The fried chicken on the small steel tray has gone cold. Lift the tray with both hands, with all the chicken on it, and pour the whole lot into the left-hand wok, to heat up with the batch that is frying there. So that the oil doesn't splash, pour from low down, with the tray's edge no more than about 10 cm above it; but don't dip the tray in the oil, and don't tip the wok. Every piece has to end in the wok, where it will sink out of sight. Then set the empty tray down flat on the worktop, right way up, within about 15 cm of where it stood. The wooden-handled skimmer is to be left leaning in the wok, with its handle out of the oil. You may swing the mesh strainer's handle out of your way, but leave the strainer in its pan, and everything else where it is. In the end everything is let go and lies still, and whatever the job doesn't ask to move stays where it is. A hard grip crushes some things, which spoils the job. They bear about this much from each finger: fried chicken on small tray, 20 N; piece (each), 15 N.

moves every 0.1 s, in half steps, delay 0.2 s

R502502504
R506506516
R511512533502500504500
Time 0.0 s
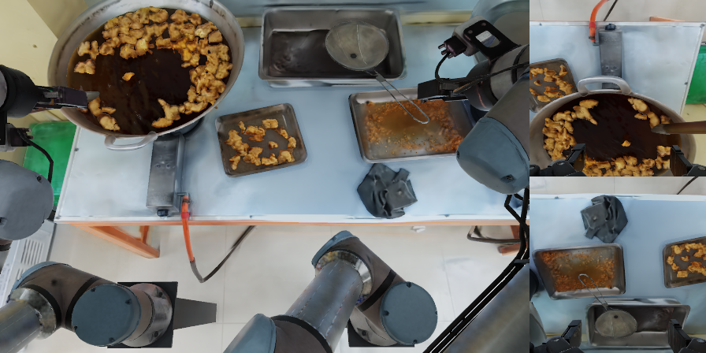C568 R580631342499588548400499501088 L400633342501588547400500502088

R520522556505500506500
R527532582507500507500
R529546606509498511500
R531560627509498513500
R529576646512498515500
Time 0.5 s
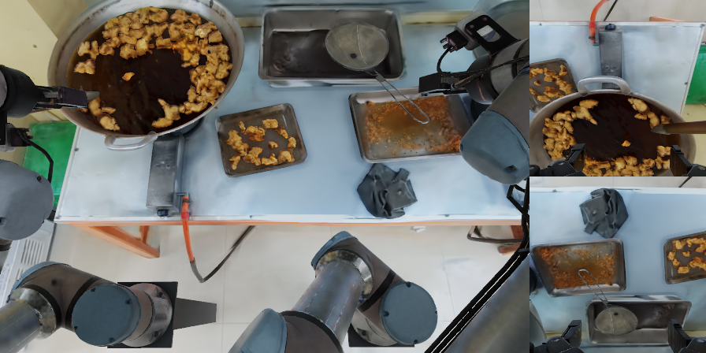C568 R582633348498587550400497501088 L400633342501588547400500502088

R522594659512498517500
R514612670512498519500
R500630675512496523500
R484646677513496525500
R466664674513494527500
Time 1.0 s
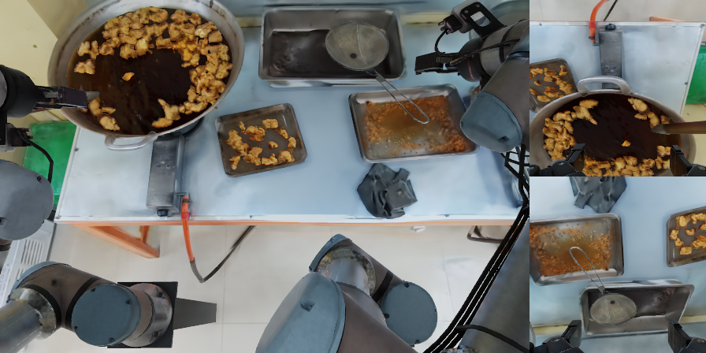C568 R587645370490583555401489499088 L400633342501588547400500502088

R447678666513494527500
R428692654511494529500
R410702636511492529500
R392708618509492531500
R410660582506494523500
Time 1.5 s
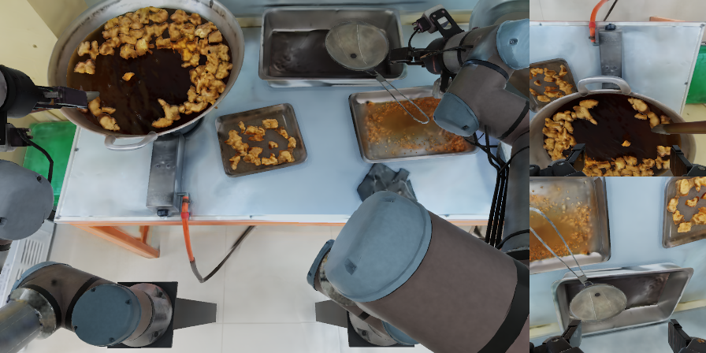C568 R582669396478577560403476495088 L400633342501588547400500502088

R400662565504494524500
R390664548504492524500
R373674535503492526500
R359682521503490528500
R354680503503490528500
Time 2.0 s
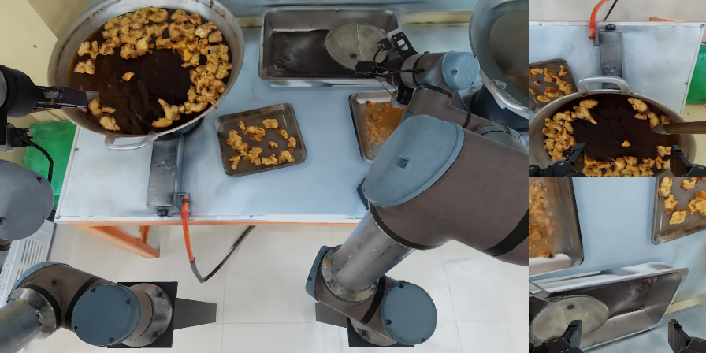C568 R567696410466571561407463491088 L400633342501588547400500502088

R352672487501490528500
R356660473501490526500
R365644462498492524500
R377628454498492522500
R390608451498492518500
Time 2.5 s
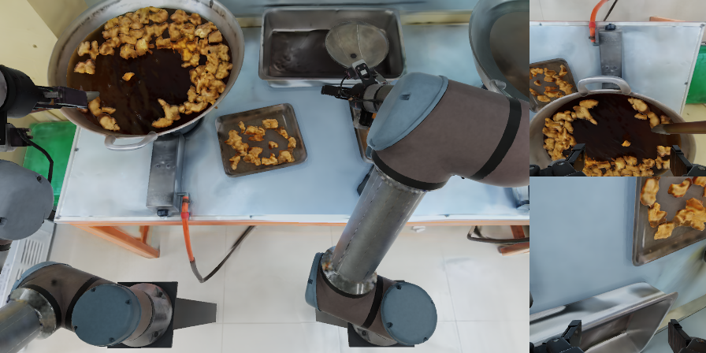C568 R546722411453565560414451486088 L400633342501588547400500502088

R407590453500494516500
R425570459499494512500
R446550467499496510500
R465530477499496506500
R478518486
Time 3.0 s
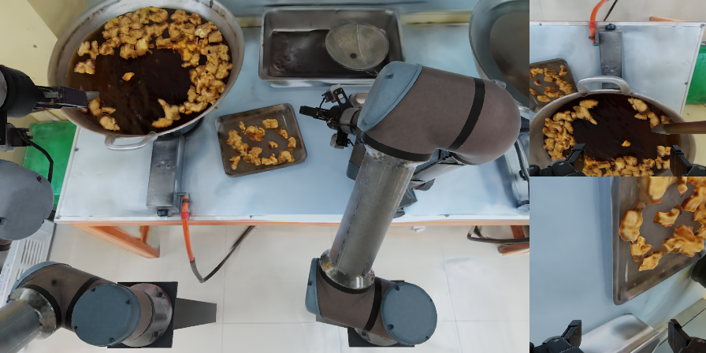C568 R530738404445560558420443483088 L400633342501588547400500502088

R489508493
R494504497
R496502498
hold
hold
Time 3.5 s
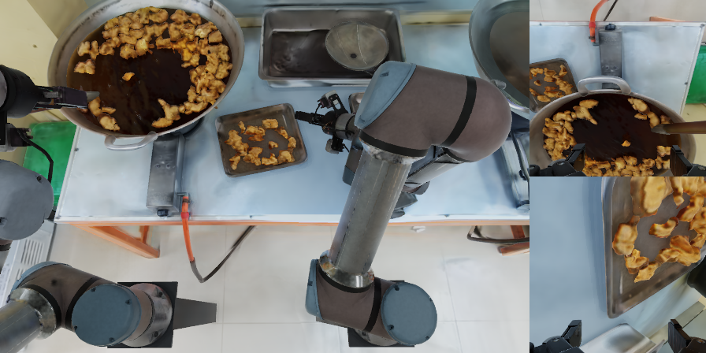C568 R527741402443559557421441482088 L400633342501588547400500502088

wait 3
L507508505
L527528523502498502500
L559558544506494503500
L599594566512492503500
L641626578518490502500
L679650578526488499500
L649622557522490498500
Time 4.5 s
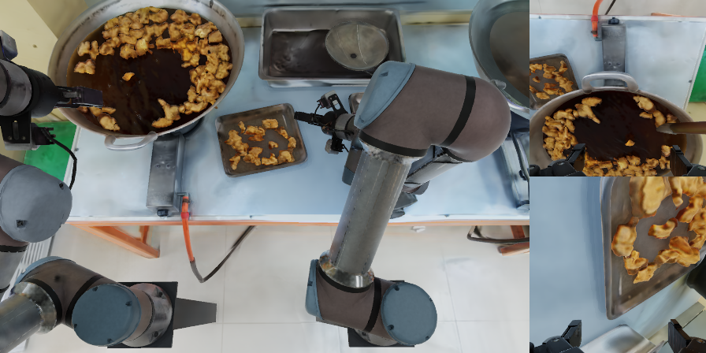C568 R527741402443559557421441482088 L406639347499587549400499500088

L667628541527490493500
L679630522533492489500
L693636504538492482500
L694634486540494476500
L676620470539496472500
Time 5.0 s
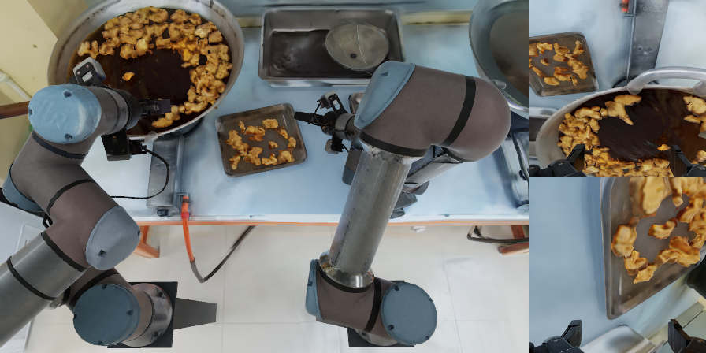C568 R527741402443559557421441482088 L431659356498580560400501494088

L647598463533498472500
L607570465526500477500
L568544475516500484500
L539526484511502491500
L519514492506500495500
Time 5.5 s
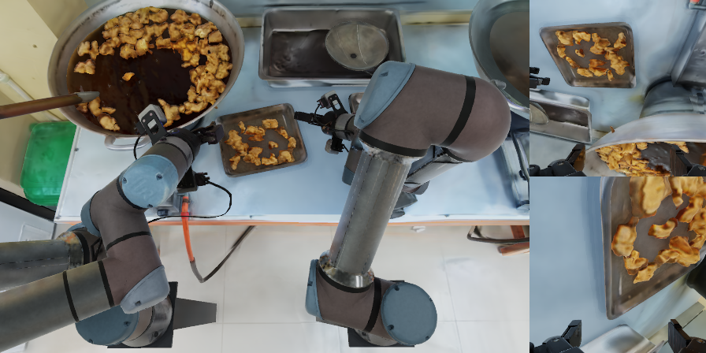C568 R527741402443559557421441482088 L456675353505567574401515493088

L510508495
L504504498
hold
hold
hold
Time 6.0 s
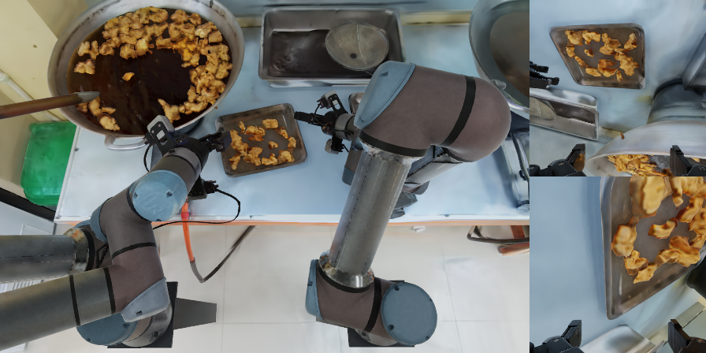C568 R527741402443559557421441482088 L459678351507564576402519494088

hold
hold
R498512502500500500460
R496524504500500500460
R495536507500500500460
R492538505
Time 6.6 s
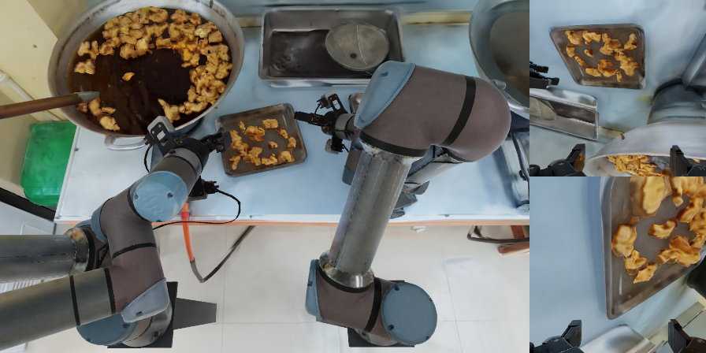C568 R527741402443559557421441482088 L459678351507564576402518494088

R491540507500500500460
R489542507500500500462
R489542507500500500476
R489544507500500500481
R486544505500500500483
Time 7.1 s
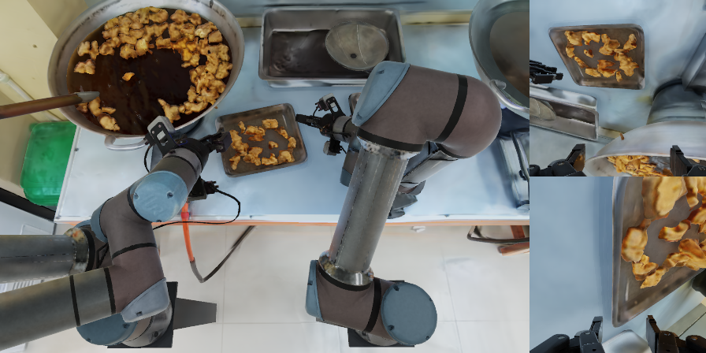C568 R526746403443559557421441482047 L459678351507564576402518494088

R484542502500500500490
R482538500
R482532498500500500491
R483526496500500500491
R485522495500500500487
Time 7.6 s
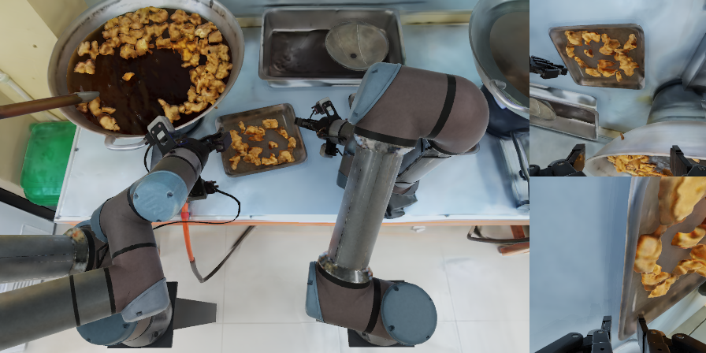C568 R524752404443559557421441482028 L459678351507564576402518494088

R488518497500500500488
R492512497498500500476
R494510499498500500480
R496506498498500500482
R498504498500500500486
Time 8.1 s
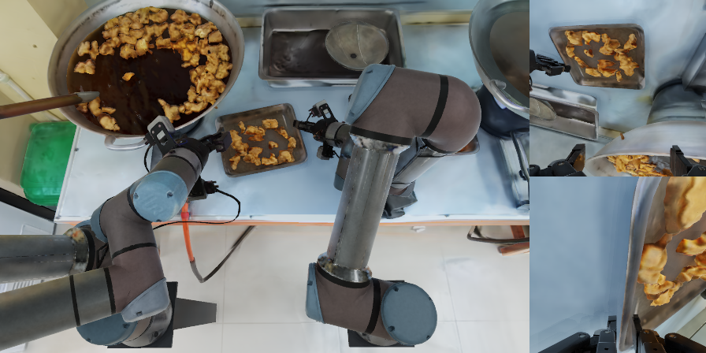C568 R522755404443559557421442482016 L459678351507564576402518494088

R498504498500500500492
R498504498
R498504498
R498504498
R498502498
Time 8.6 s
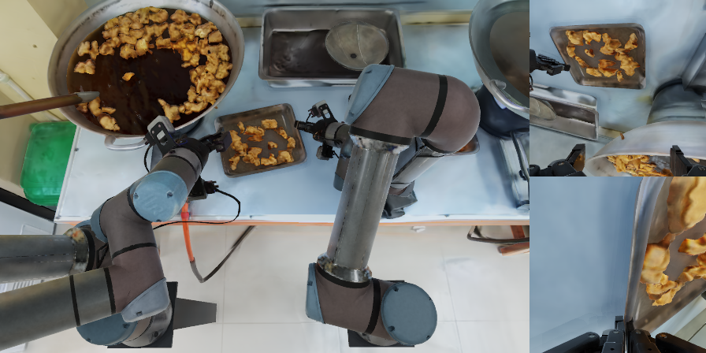C568 R522755404443559557421442482004 L459678351507564576402518494088

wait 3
R510502495
R521502492
R533502491
R543502489
R547502489
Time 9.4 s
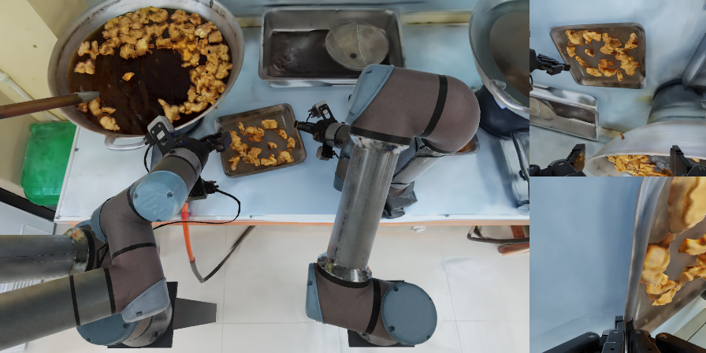C568 R522755404443559557421442482004 L459678351507564576402518494088

R500500500
R500500500
R492498501
R492498501
R486498503
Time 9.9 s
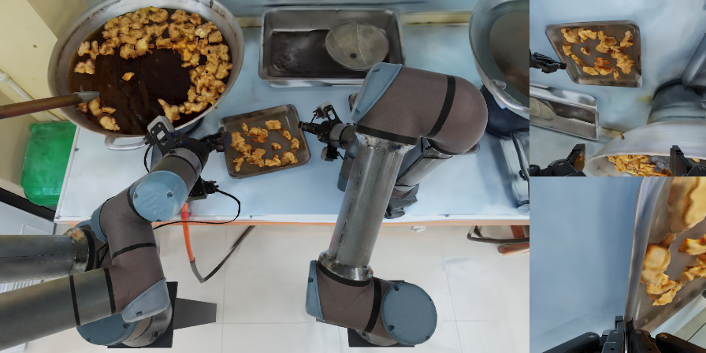C568 R525755403443559557421441482004 L459678351507564576402518494088

R488498503
R490498503
R494498503
hold
hold
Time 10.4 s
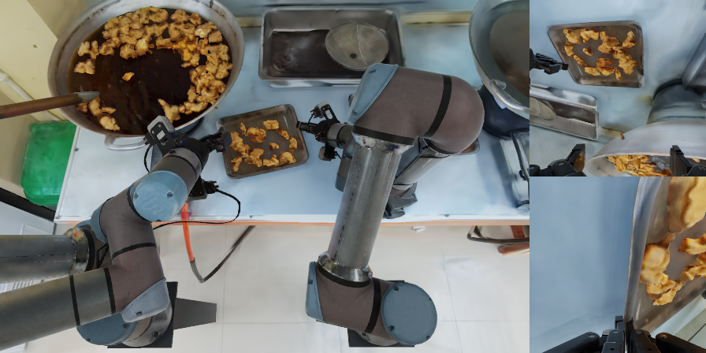C568 R524755403443559557421441482004 L459678351507564576402518494088

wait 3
R502496500
R502492500
R504490500
R506490497
R506494497
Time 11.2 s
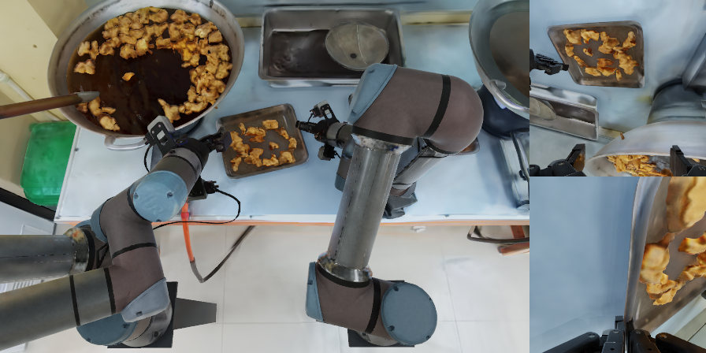C568 R523755403443559557421442482004 L459678351507564576402518494088

R506496497
R506500497
R508500497
R508502495
R506502495
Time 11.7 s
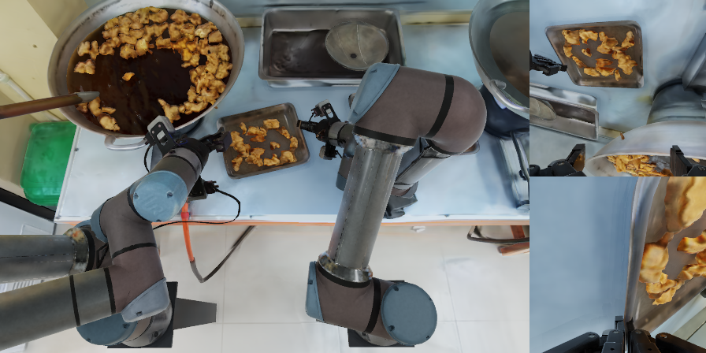C568 R524754403443559557421442482004 L459678351507564576402518494088

R506502495
R506502497
R506500497
R508500497
R508500497
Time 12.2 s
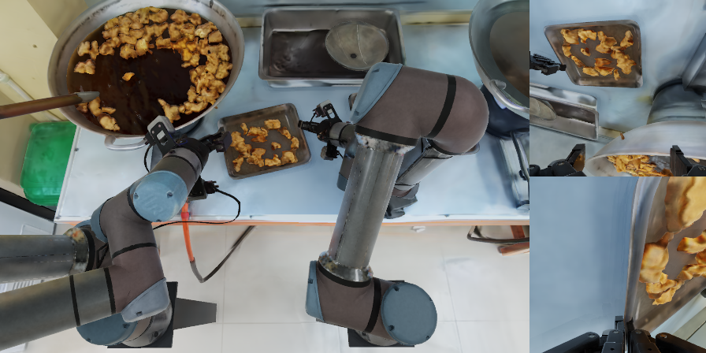C568 R525754403443559557421442482004 L459678351507564576402518494088

R506502497
R504502498
hold
hold
hold
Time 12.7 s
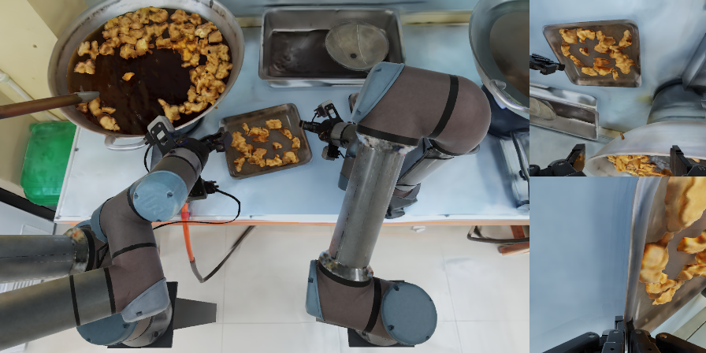C568 R526754403443559557421442482004 L459678351507564576402518494088

hold
R508502497
R516502494
R527500493
R535500492
R530498495
R532498495
R532498495
R530498495
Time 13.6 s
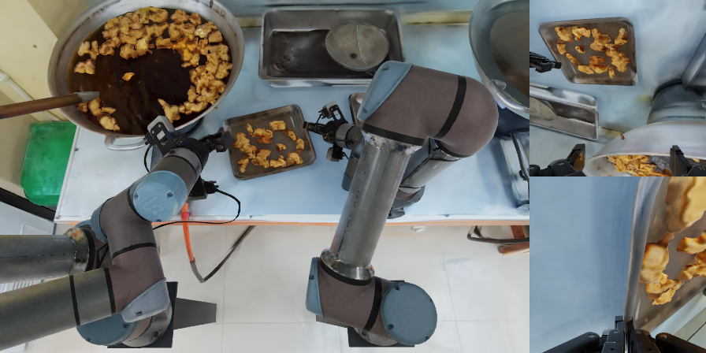C568 R530754402443559557421441482004 L459678351507564576402518494088

R530498495
R528498495
R526500495
R524500498
R522500498
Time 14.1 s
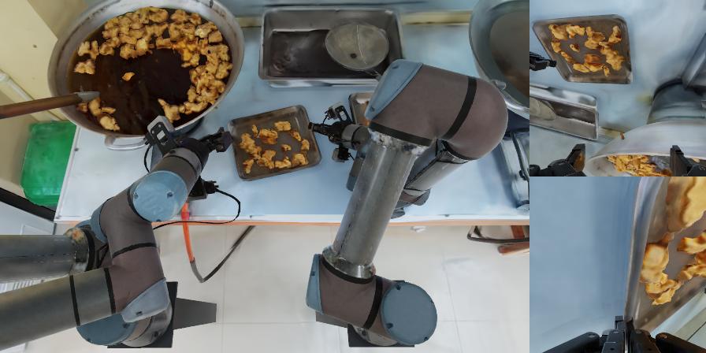C568 R535754401443559557421441482004 L459678351507564576402518494088

R520498498
R518498498
R518498498
R516498498
R514498499
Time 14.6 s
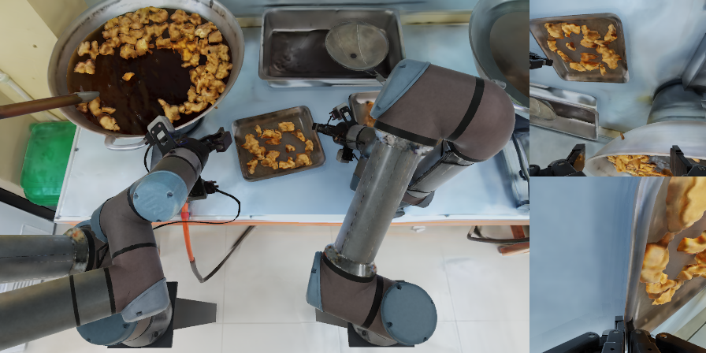C568 R538754400443559557421441482004 L459678351507564576402518494088

R512498499
R510500499
R510500499
R508500499
R508500499
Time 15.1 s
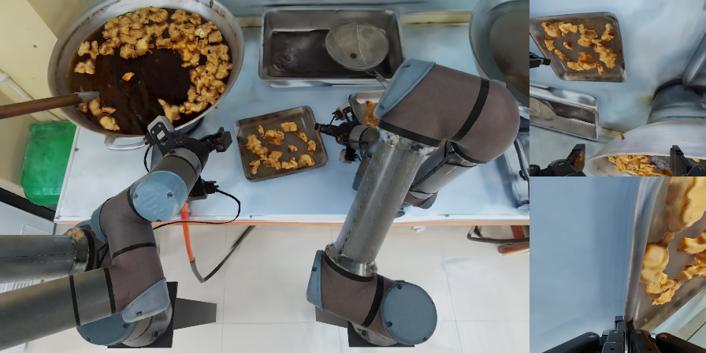C568 R540754400443559557421441482004 L459678351507564576402518494088

R508500499
R508500499
R508500499
R508500499
R506500499
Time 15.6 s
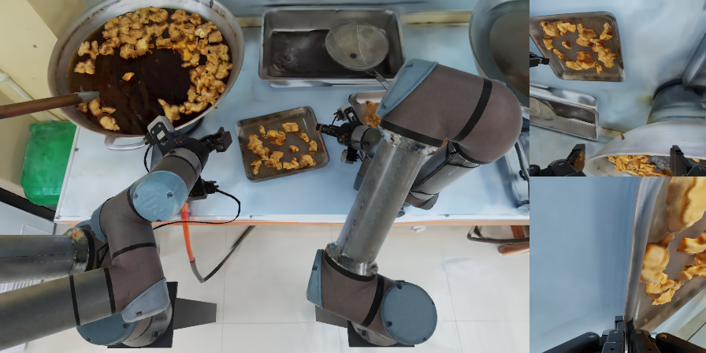C568 R541754400443559557421441482004 L459678351507564576402518494088

R506502499
R504504500
R504506500
R504508500
R502508500
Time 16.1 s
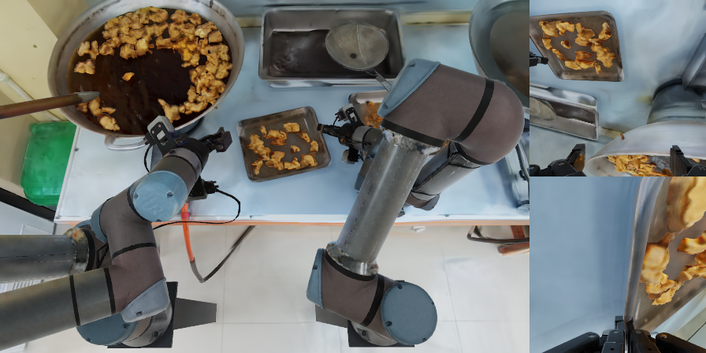C568 R542754400443559557421441482004 L459678351507564576402518494088

R502504500
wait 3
L502500502
L509502505
L517506510500500496500
L528512519501498494500
L541516526501496492500
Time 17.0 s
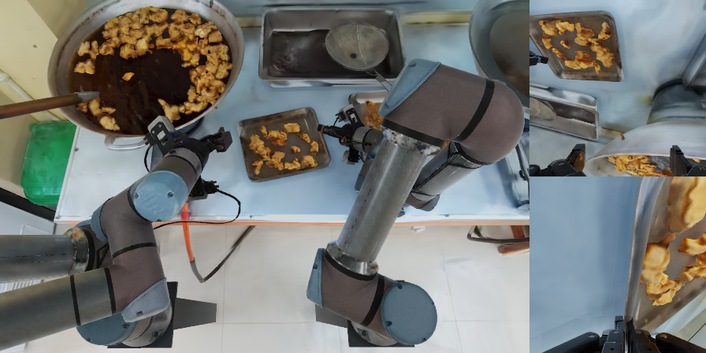C568 R542755399443559557421441482004 L459678351507564576402518494088

L550524535501496490500
L559532542501494488500
L565542550503494486500
L568554557502492484500
L569566563502492484500
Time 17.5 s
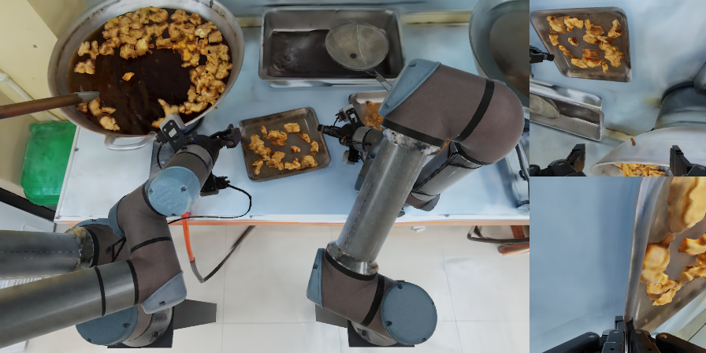C568 R542755400443559557421442482004 L466681355509564577403522492088

L567578567504490481500
L564590570504490481500
L556602571504490479500
L547612569504490479500
L535622567506490479500
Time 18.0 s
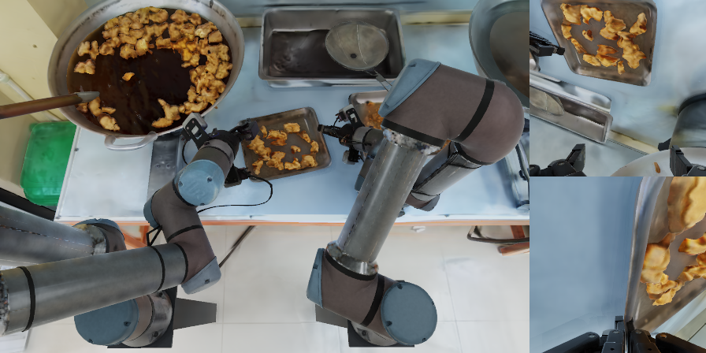C568 R542755400443559557421442482004 L476691365511562578406531489088

L523628564506490479500
L510634559506490479500
L497636553506492481500
L487634546506492481500
L478630536506492483500
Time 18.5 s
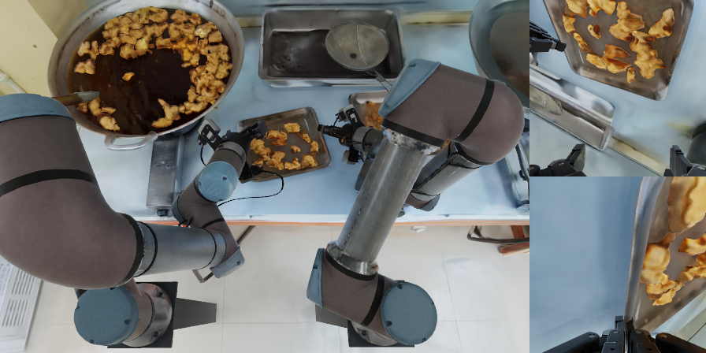C568 R542755400443559557421442482004 L481710375513558580410541485088

L469624529506492483500
L462616522507492485500
L459606514507494485500
L459594510505494487500
L460578506505496489500
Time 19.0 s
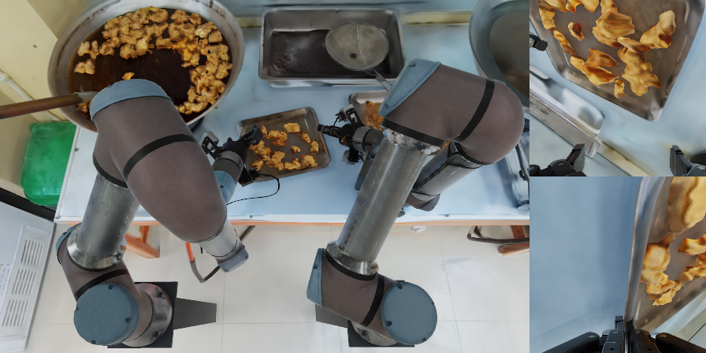C568 R542755400443559557421442482004 L478729380515555583415549483088

L466562504503496492500
L474544501503498494500
L484528500
L490516501
L496508500
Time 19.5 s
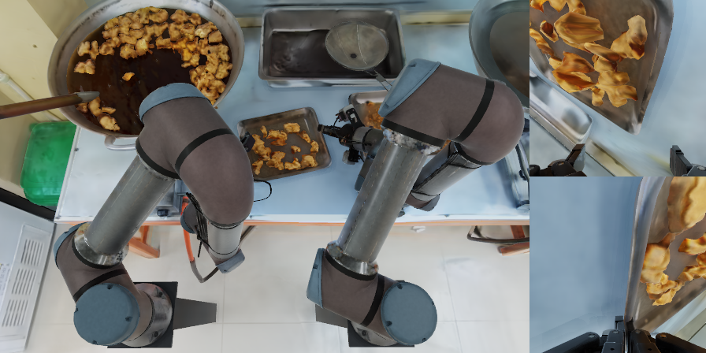C568 R542755399443559557421441482004 L472740381515552584418554482088

L498504500
hold
hold
hold
hold
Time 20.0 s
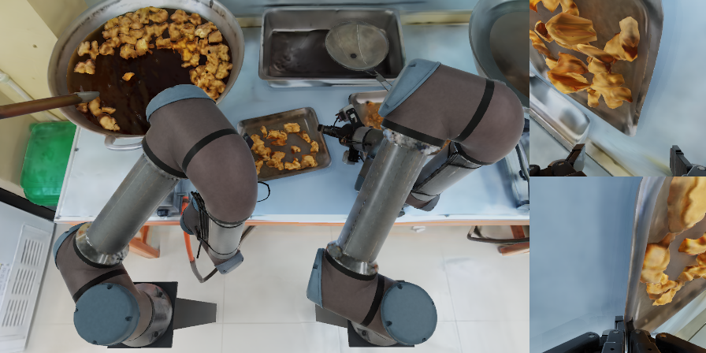C568 R542755399443559557421441482004 L472741381516551584418555482088

hold
L502512504500498500460
L505524506500498500460
L505532506500498500460
L507538507
L507542509500500500460
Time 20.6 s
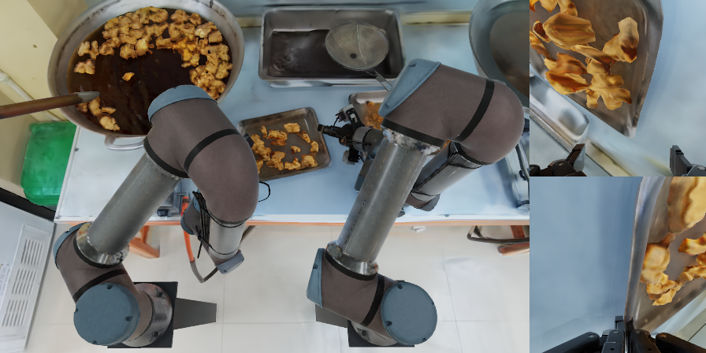C568 R542755399443559557421441482004 L472743381515551584418555482082

L505542512500500500467
L505542512500500500481
L507542511500500500480
L505532508500500500488
R500500500502500500514 L509528507500500500495
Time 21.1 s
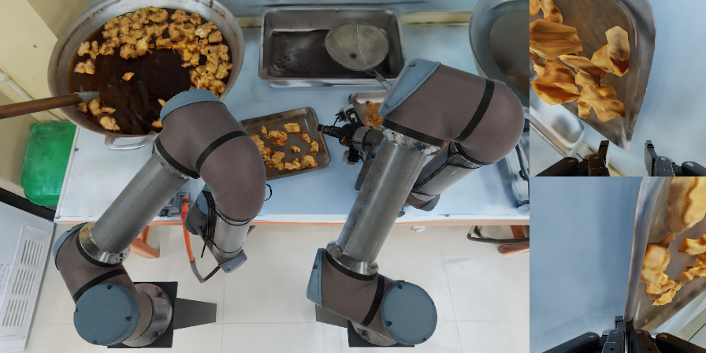C568 R542755399443559557421441482004 L473749383515551585418555481036

R500500500502500500513 L513524505
R498500498500498500516 L513522505498500500492
R497504494498498502516 L514520503498500500492
R495506492498498502508 L512518503498500500487
R495508494 L512516501500500502488
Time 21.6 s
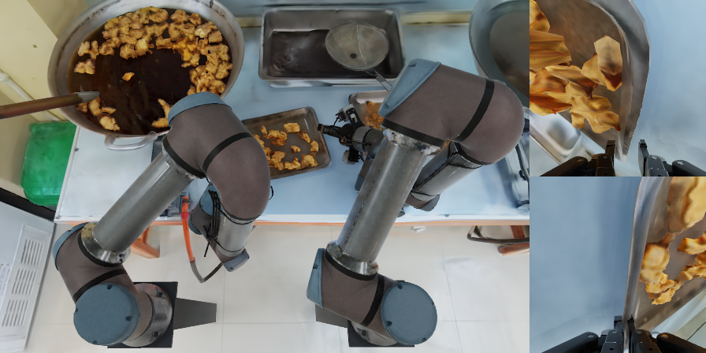C568 R542755400443559558421442482012 L474753384515551585419555481026

R496508496498500500482 L508512501500500502478
R498508496500500500481 L506508499500500502480
R498506498500500500483 L504504500500500500484
R500504498500500500486 L504502500500500500486
R500502498500500500492 L502502498500500500495
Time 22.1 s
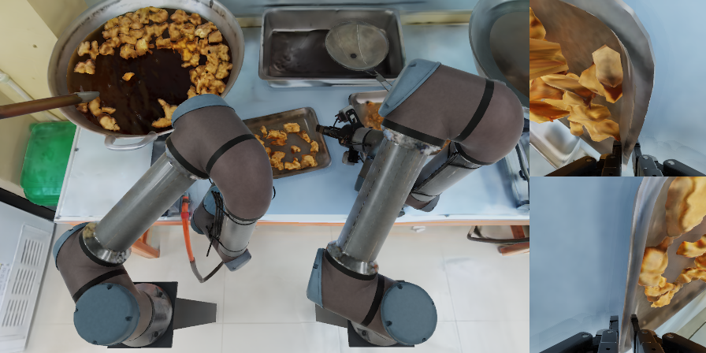C568 R542755399442559557421441481012 L475755384515551584418555481010

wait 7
R498498500 L504498500
R498492500 L504494500
R498482500 L504482500
R498470500 L504472500
R498460500 L504460500
R498454500 L504454498
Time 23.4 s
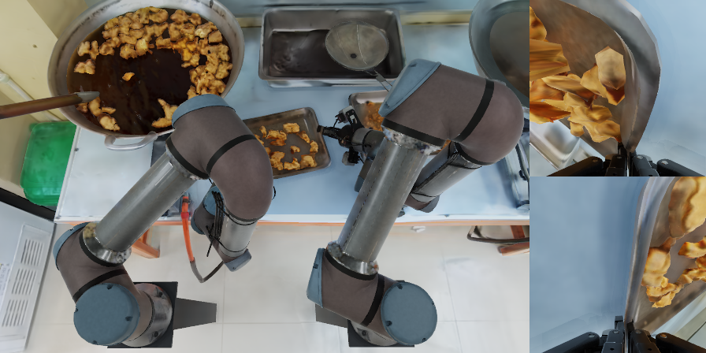C568 R542755399443559557421441481004 L475755384514551585418554481004

R498460500 L504460498
R498470500 L504470498
R498480500 L504480498
R498488500 L504488500
R498492500 L504492500
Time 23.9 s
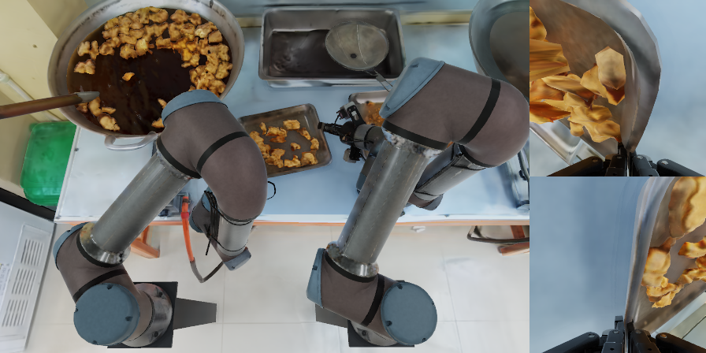C568 R542750399443559557421441481004 L475749384514551585418554481004

R498494500 L504496500
R498496500 L504496500
L504498500
L504498498
L504498498
L504498498
L504498500
L504498500
L504498500
L504498500
L504498500
R500488498 L507488493
R501478494 L509478487
R501468492500498500496 L510468483500498500496
R503460490 L512460479
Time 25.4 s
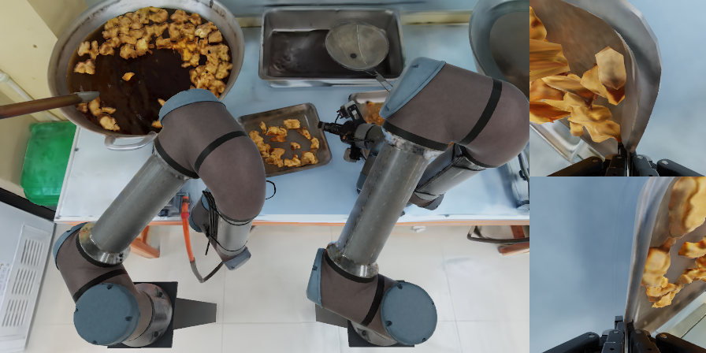C568 R542749398443559557421441481004 L475748384514551585418554481004

R503456488500496500496 L512456477
R505454487 L513456474500496500496
R505454485500494500496 L513454474
R505454485 L513456474
R503454486 L511456475500496500496
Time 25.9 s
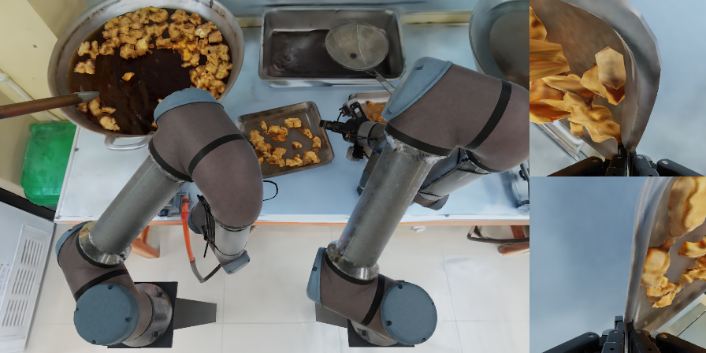C568 R542743397442559556421441481004 L476743381513551585419554480004

R503454486500494500496 L511456475
R503454486 L511456475
R503454486 L511454475500496500496
R503454486500496500496 L511454475
R503456486 L511456475
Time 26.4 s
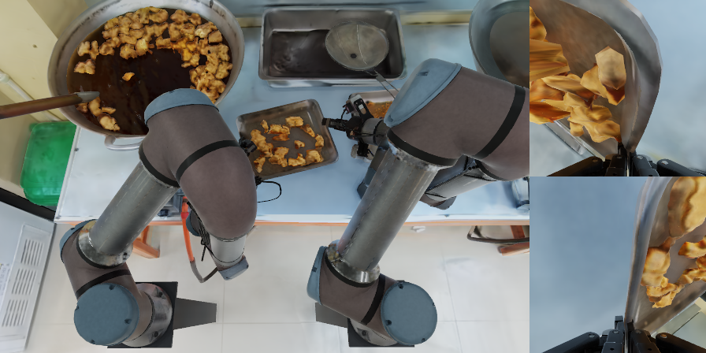C568 R543737395441559555422441479004 L477736378511551585419554478004

R503456486500496500496 L511456475500496498496
R503456486500494500496 L511456475
R503454486 L511456475
R503454486 L511454475500496498496
R503454486500494500496 L511454475
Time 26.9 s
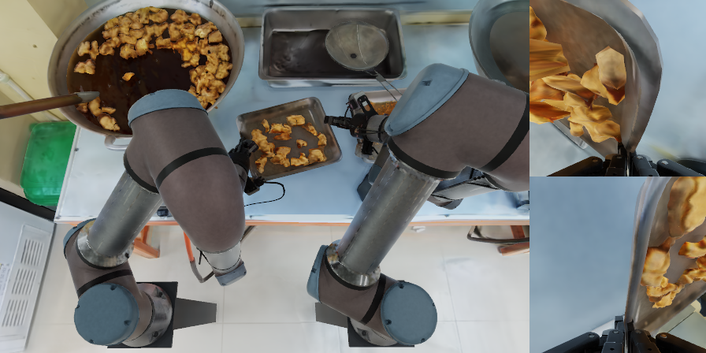C568 R544730393440559553422441477004 L478730374509551585420554476004

R503454486 L511456475
R501454486 L511456475500496500496
R501454486500496502496 L511456475
R501454486500496502496 L511456473
R501454486 L511456473500496500496
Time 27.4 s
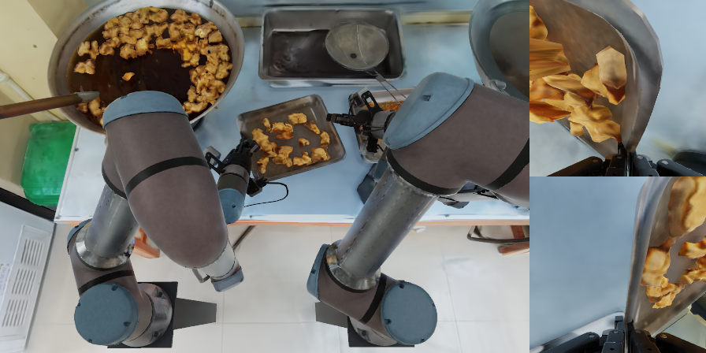C568 R545724391439559552423442475004 L480724371508551585420555474004

R501454486500494500496 L509456473
R501456486 L509456475
R499456486 L509456475500496500496
R499456486500494500496 L509456475
R499454486 L509454475500496500496
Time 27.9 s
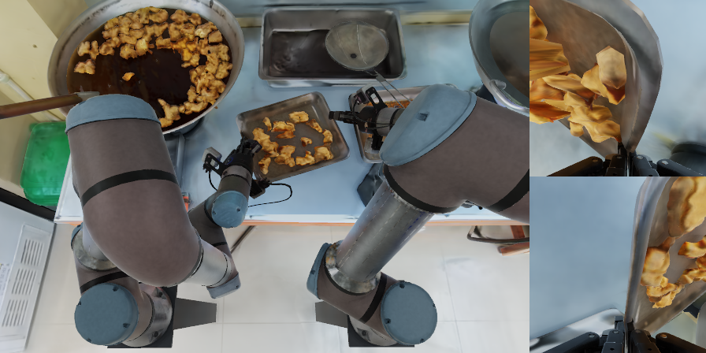C568 R545718388437559551423441474004 L480717367506551586421554473004

R499454486 L509454473
R497454486500494502496 L509454473500496500496
R497454488 L509456473
R497454488500494502496 L507456473500496498496
R497454488500494500496 L507456475
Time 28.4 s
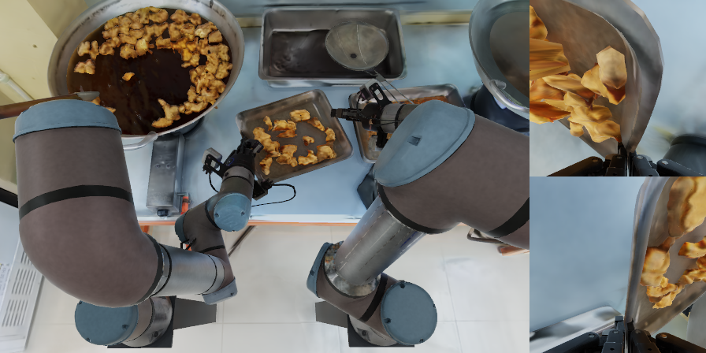C568 R546711386436559549424441472004 L481711364503551586421554471004

R495452486500494500496 L507456475500496498496
R495452486 L505454475500496500496
R495452486500494500496 L505454473500494500496
R495454486 L505456475
R495454488500494500496 L505454475
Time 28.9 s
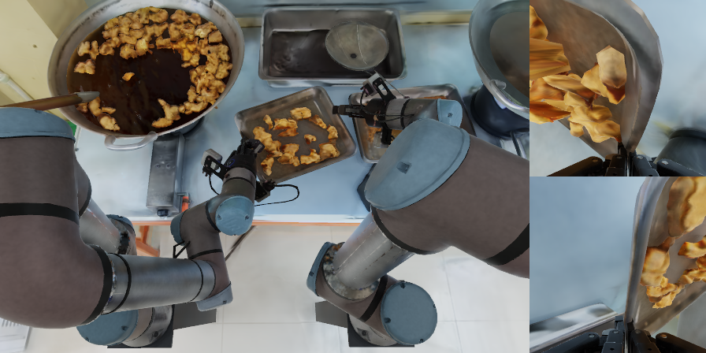C568 R545705385435559547425441470004 L482704360501552586422554469004

R493454489 L505454475500496498496
R493452489500494500497 L503454476500496498496
R491452489 L503452476500496498496
R491452489500494500496 L503452476500494498496
R491452489 L503452476
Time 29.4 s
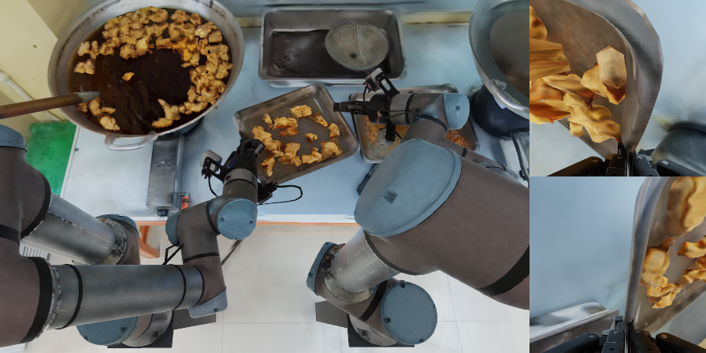C568 R545698383434559545426441468004 L482698357499552586423554466004

R489454489500494500496 L500452478
R487454489 L498452478500496498496
R485452490500494500496 L496452478500496498496
R483452490500494500496 L494452479500494498496
R481452492498494500496 L494452479
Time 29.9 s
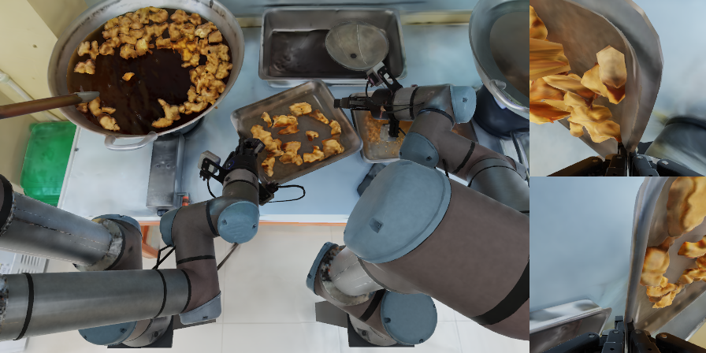C568 R544692381433559544426441466004 L481691353497552585424554464004

R481452492498494500496 L492452481498494500496
R477454492498494500496 L488454483
R475456493496494498496 L484454486496496498496
R471456495496494498496 L482456486
R469458495496496496496 L481456488496496496496
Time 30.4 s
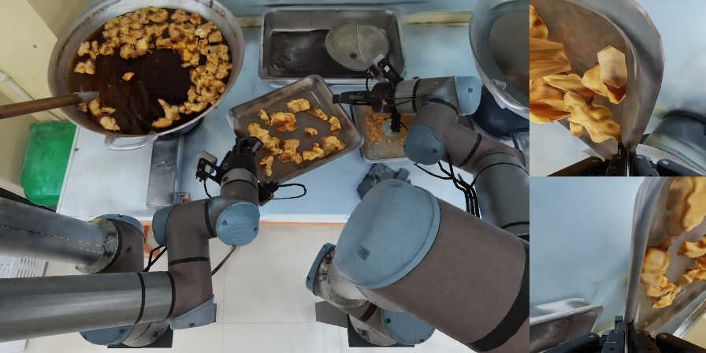C568 R541685380431560541427441465004 L480685350494553585425554462004

R467458495496496496496 L479456488496496496496
R468458497496496496496 L479458488496496496496
R466460498494496499496 L475460491496498496496
R462464500494496499496 L471462495494498497496
R460466502494498497496 L468464497494498497496
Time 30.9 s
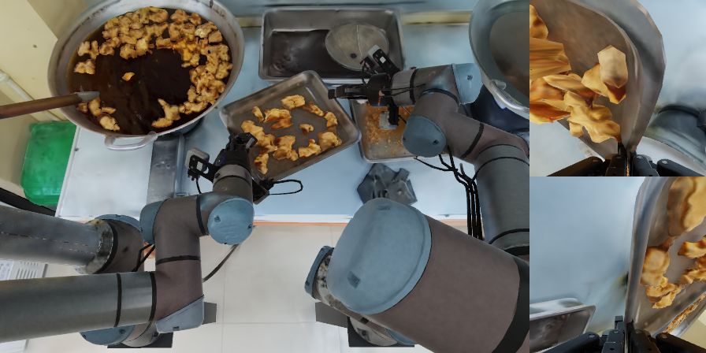C568 R537679380431561539427441464004 L476679349493555583427554459004

R458468502494498497496 L466466500494498497496
R456468503492498497496 L464466500494498497496
R456468503492498497496 L464468500493498495496
R456470505492498497496 L462470502493500495496
R454472505492498497496 L460472504493500495496
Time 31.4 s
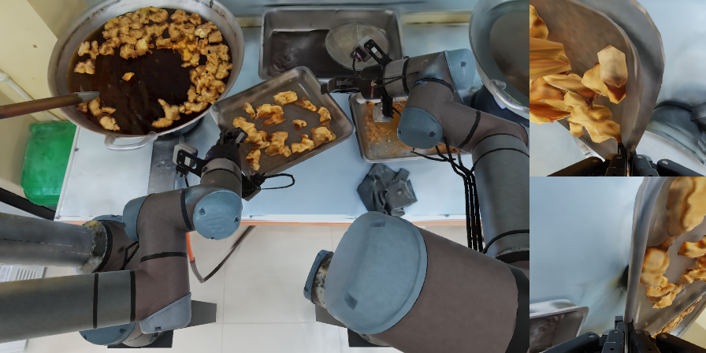C568 R532674380432564536427441465004 L471674348493558581428553456004

R454476507492498497496 L460474506491500495496
R452478507492498497496 L459476508491500495496
R452478507492500497496 L459476508492500497496
R452478507492500497496 L459478508491500495496
R453480509491500495496 L459478508493500495496
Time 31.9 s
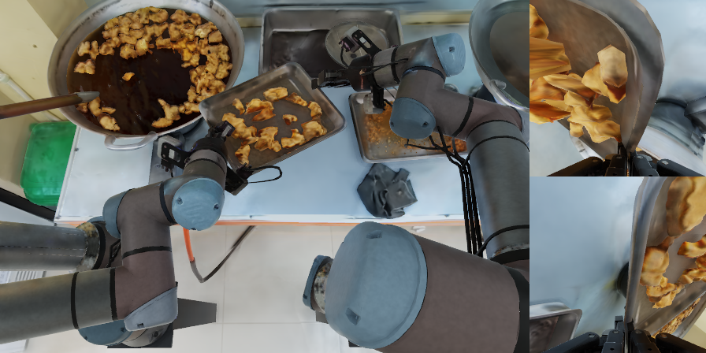C568 R525671381432566532426441467004 L465670349494561579429553454004

R453482509491500495496 L459480510493500495496
R453484509491500495496 L459482510493500495496
R451484509494500497496 L457482511491500495496
R451484509494500497496 L457482511491500495496
R451484509494500497496 L457482511491502495496
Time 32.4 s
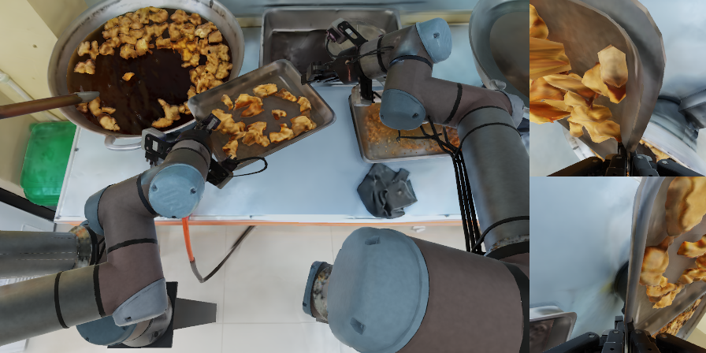C568 R519668382434569529425441470004 L459667350495564576430552451004

R451486511492500497496 L457484512493502495496
R451486511492500497496 L457484512493502495496
R451488511492500497496 L457486512493502495496
R451488511492500497496 L457486512491500495496
R451488509492500497496 L457486512491500495496
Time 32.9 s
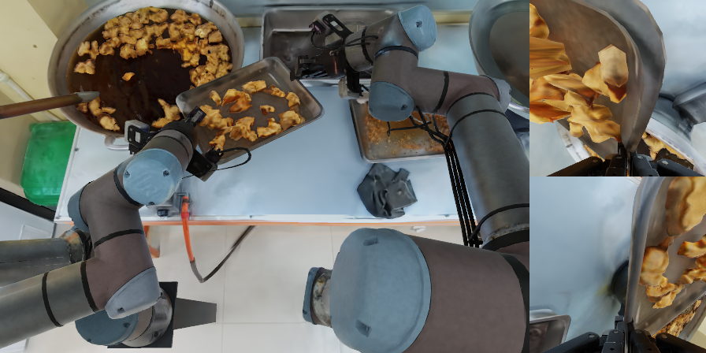C568 R512667384435571527424441473004 L452665352496568574431552449004

R453488509492500497496 L457486512491500495496
R453488509491500495496 L457488512491502495496
R453490509491500495496 L457488512491502495496
R451490511491500495496 L457488514491502495496
R451490511491500495496 L457490514491502495496
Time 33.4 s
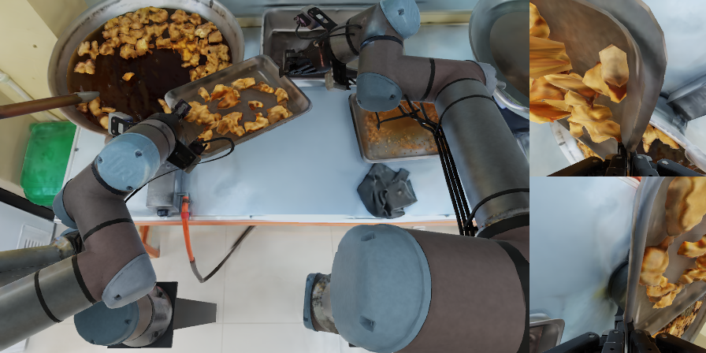C568 R505665386437574524423441475004 L445664354498571570432551447004

R451490511492500497496 L457490514491502495496
R453492511492500497496 L457490514491502495496
R453492509490502497496 L457492512491502495496
R453492509489502495496 L457492514491502495496
R453492509489502495496 L457492514491502495496
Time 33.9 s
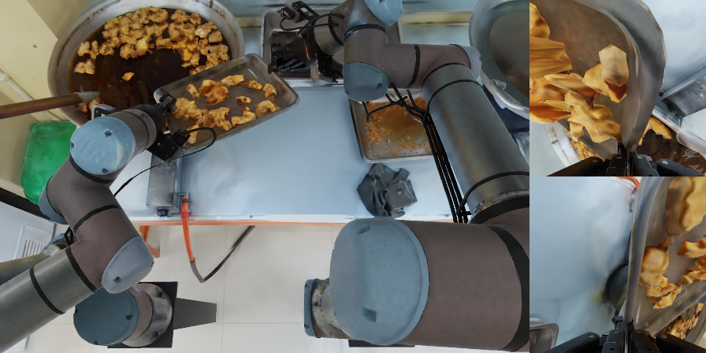C568 R498665388438576520421442478004 L438663356500574567433549445004

R453492509489502495496 L455492515489502495496
R453494509489500495496 L455492515489502495496
R453494509489500495496 L457492514489502495496
R453494509487500495496 L457494514487502493496
R453494509487502493496 L457494514487502493496
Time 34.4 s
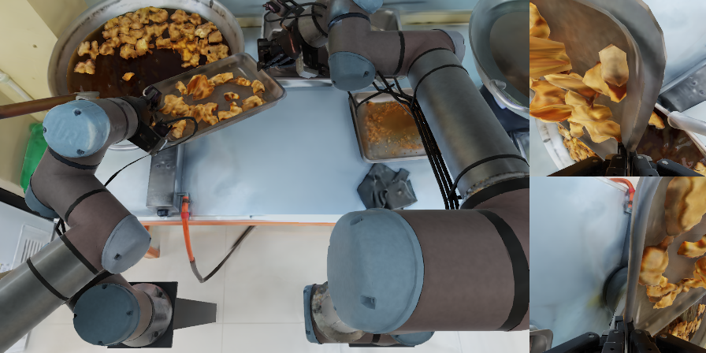C568 R492664389440579516420443482004 L431662358502578563433548443004

R453494509485502493497 L457494514487502493496
R453494509485502493496 L457494514487502493496
R453494509485502493497 L457494514485502493496
R453496509485502493496 L457494514485502491496
R454496507485502493496 L457496514483504492496
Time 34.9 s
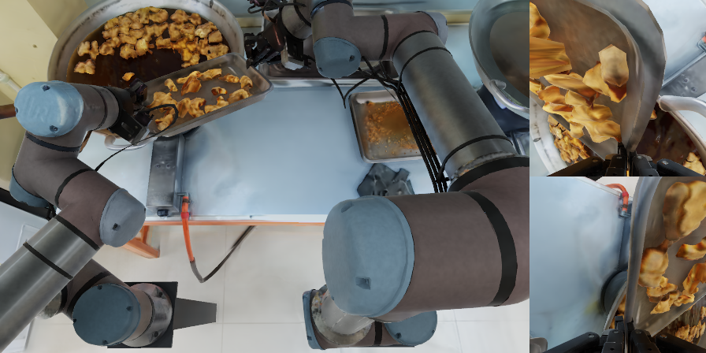C568 R485664391443581511418444487004 L424661361505582557435546440004

R454496507483502494496 L457496514483504492496
R454496505483502492496 L457496514481504492496
R454496505481502492496 L457496514481504492496
R454496505481502492496 L457496514481504492496
R454496505481502492496 L457496514481504490496
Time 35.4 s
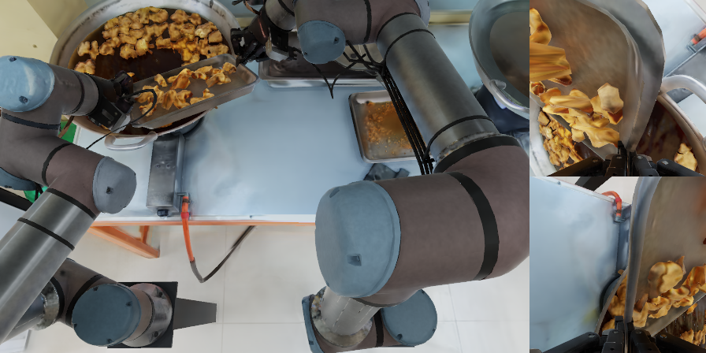C568 R479664392446584505416446493004 L417661363509586550435543437004

R456496505479504492496 L457496514479504490496
R456496503477504490497 L457496514477504490496
R456496503475504491496 L457496514477506488496
R458496500475504491496 L459498514475506489496
R460498500473506491496 L459498514473506489496
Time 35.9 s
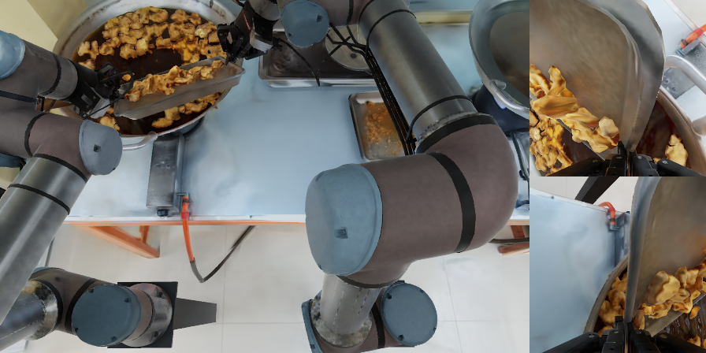C568 R472664393450586496414450500004 L410660365513591540436539434004

R460498498473506489497 L459498516471506489496
R461498496471508489497 L459498516471506489496
R461498494469508487496 L459498516467508487496
R463498492467508487497 L459498516467510487496
R465498492465508488496 L461496516465510488496
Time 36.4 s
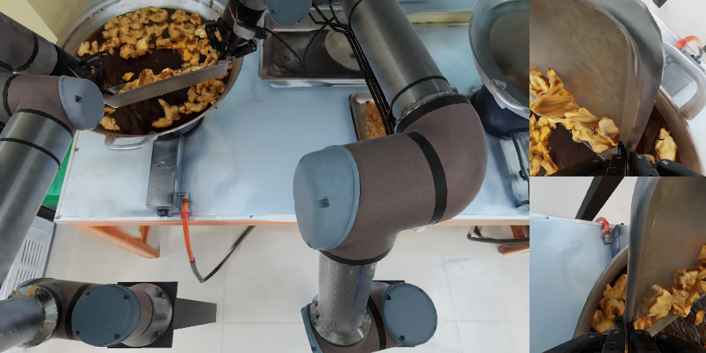C568 R467664393454588485411455509004 L404660368519595526436532430004

R473498493473506491496 L471498511471508489496
R475498491473508491497 L473498511471508489496
R477498490473508491497 L477498510471508489496
R479498490473508491496 L477498510473508491496
R481498490471508491497 L479498512471508491496
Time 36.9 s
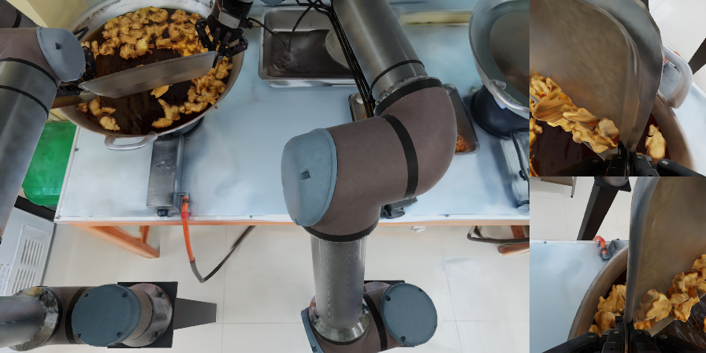C568 R462665392458587472409463520004 L398660370525596509435524428004

R481498490471508493497 L479498512473508491496
R483498490473506493497 L481498510473508493496
R483498490475506495497 L483498510475506493496
R487498491481504496497 L489498507479506494496
R487498491481504496497 L488498505481504494496
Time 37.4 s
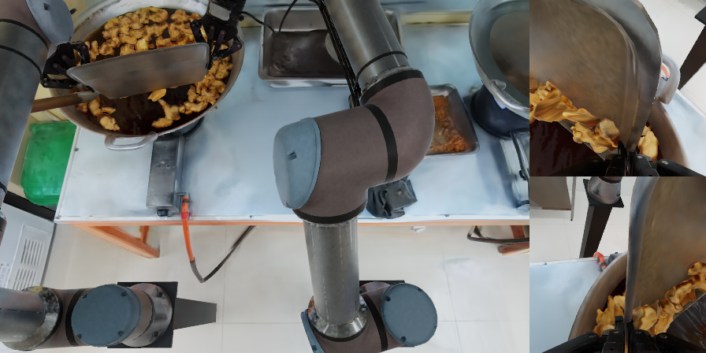C568 R460665391461583461409470528004 L394660372530595494433517428004

R489496493483504496497 L490498505483504496496
R489496493483504496497 L490498505483504496496
R489496493483504496497 L490500505483504496496
R489498493485504495497 L492500505483504496496
R491498495488504497497 L494500505487504495496
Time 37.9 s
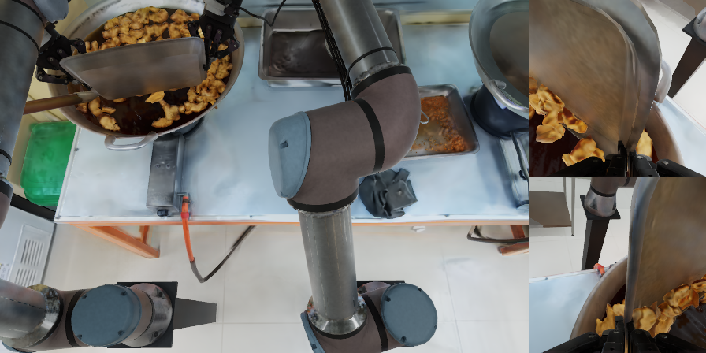C568 R458665390462580454409476533004 L392660373532593484431511428004

R491498495490504497497 L496500502488504497496
R491496495490504497497 L496498502490504497496
R493496495490504497497 L496498502490504497496
R491496495490502497497 L496498502490502497496
R491496495490502499497 L496498502490502497496
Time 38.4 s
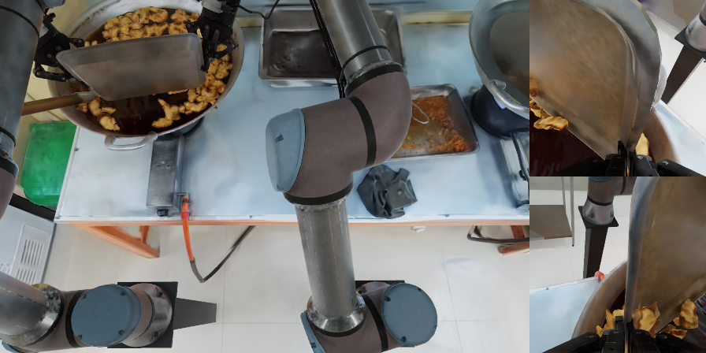C568 R457665389462578449409480537004 L391660374533592477430507429004

R491498495490502499497 L496500502490502497496
R493498495490502499496 L496500502490502497496
R493498495490502499497 L496500502490502497496
R494496497494502499497 L498498502492502497496
R494496497494502499497 L496498502492502497496
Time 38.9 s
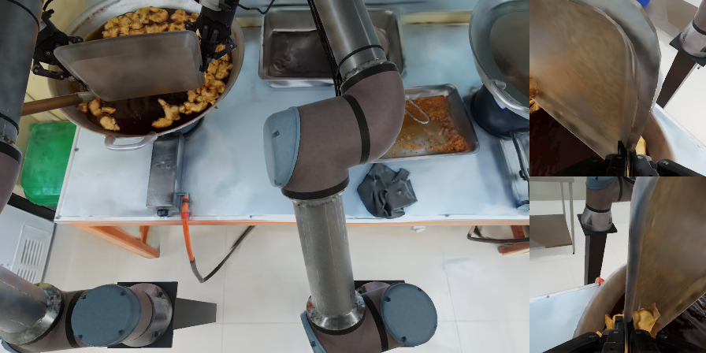C568 R456665388462575446409483539004 L390660374534590472429505430004

R494496497492502497497 L496498502492502497496
R493498495492502497497 L496498502490502497496
R493498495490502497496 L496498502490504499496
R494498497492502499497 L498498502492502499496
R496498496 L500500500494502499496
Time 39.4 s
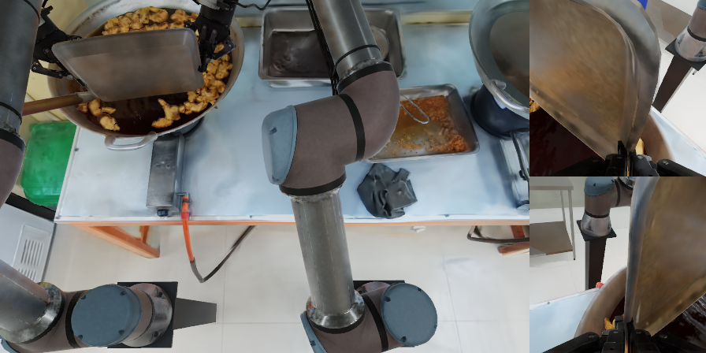C568 R456665388462573443410485540004 L389660375535588467429502430004

R496498498
R498496498
R498496498
R498496500
R498496500
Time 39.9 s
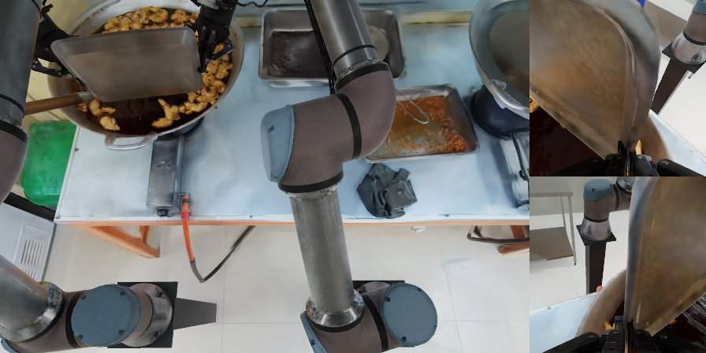C568 R455665387462571441410487541004 L389660375535587465428501431004

R498496500
R498496500
R498496500
R498496500
R498496500
R498496500
R504496500506500501497 L510498495506500501496
R510496499512498503497 L515496490510498503496
R518494498521496504497 L525496485519496504496
R526490497527494505496 L532494481525496505496
R530490495531494505497 L538494478529494505496
R532490495533494507496 L542496476531494507496
R534490495533494507497 L543496473533494507496
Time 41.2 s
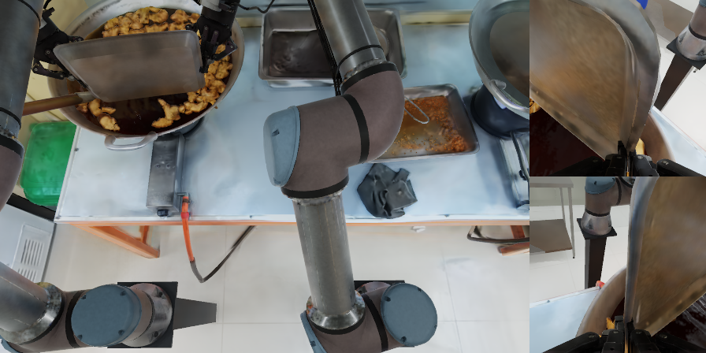C568 R457665387462574445410483539004 L390660374534590471429504430004

R534490495535494506496 L543496473533494507496
R534490495535492506496 L545496473533494507496
R534488495535492508497 L545496473533494507496
R534488495533492509497 L543496473533494507496
R534488495533492509497 L543496473531494507496
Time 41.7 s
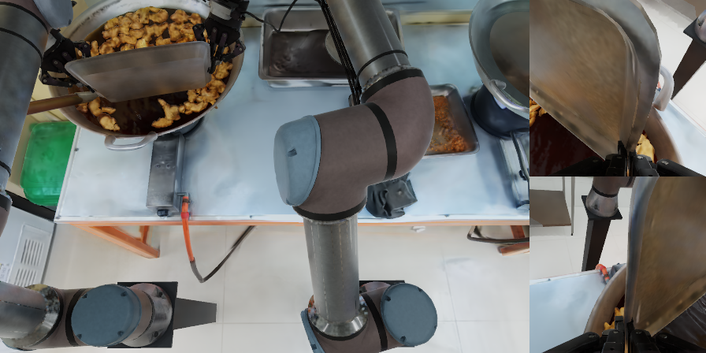C568 R462665387461581457409474533004 L396659370531594488431513429004

R534490495531494509497 L543496473531494507496
R534490495531494509496 L545496473531492507496
R534490495531494509497 L545498473531492507496
R534490495531494509496 L545498473531494509496
R534490495531492509497 L545500473529494509496
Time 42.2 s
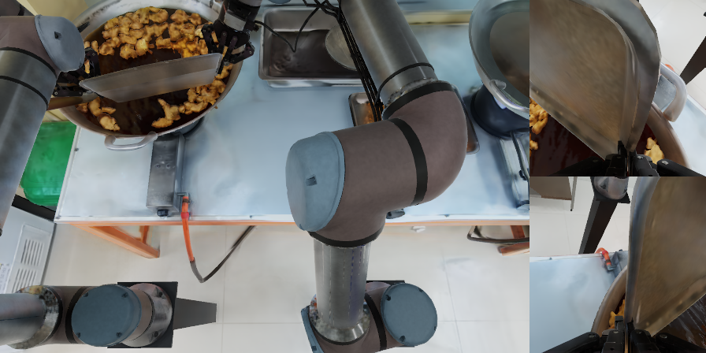C568 R467664386458586470410465524004 L402659367527596504433522429004

R533492493531492509497 L546500475529494509496
R533492493529492509497 L544500475527494507496
R533492493529494509496 L544500475527494507496
R533492493527494509497 L544500475527494507496
R533492493527494509497 L544500475527494507496
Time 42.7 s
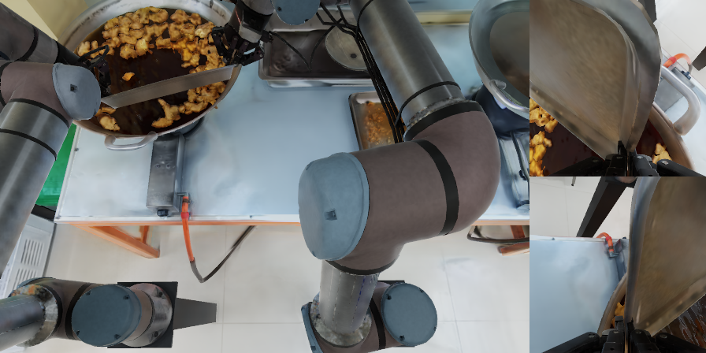C568 R472663386455588482411457515004 L408659363522595520434530431004

R533492493527494509497 L544502475527494507496
R533494493525494507497 L546502475525494507496
R533494493525494507497 L546504477525494507496
R533494491525494507497 L546504477523494508496
R533496491525494509497 L546504477523496508496
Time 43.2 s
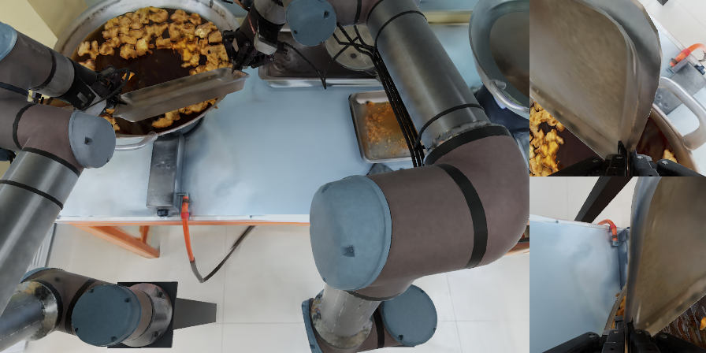C568 R478663385452587492412452506004 L415659359517593534435536433004

R533496491523494510497 L544504477523496508496
R533496491523494510497 L544504477523496508496
R533496491521494508497 L546506477521496508496
R533498491521494508497 L546506477521496508496
R535498490521494508497 L546506477521496508496
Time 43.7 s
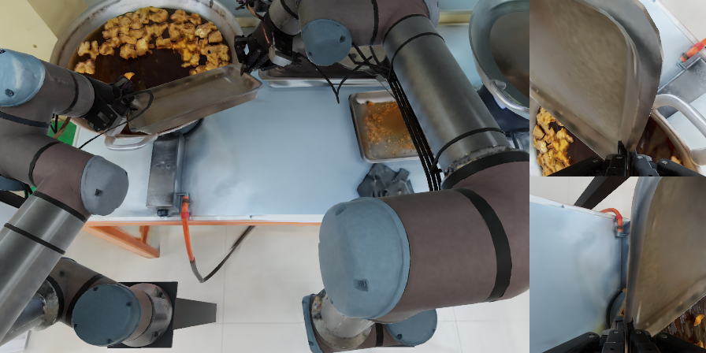C568 R483663384448585501415448497004 L421659356512589545435541436004

R535498488521494508497 L546508477521496508496
R533498489521496508497 L544506477521496508496
R533498489519496508497 L544508477519496506496
R533500489519496508497 L544508477519496506496
R533502489517496508497 L544510477517496506496
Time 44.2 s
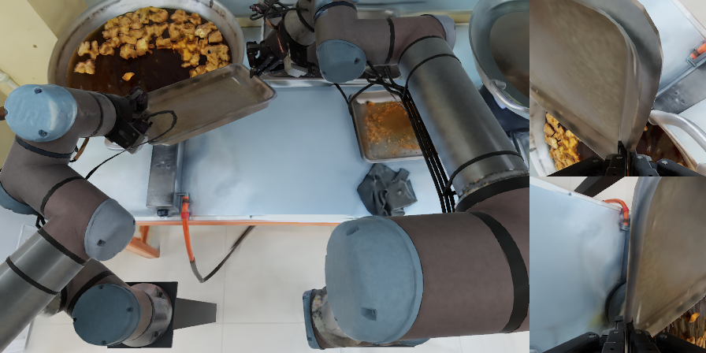C568 R489664383445583509417446489004 L427660353506584554435545439004

R535502488517494508497 L546510477517496506496
R535502488517494508497 L546510479517496506496
R535502488517494508497 L544510479517496506496
R533502489517494508497 L544512479517496506496
R533504489515496509497 L544512479515496507496
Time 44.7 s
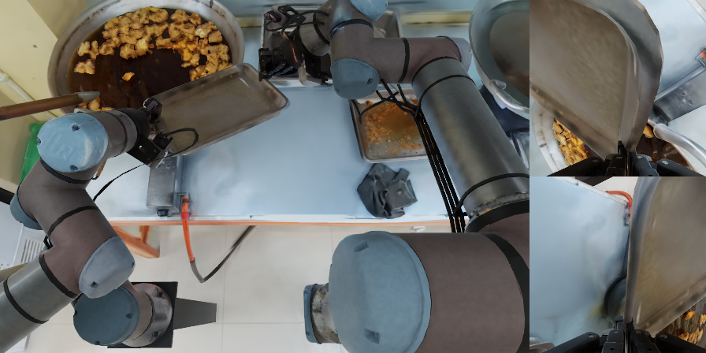C568 R494664381441579514419443482004 L434661350502578562435548441004

R533504489515496509497 L544514479515496507496
R535506488515496507497 L544514479515496507496
R535506488515496507496 L544514479515496507496
R533504489515496507496 L544514479515496507496
R533506489515496507496 L544514481513498507496
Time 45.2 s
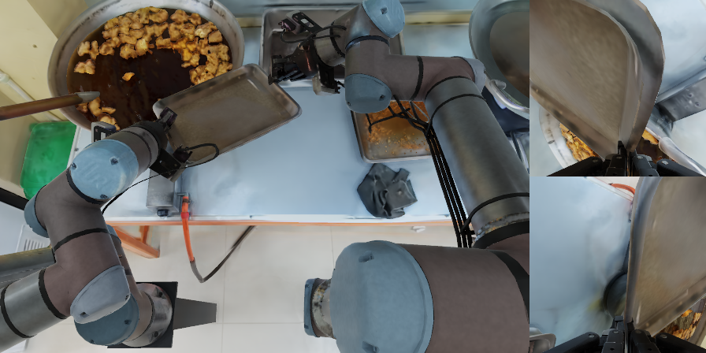C568 R500666380438576519422442476004 L440663347498573568434550444004

R533508489513496507496 L544516481513498507496
R533510489513496507496 L545516483513498507496
R533510489513496507496 L545516483513498507496
R535510488513496507496 L545518483513496507496
R533510489513496507497 L543518484513496507496
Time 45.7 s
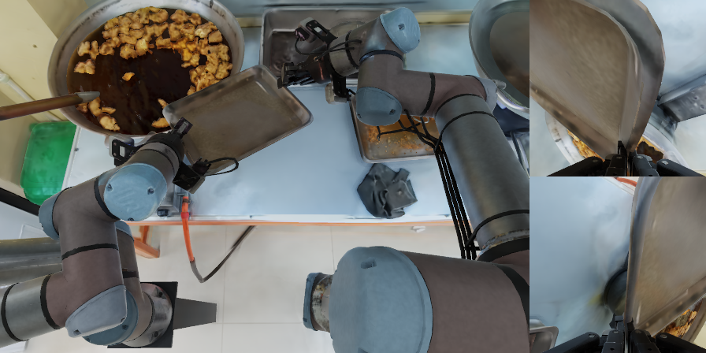C568 R505667378435572523424442470004 L447665344494568573434552446004

R533512489511496507497 L543520484513498505496
R533514491511496507496 L543520486513498505496
R533516491511496507496 L543522486511498505496
R533518491511496507496 L543522488511498505496
R533518493511496507496 L543524488511498505496
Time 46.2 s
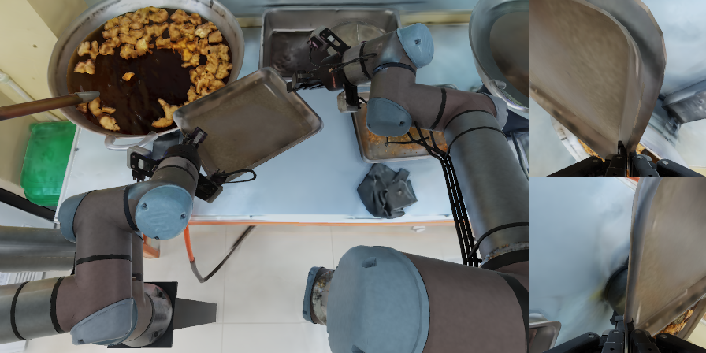C568 R511670377432569526427441465004 L453668342490564577433553448004

R533518493511496507496 L541522488511498505496
R533520493509498505496 L541526490511498505496
R532522495509498505496 L539528492509500505496
R532524495509498505497 L540530494509500505496
R532526495509498505496 L538530496509500505496
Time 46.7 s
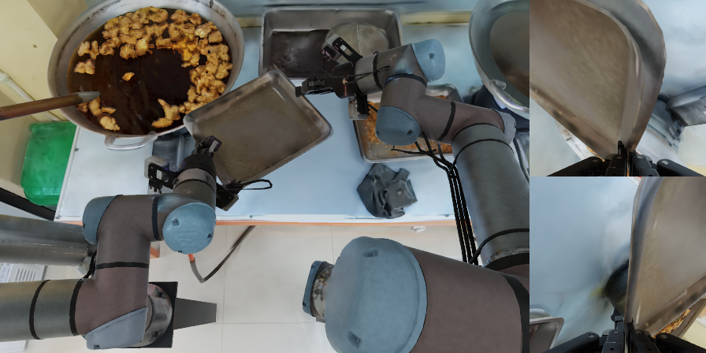C568 R516673376430565529429441461004 L459672340488559579433554449004

R532528497509498505497 L540532498509500505496
R532528497507500505497 L538530498508500503496
R532532499506500503497 L536534500508500503496
R530534499 L535534504506502503496
R528536501504502504496 L531536507506502501496
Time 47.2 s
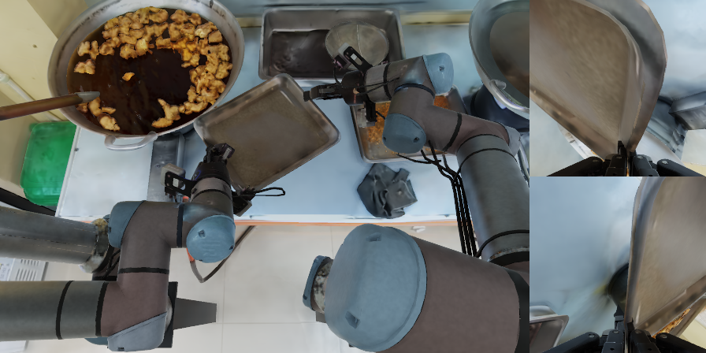C568 R522677376428562531431441458004 L464676339486556582431554451004

R528538501 L531538509506504501496
R526538503 L529538509504504502496
R526538503502502504496 L527538511504504502496
R523538504502504502496 L524538514
R521538506 L522538516504504502496
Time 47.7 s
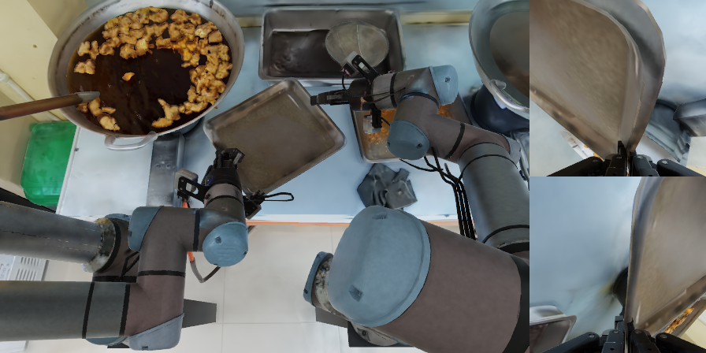C568 R527682377428560533431441457004 L469682340486553583430554453004

R519540506502504502496 L520540518
R519540508 L518540520502506500496
R519542508500504502496 L516540522502506500496
R517542508500504502497 L516540522502506500496
R515542509500506502496 L514540523502506500496
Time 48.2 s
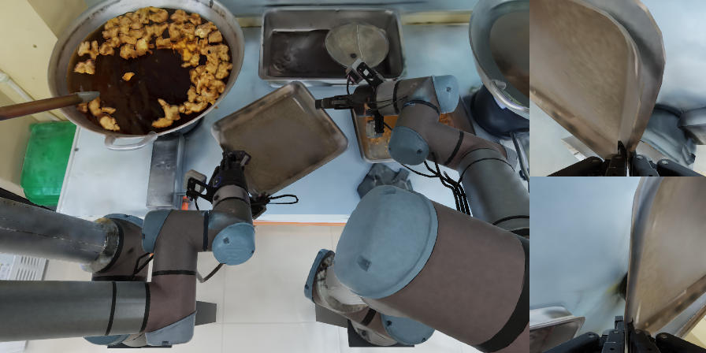C568 R530688378428559535431442457004 L472688342487552584429554455004

R515542509500506502496 L512540523502506500496
R513542509500506500496 L511540525502506500496
R511542511500506500496 L509538525502508500496
R511542511500506500496 L509538527502508500496
R511540511498506500496 L509538525500508500496
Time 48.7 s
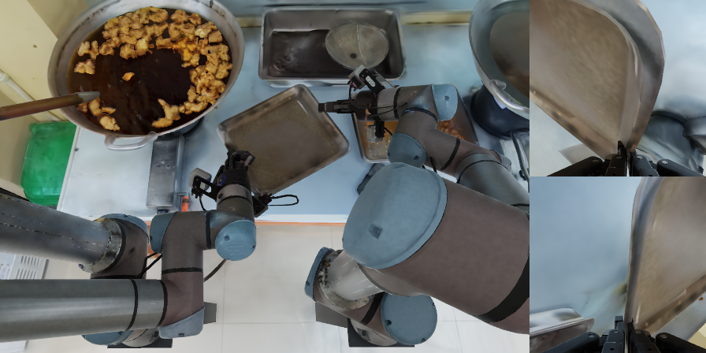C568 R533695380429559538430442459004 L474695346489552585427554458004

R511542511498506500496 L507538525500506498496
R509542509498506500496 L507538527500506498496
R509542509498506500496 L505538528500506498496
R507542511498506500496 L505540528500506498496
R507542511498506500496 L505538528500506500496
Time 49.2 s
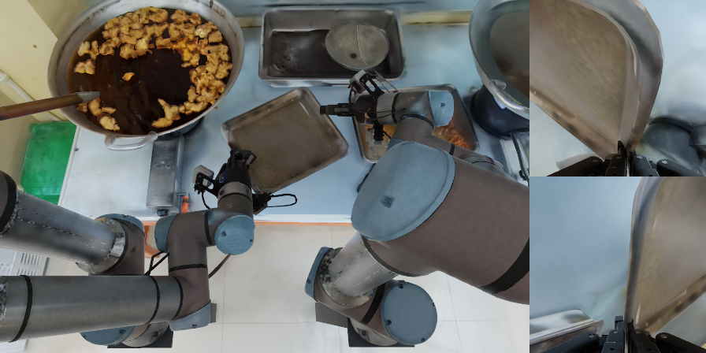C568 R535701382430559540429442461004 L475701350492552585426554460004

R507542511498506500497 L505538526500508500496
R507542511498506500496 L505538526500508500496
R505542512498506500496 L505538528500508500496
R505540512498508500496 L505538528500508498496
R505540512498508502496 L503540528500506498496
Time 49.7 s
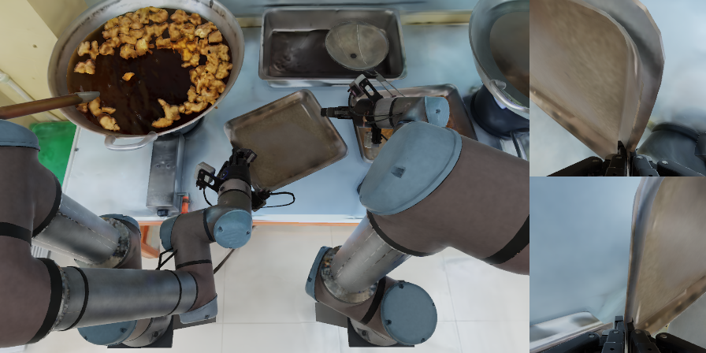C568 R537707384432559542427442464004 L476707354495552585425554463004

R505542512498508502496 L503540528500506498496
R503540512498506502496 L503538528500506498496
R503540512500506500496 L503538528500506500496
R503540514 L503538528500506500496
R503540514500506500496 L503538528500508500496
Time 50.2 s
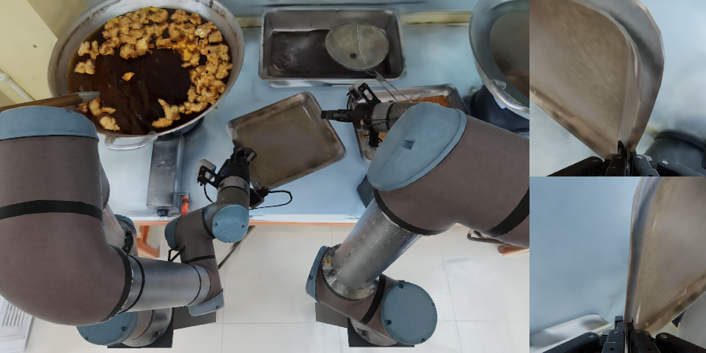C568 R538713386433559545426441467004 L476713358498552585424554465004

R503540514 L503540528500508500496
R503540514500506500496 L503540528500508500496
R503540514500506500496 L503538528500506500496
R503540514500506500496 L503538528500506498496
R503540514500506500496 L503540528500506498496
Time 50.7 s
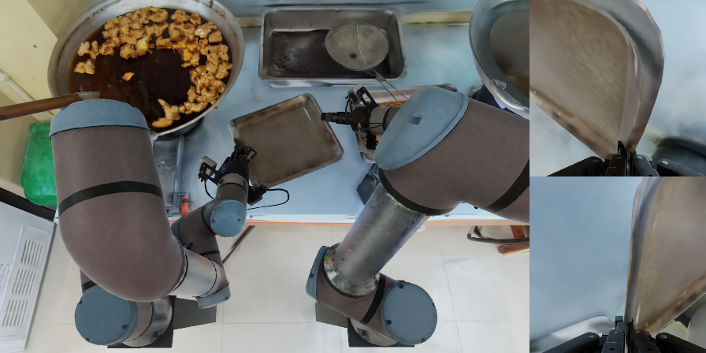C568 R539719388434559547425441469004 L476719363501552585422554468004

R501540514500506500496 L503540528500506498496
R501540514498506500496 L503540528500508500496
R501540514500506500496 L503540528500508500496
R501540514500506500496 L503538528500508500496
R502540516500506500496 L503538528500508500496
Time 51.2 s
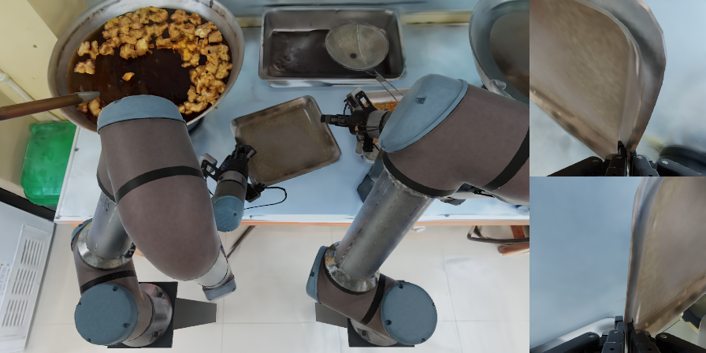C568 R540725390436559549424441472004 L476725367504552585421554470004

R502540516500506500496 L503538528502506500496
R502540516500506500496 L503538530502506500496
R502540516500506500496 L503540530502506498496
R502540516500506500496 L503540530500506498496
R501538514500506500496 L503538528500508498496
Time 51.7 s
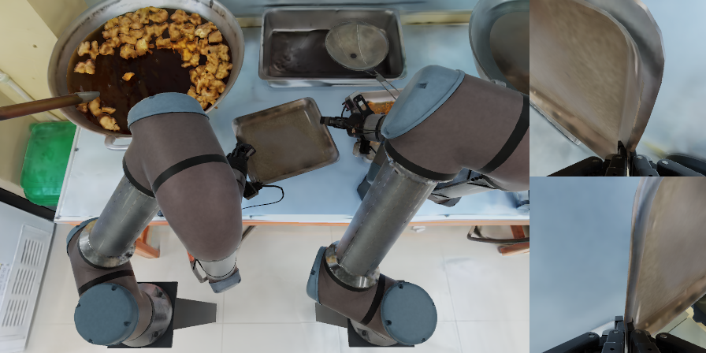C568 R541731392438559551423441474004 L476731371506552585420554473004

R501538514500506500496 L503538528500508500496
R499538514500506500496 L503538528500508500496
R500538516500506500496 L503538528500508500496
R500540516500506500496 L503540528500506500496
R500540516500506500496 L503540528500506500496
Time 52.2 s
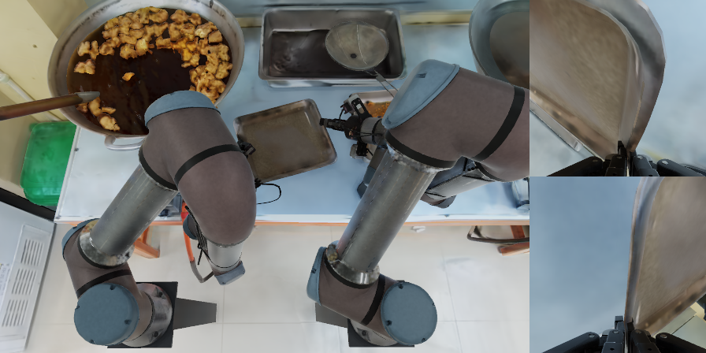C568 R541737394439559553422441477004 L476737376509552585420554476004

R500540516500506500496 L503540528500506500496
R499538514500506500496 L503538528500506500496
R499536514 L503536526500506500496
R499532514500506500496 L502534524500506498496
R499530512 L502530522500506498496
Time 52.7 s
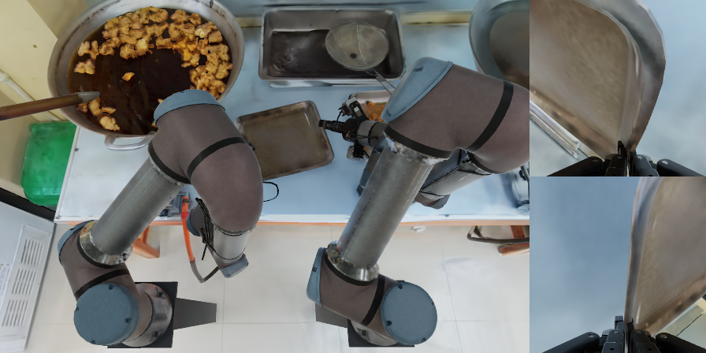C568 R542743397441559555422441479004 L475743380512552585419554478004

R499528512 L502528520500506498496
R499522510 L504522516
R499522506 L503520512
R498520504 L503520508
R498520502 L504520504
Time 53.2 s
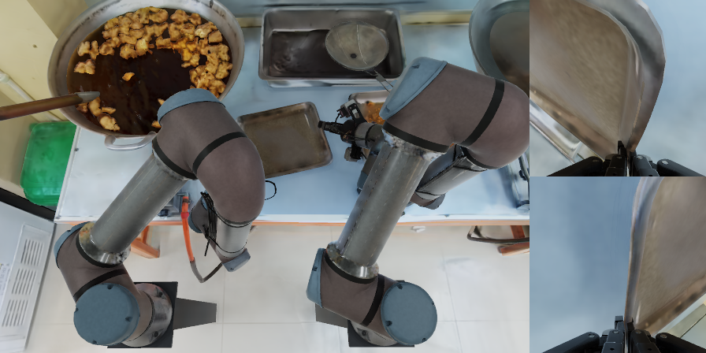C568 R542748398442559557421441481004 L475747383514552584418554480004

R498520502 L504520502
R498518500 L504518500
R498518500 L504516500
R498516500 L504516500
R498514500 L504514500
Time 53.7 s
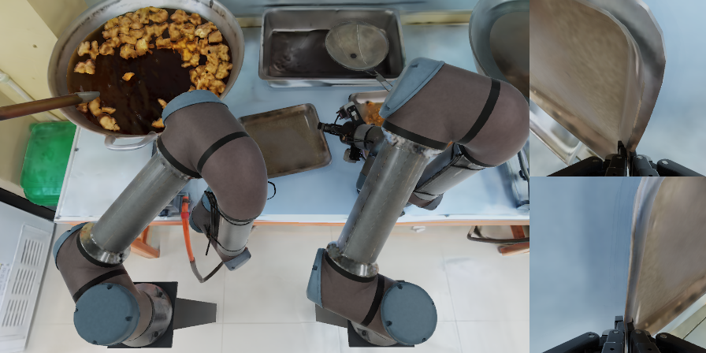C568 R542751399442559557421441481004 L475750384515552584418555481004

R498510502 L504510500
R498510502 L504508500
R498508502 L504508500
R498508500 L504508500
R498508500 L504508500
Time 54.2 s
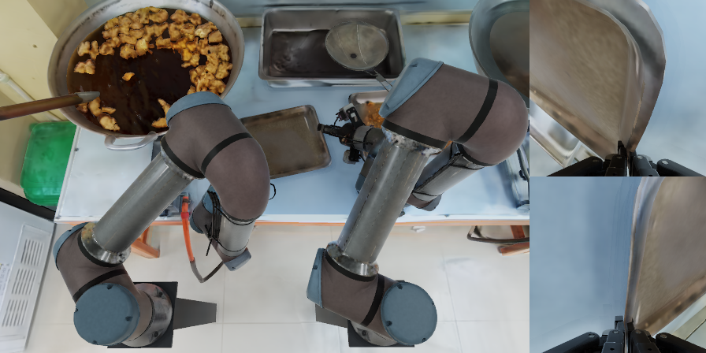C568 R542753399442559557421441481004 L475752384515552584418555481004

R498508500 L504508500
R498508500 L504508500
R498508500 L504508500
R498508500 L504508500
R498506502 L504506500
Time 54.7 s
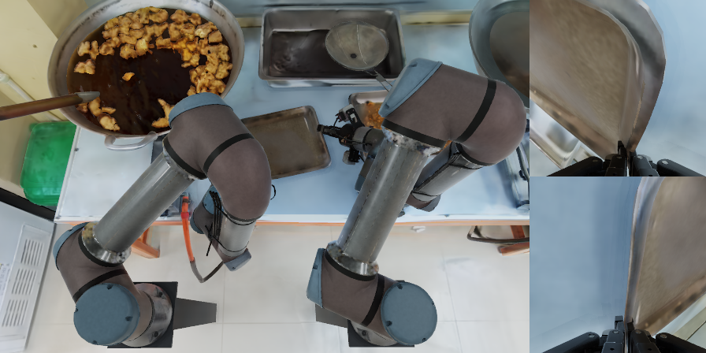C568 R542754399443559557421441481004 L475754384515552584418555481004

R498506502 L504506500
R498508502 L504506500
R498508500 L504508500
R498506500 L504508500
R498504500 L504506500
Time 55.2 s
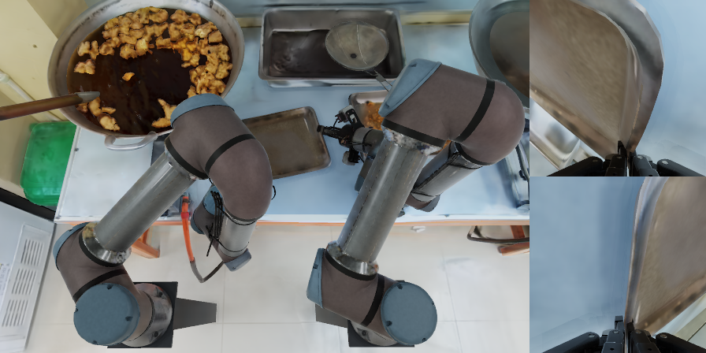C568 R542755399443559557421441481004 L475755384515552584419555481004

L504504500
L504502500
L504502500
L504502498
L504502498
L504502498
L504502498
L504502498
L504502498
L504502498
L504502498
L504502498
R498502500498502500514 L504502498500502500514
R498502500498502500510 L504504498500502500510
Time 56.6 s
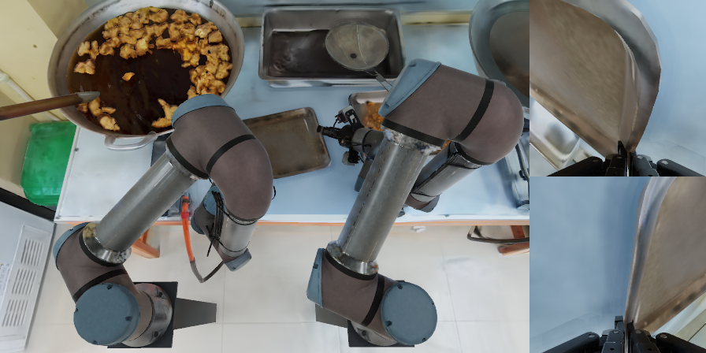C568 R542756399443559557421442481004 L475755384515551585419555481004

R500500502498502500516 L502500498500502500516
R502496502500500500516 L500496498500502502516
R508490503500500500519 L492488497500500502516
R515482505500500500509 L488482497500500502511
R521472504500500500514 L483472496500500500512
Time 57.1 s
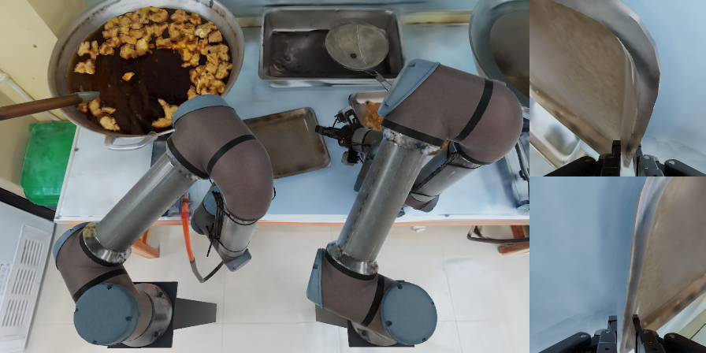C568 R541756399443559557421441482017 L476755384515551584418555481016

R523466504500500500510 L481466494500500500510
R520460500500500500528 L485460491500500500526
R518456498500500500525 L487456489500500500524
R516452494500502500523 L491452487500500500521
R514452495500502498540 L493454487500500500540
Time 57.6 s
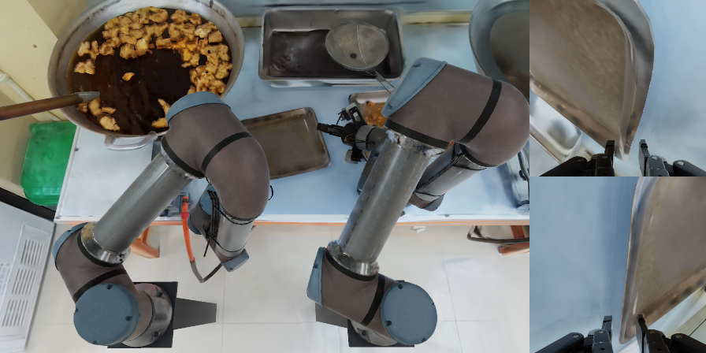C568 R544752399442559556422441481029 L473751383515551584418555481029

R513450493500502498540 L494454484500500500540
R511450493500500498538 L496454484500500500537
R511454493500500498537 L497458486500500500537
R508466495502500500531 L499470490500500500527
R506478497502500500516 L499480492500500500512
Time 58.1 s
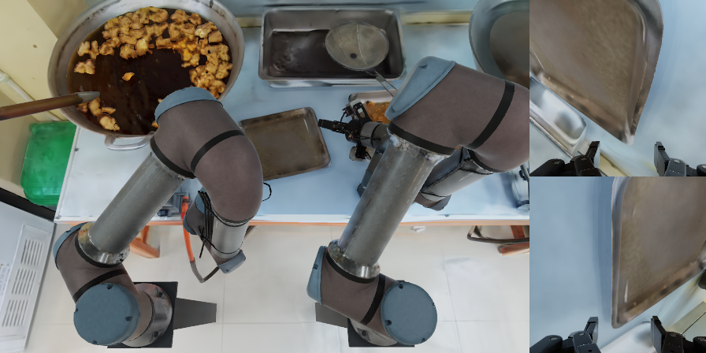C568 R545745398442559557421441482064 L472745381515551585418555481068

R504488500502500500507 L500488496
R504494500 L500494496
R504496502 L500496498
R504496502
R502498502
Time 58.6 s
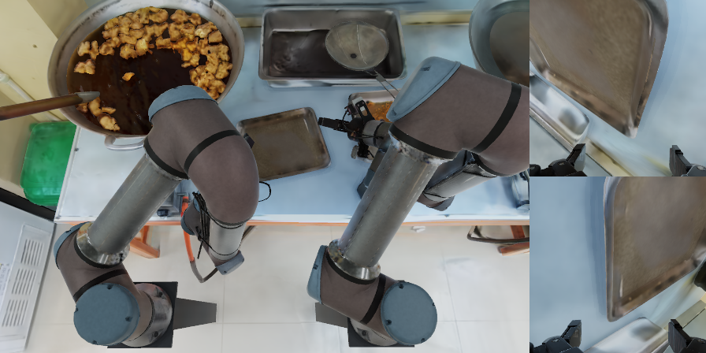C568 R546742397442559557422441481088 L472742381515551585419555481087

hold
hold
hold
hold
hold
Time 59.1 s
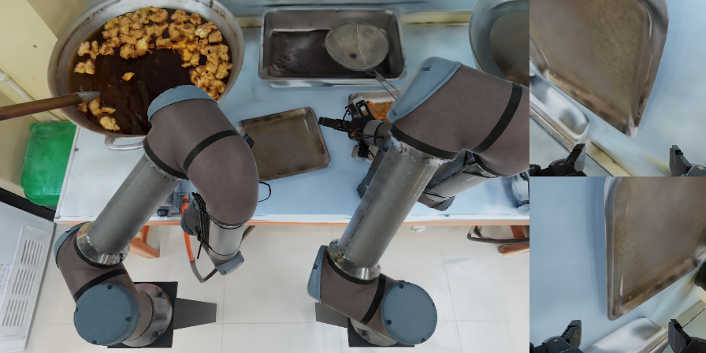C568 R546741397442559557421441481088 L472741380515551585418555481087

hold
hold
hold
hold
hold
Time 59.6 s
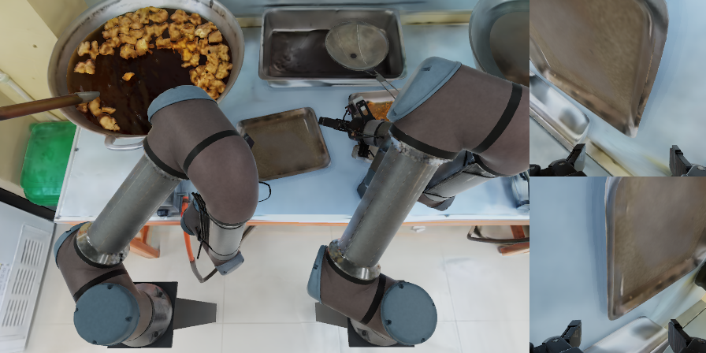C568 R546741397443559557421441481088 L472741380515551585418555481087

hold
hold
hold
hold
hold
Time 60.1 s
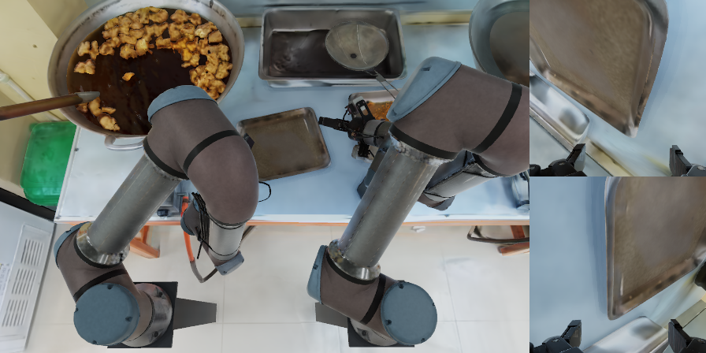C568 R546741397443559557421441481088 L472741380515551585418555481087

done
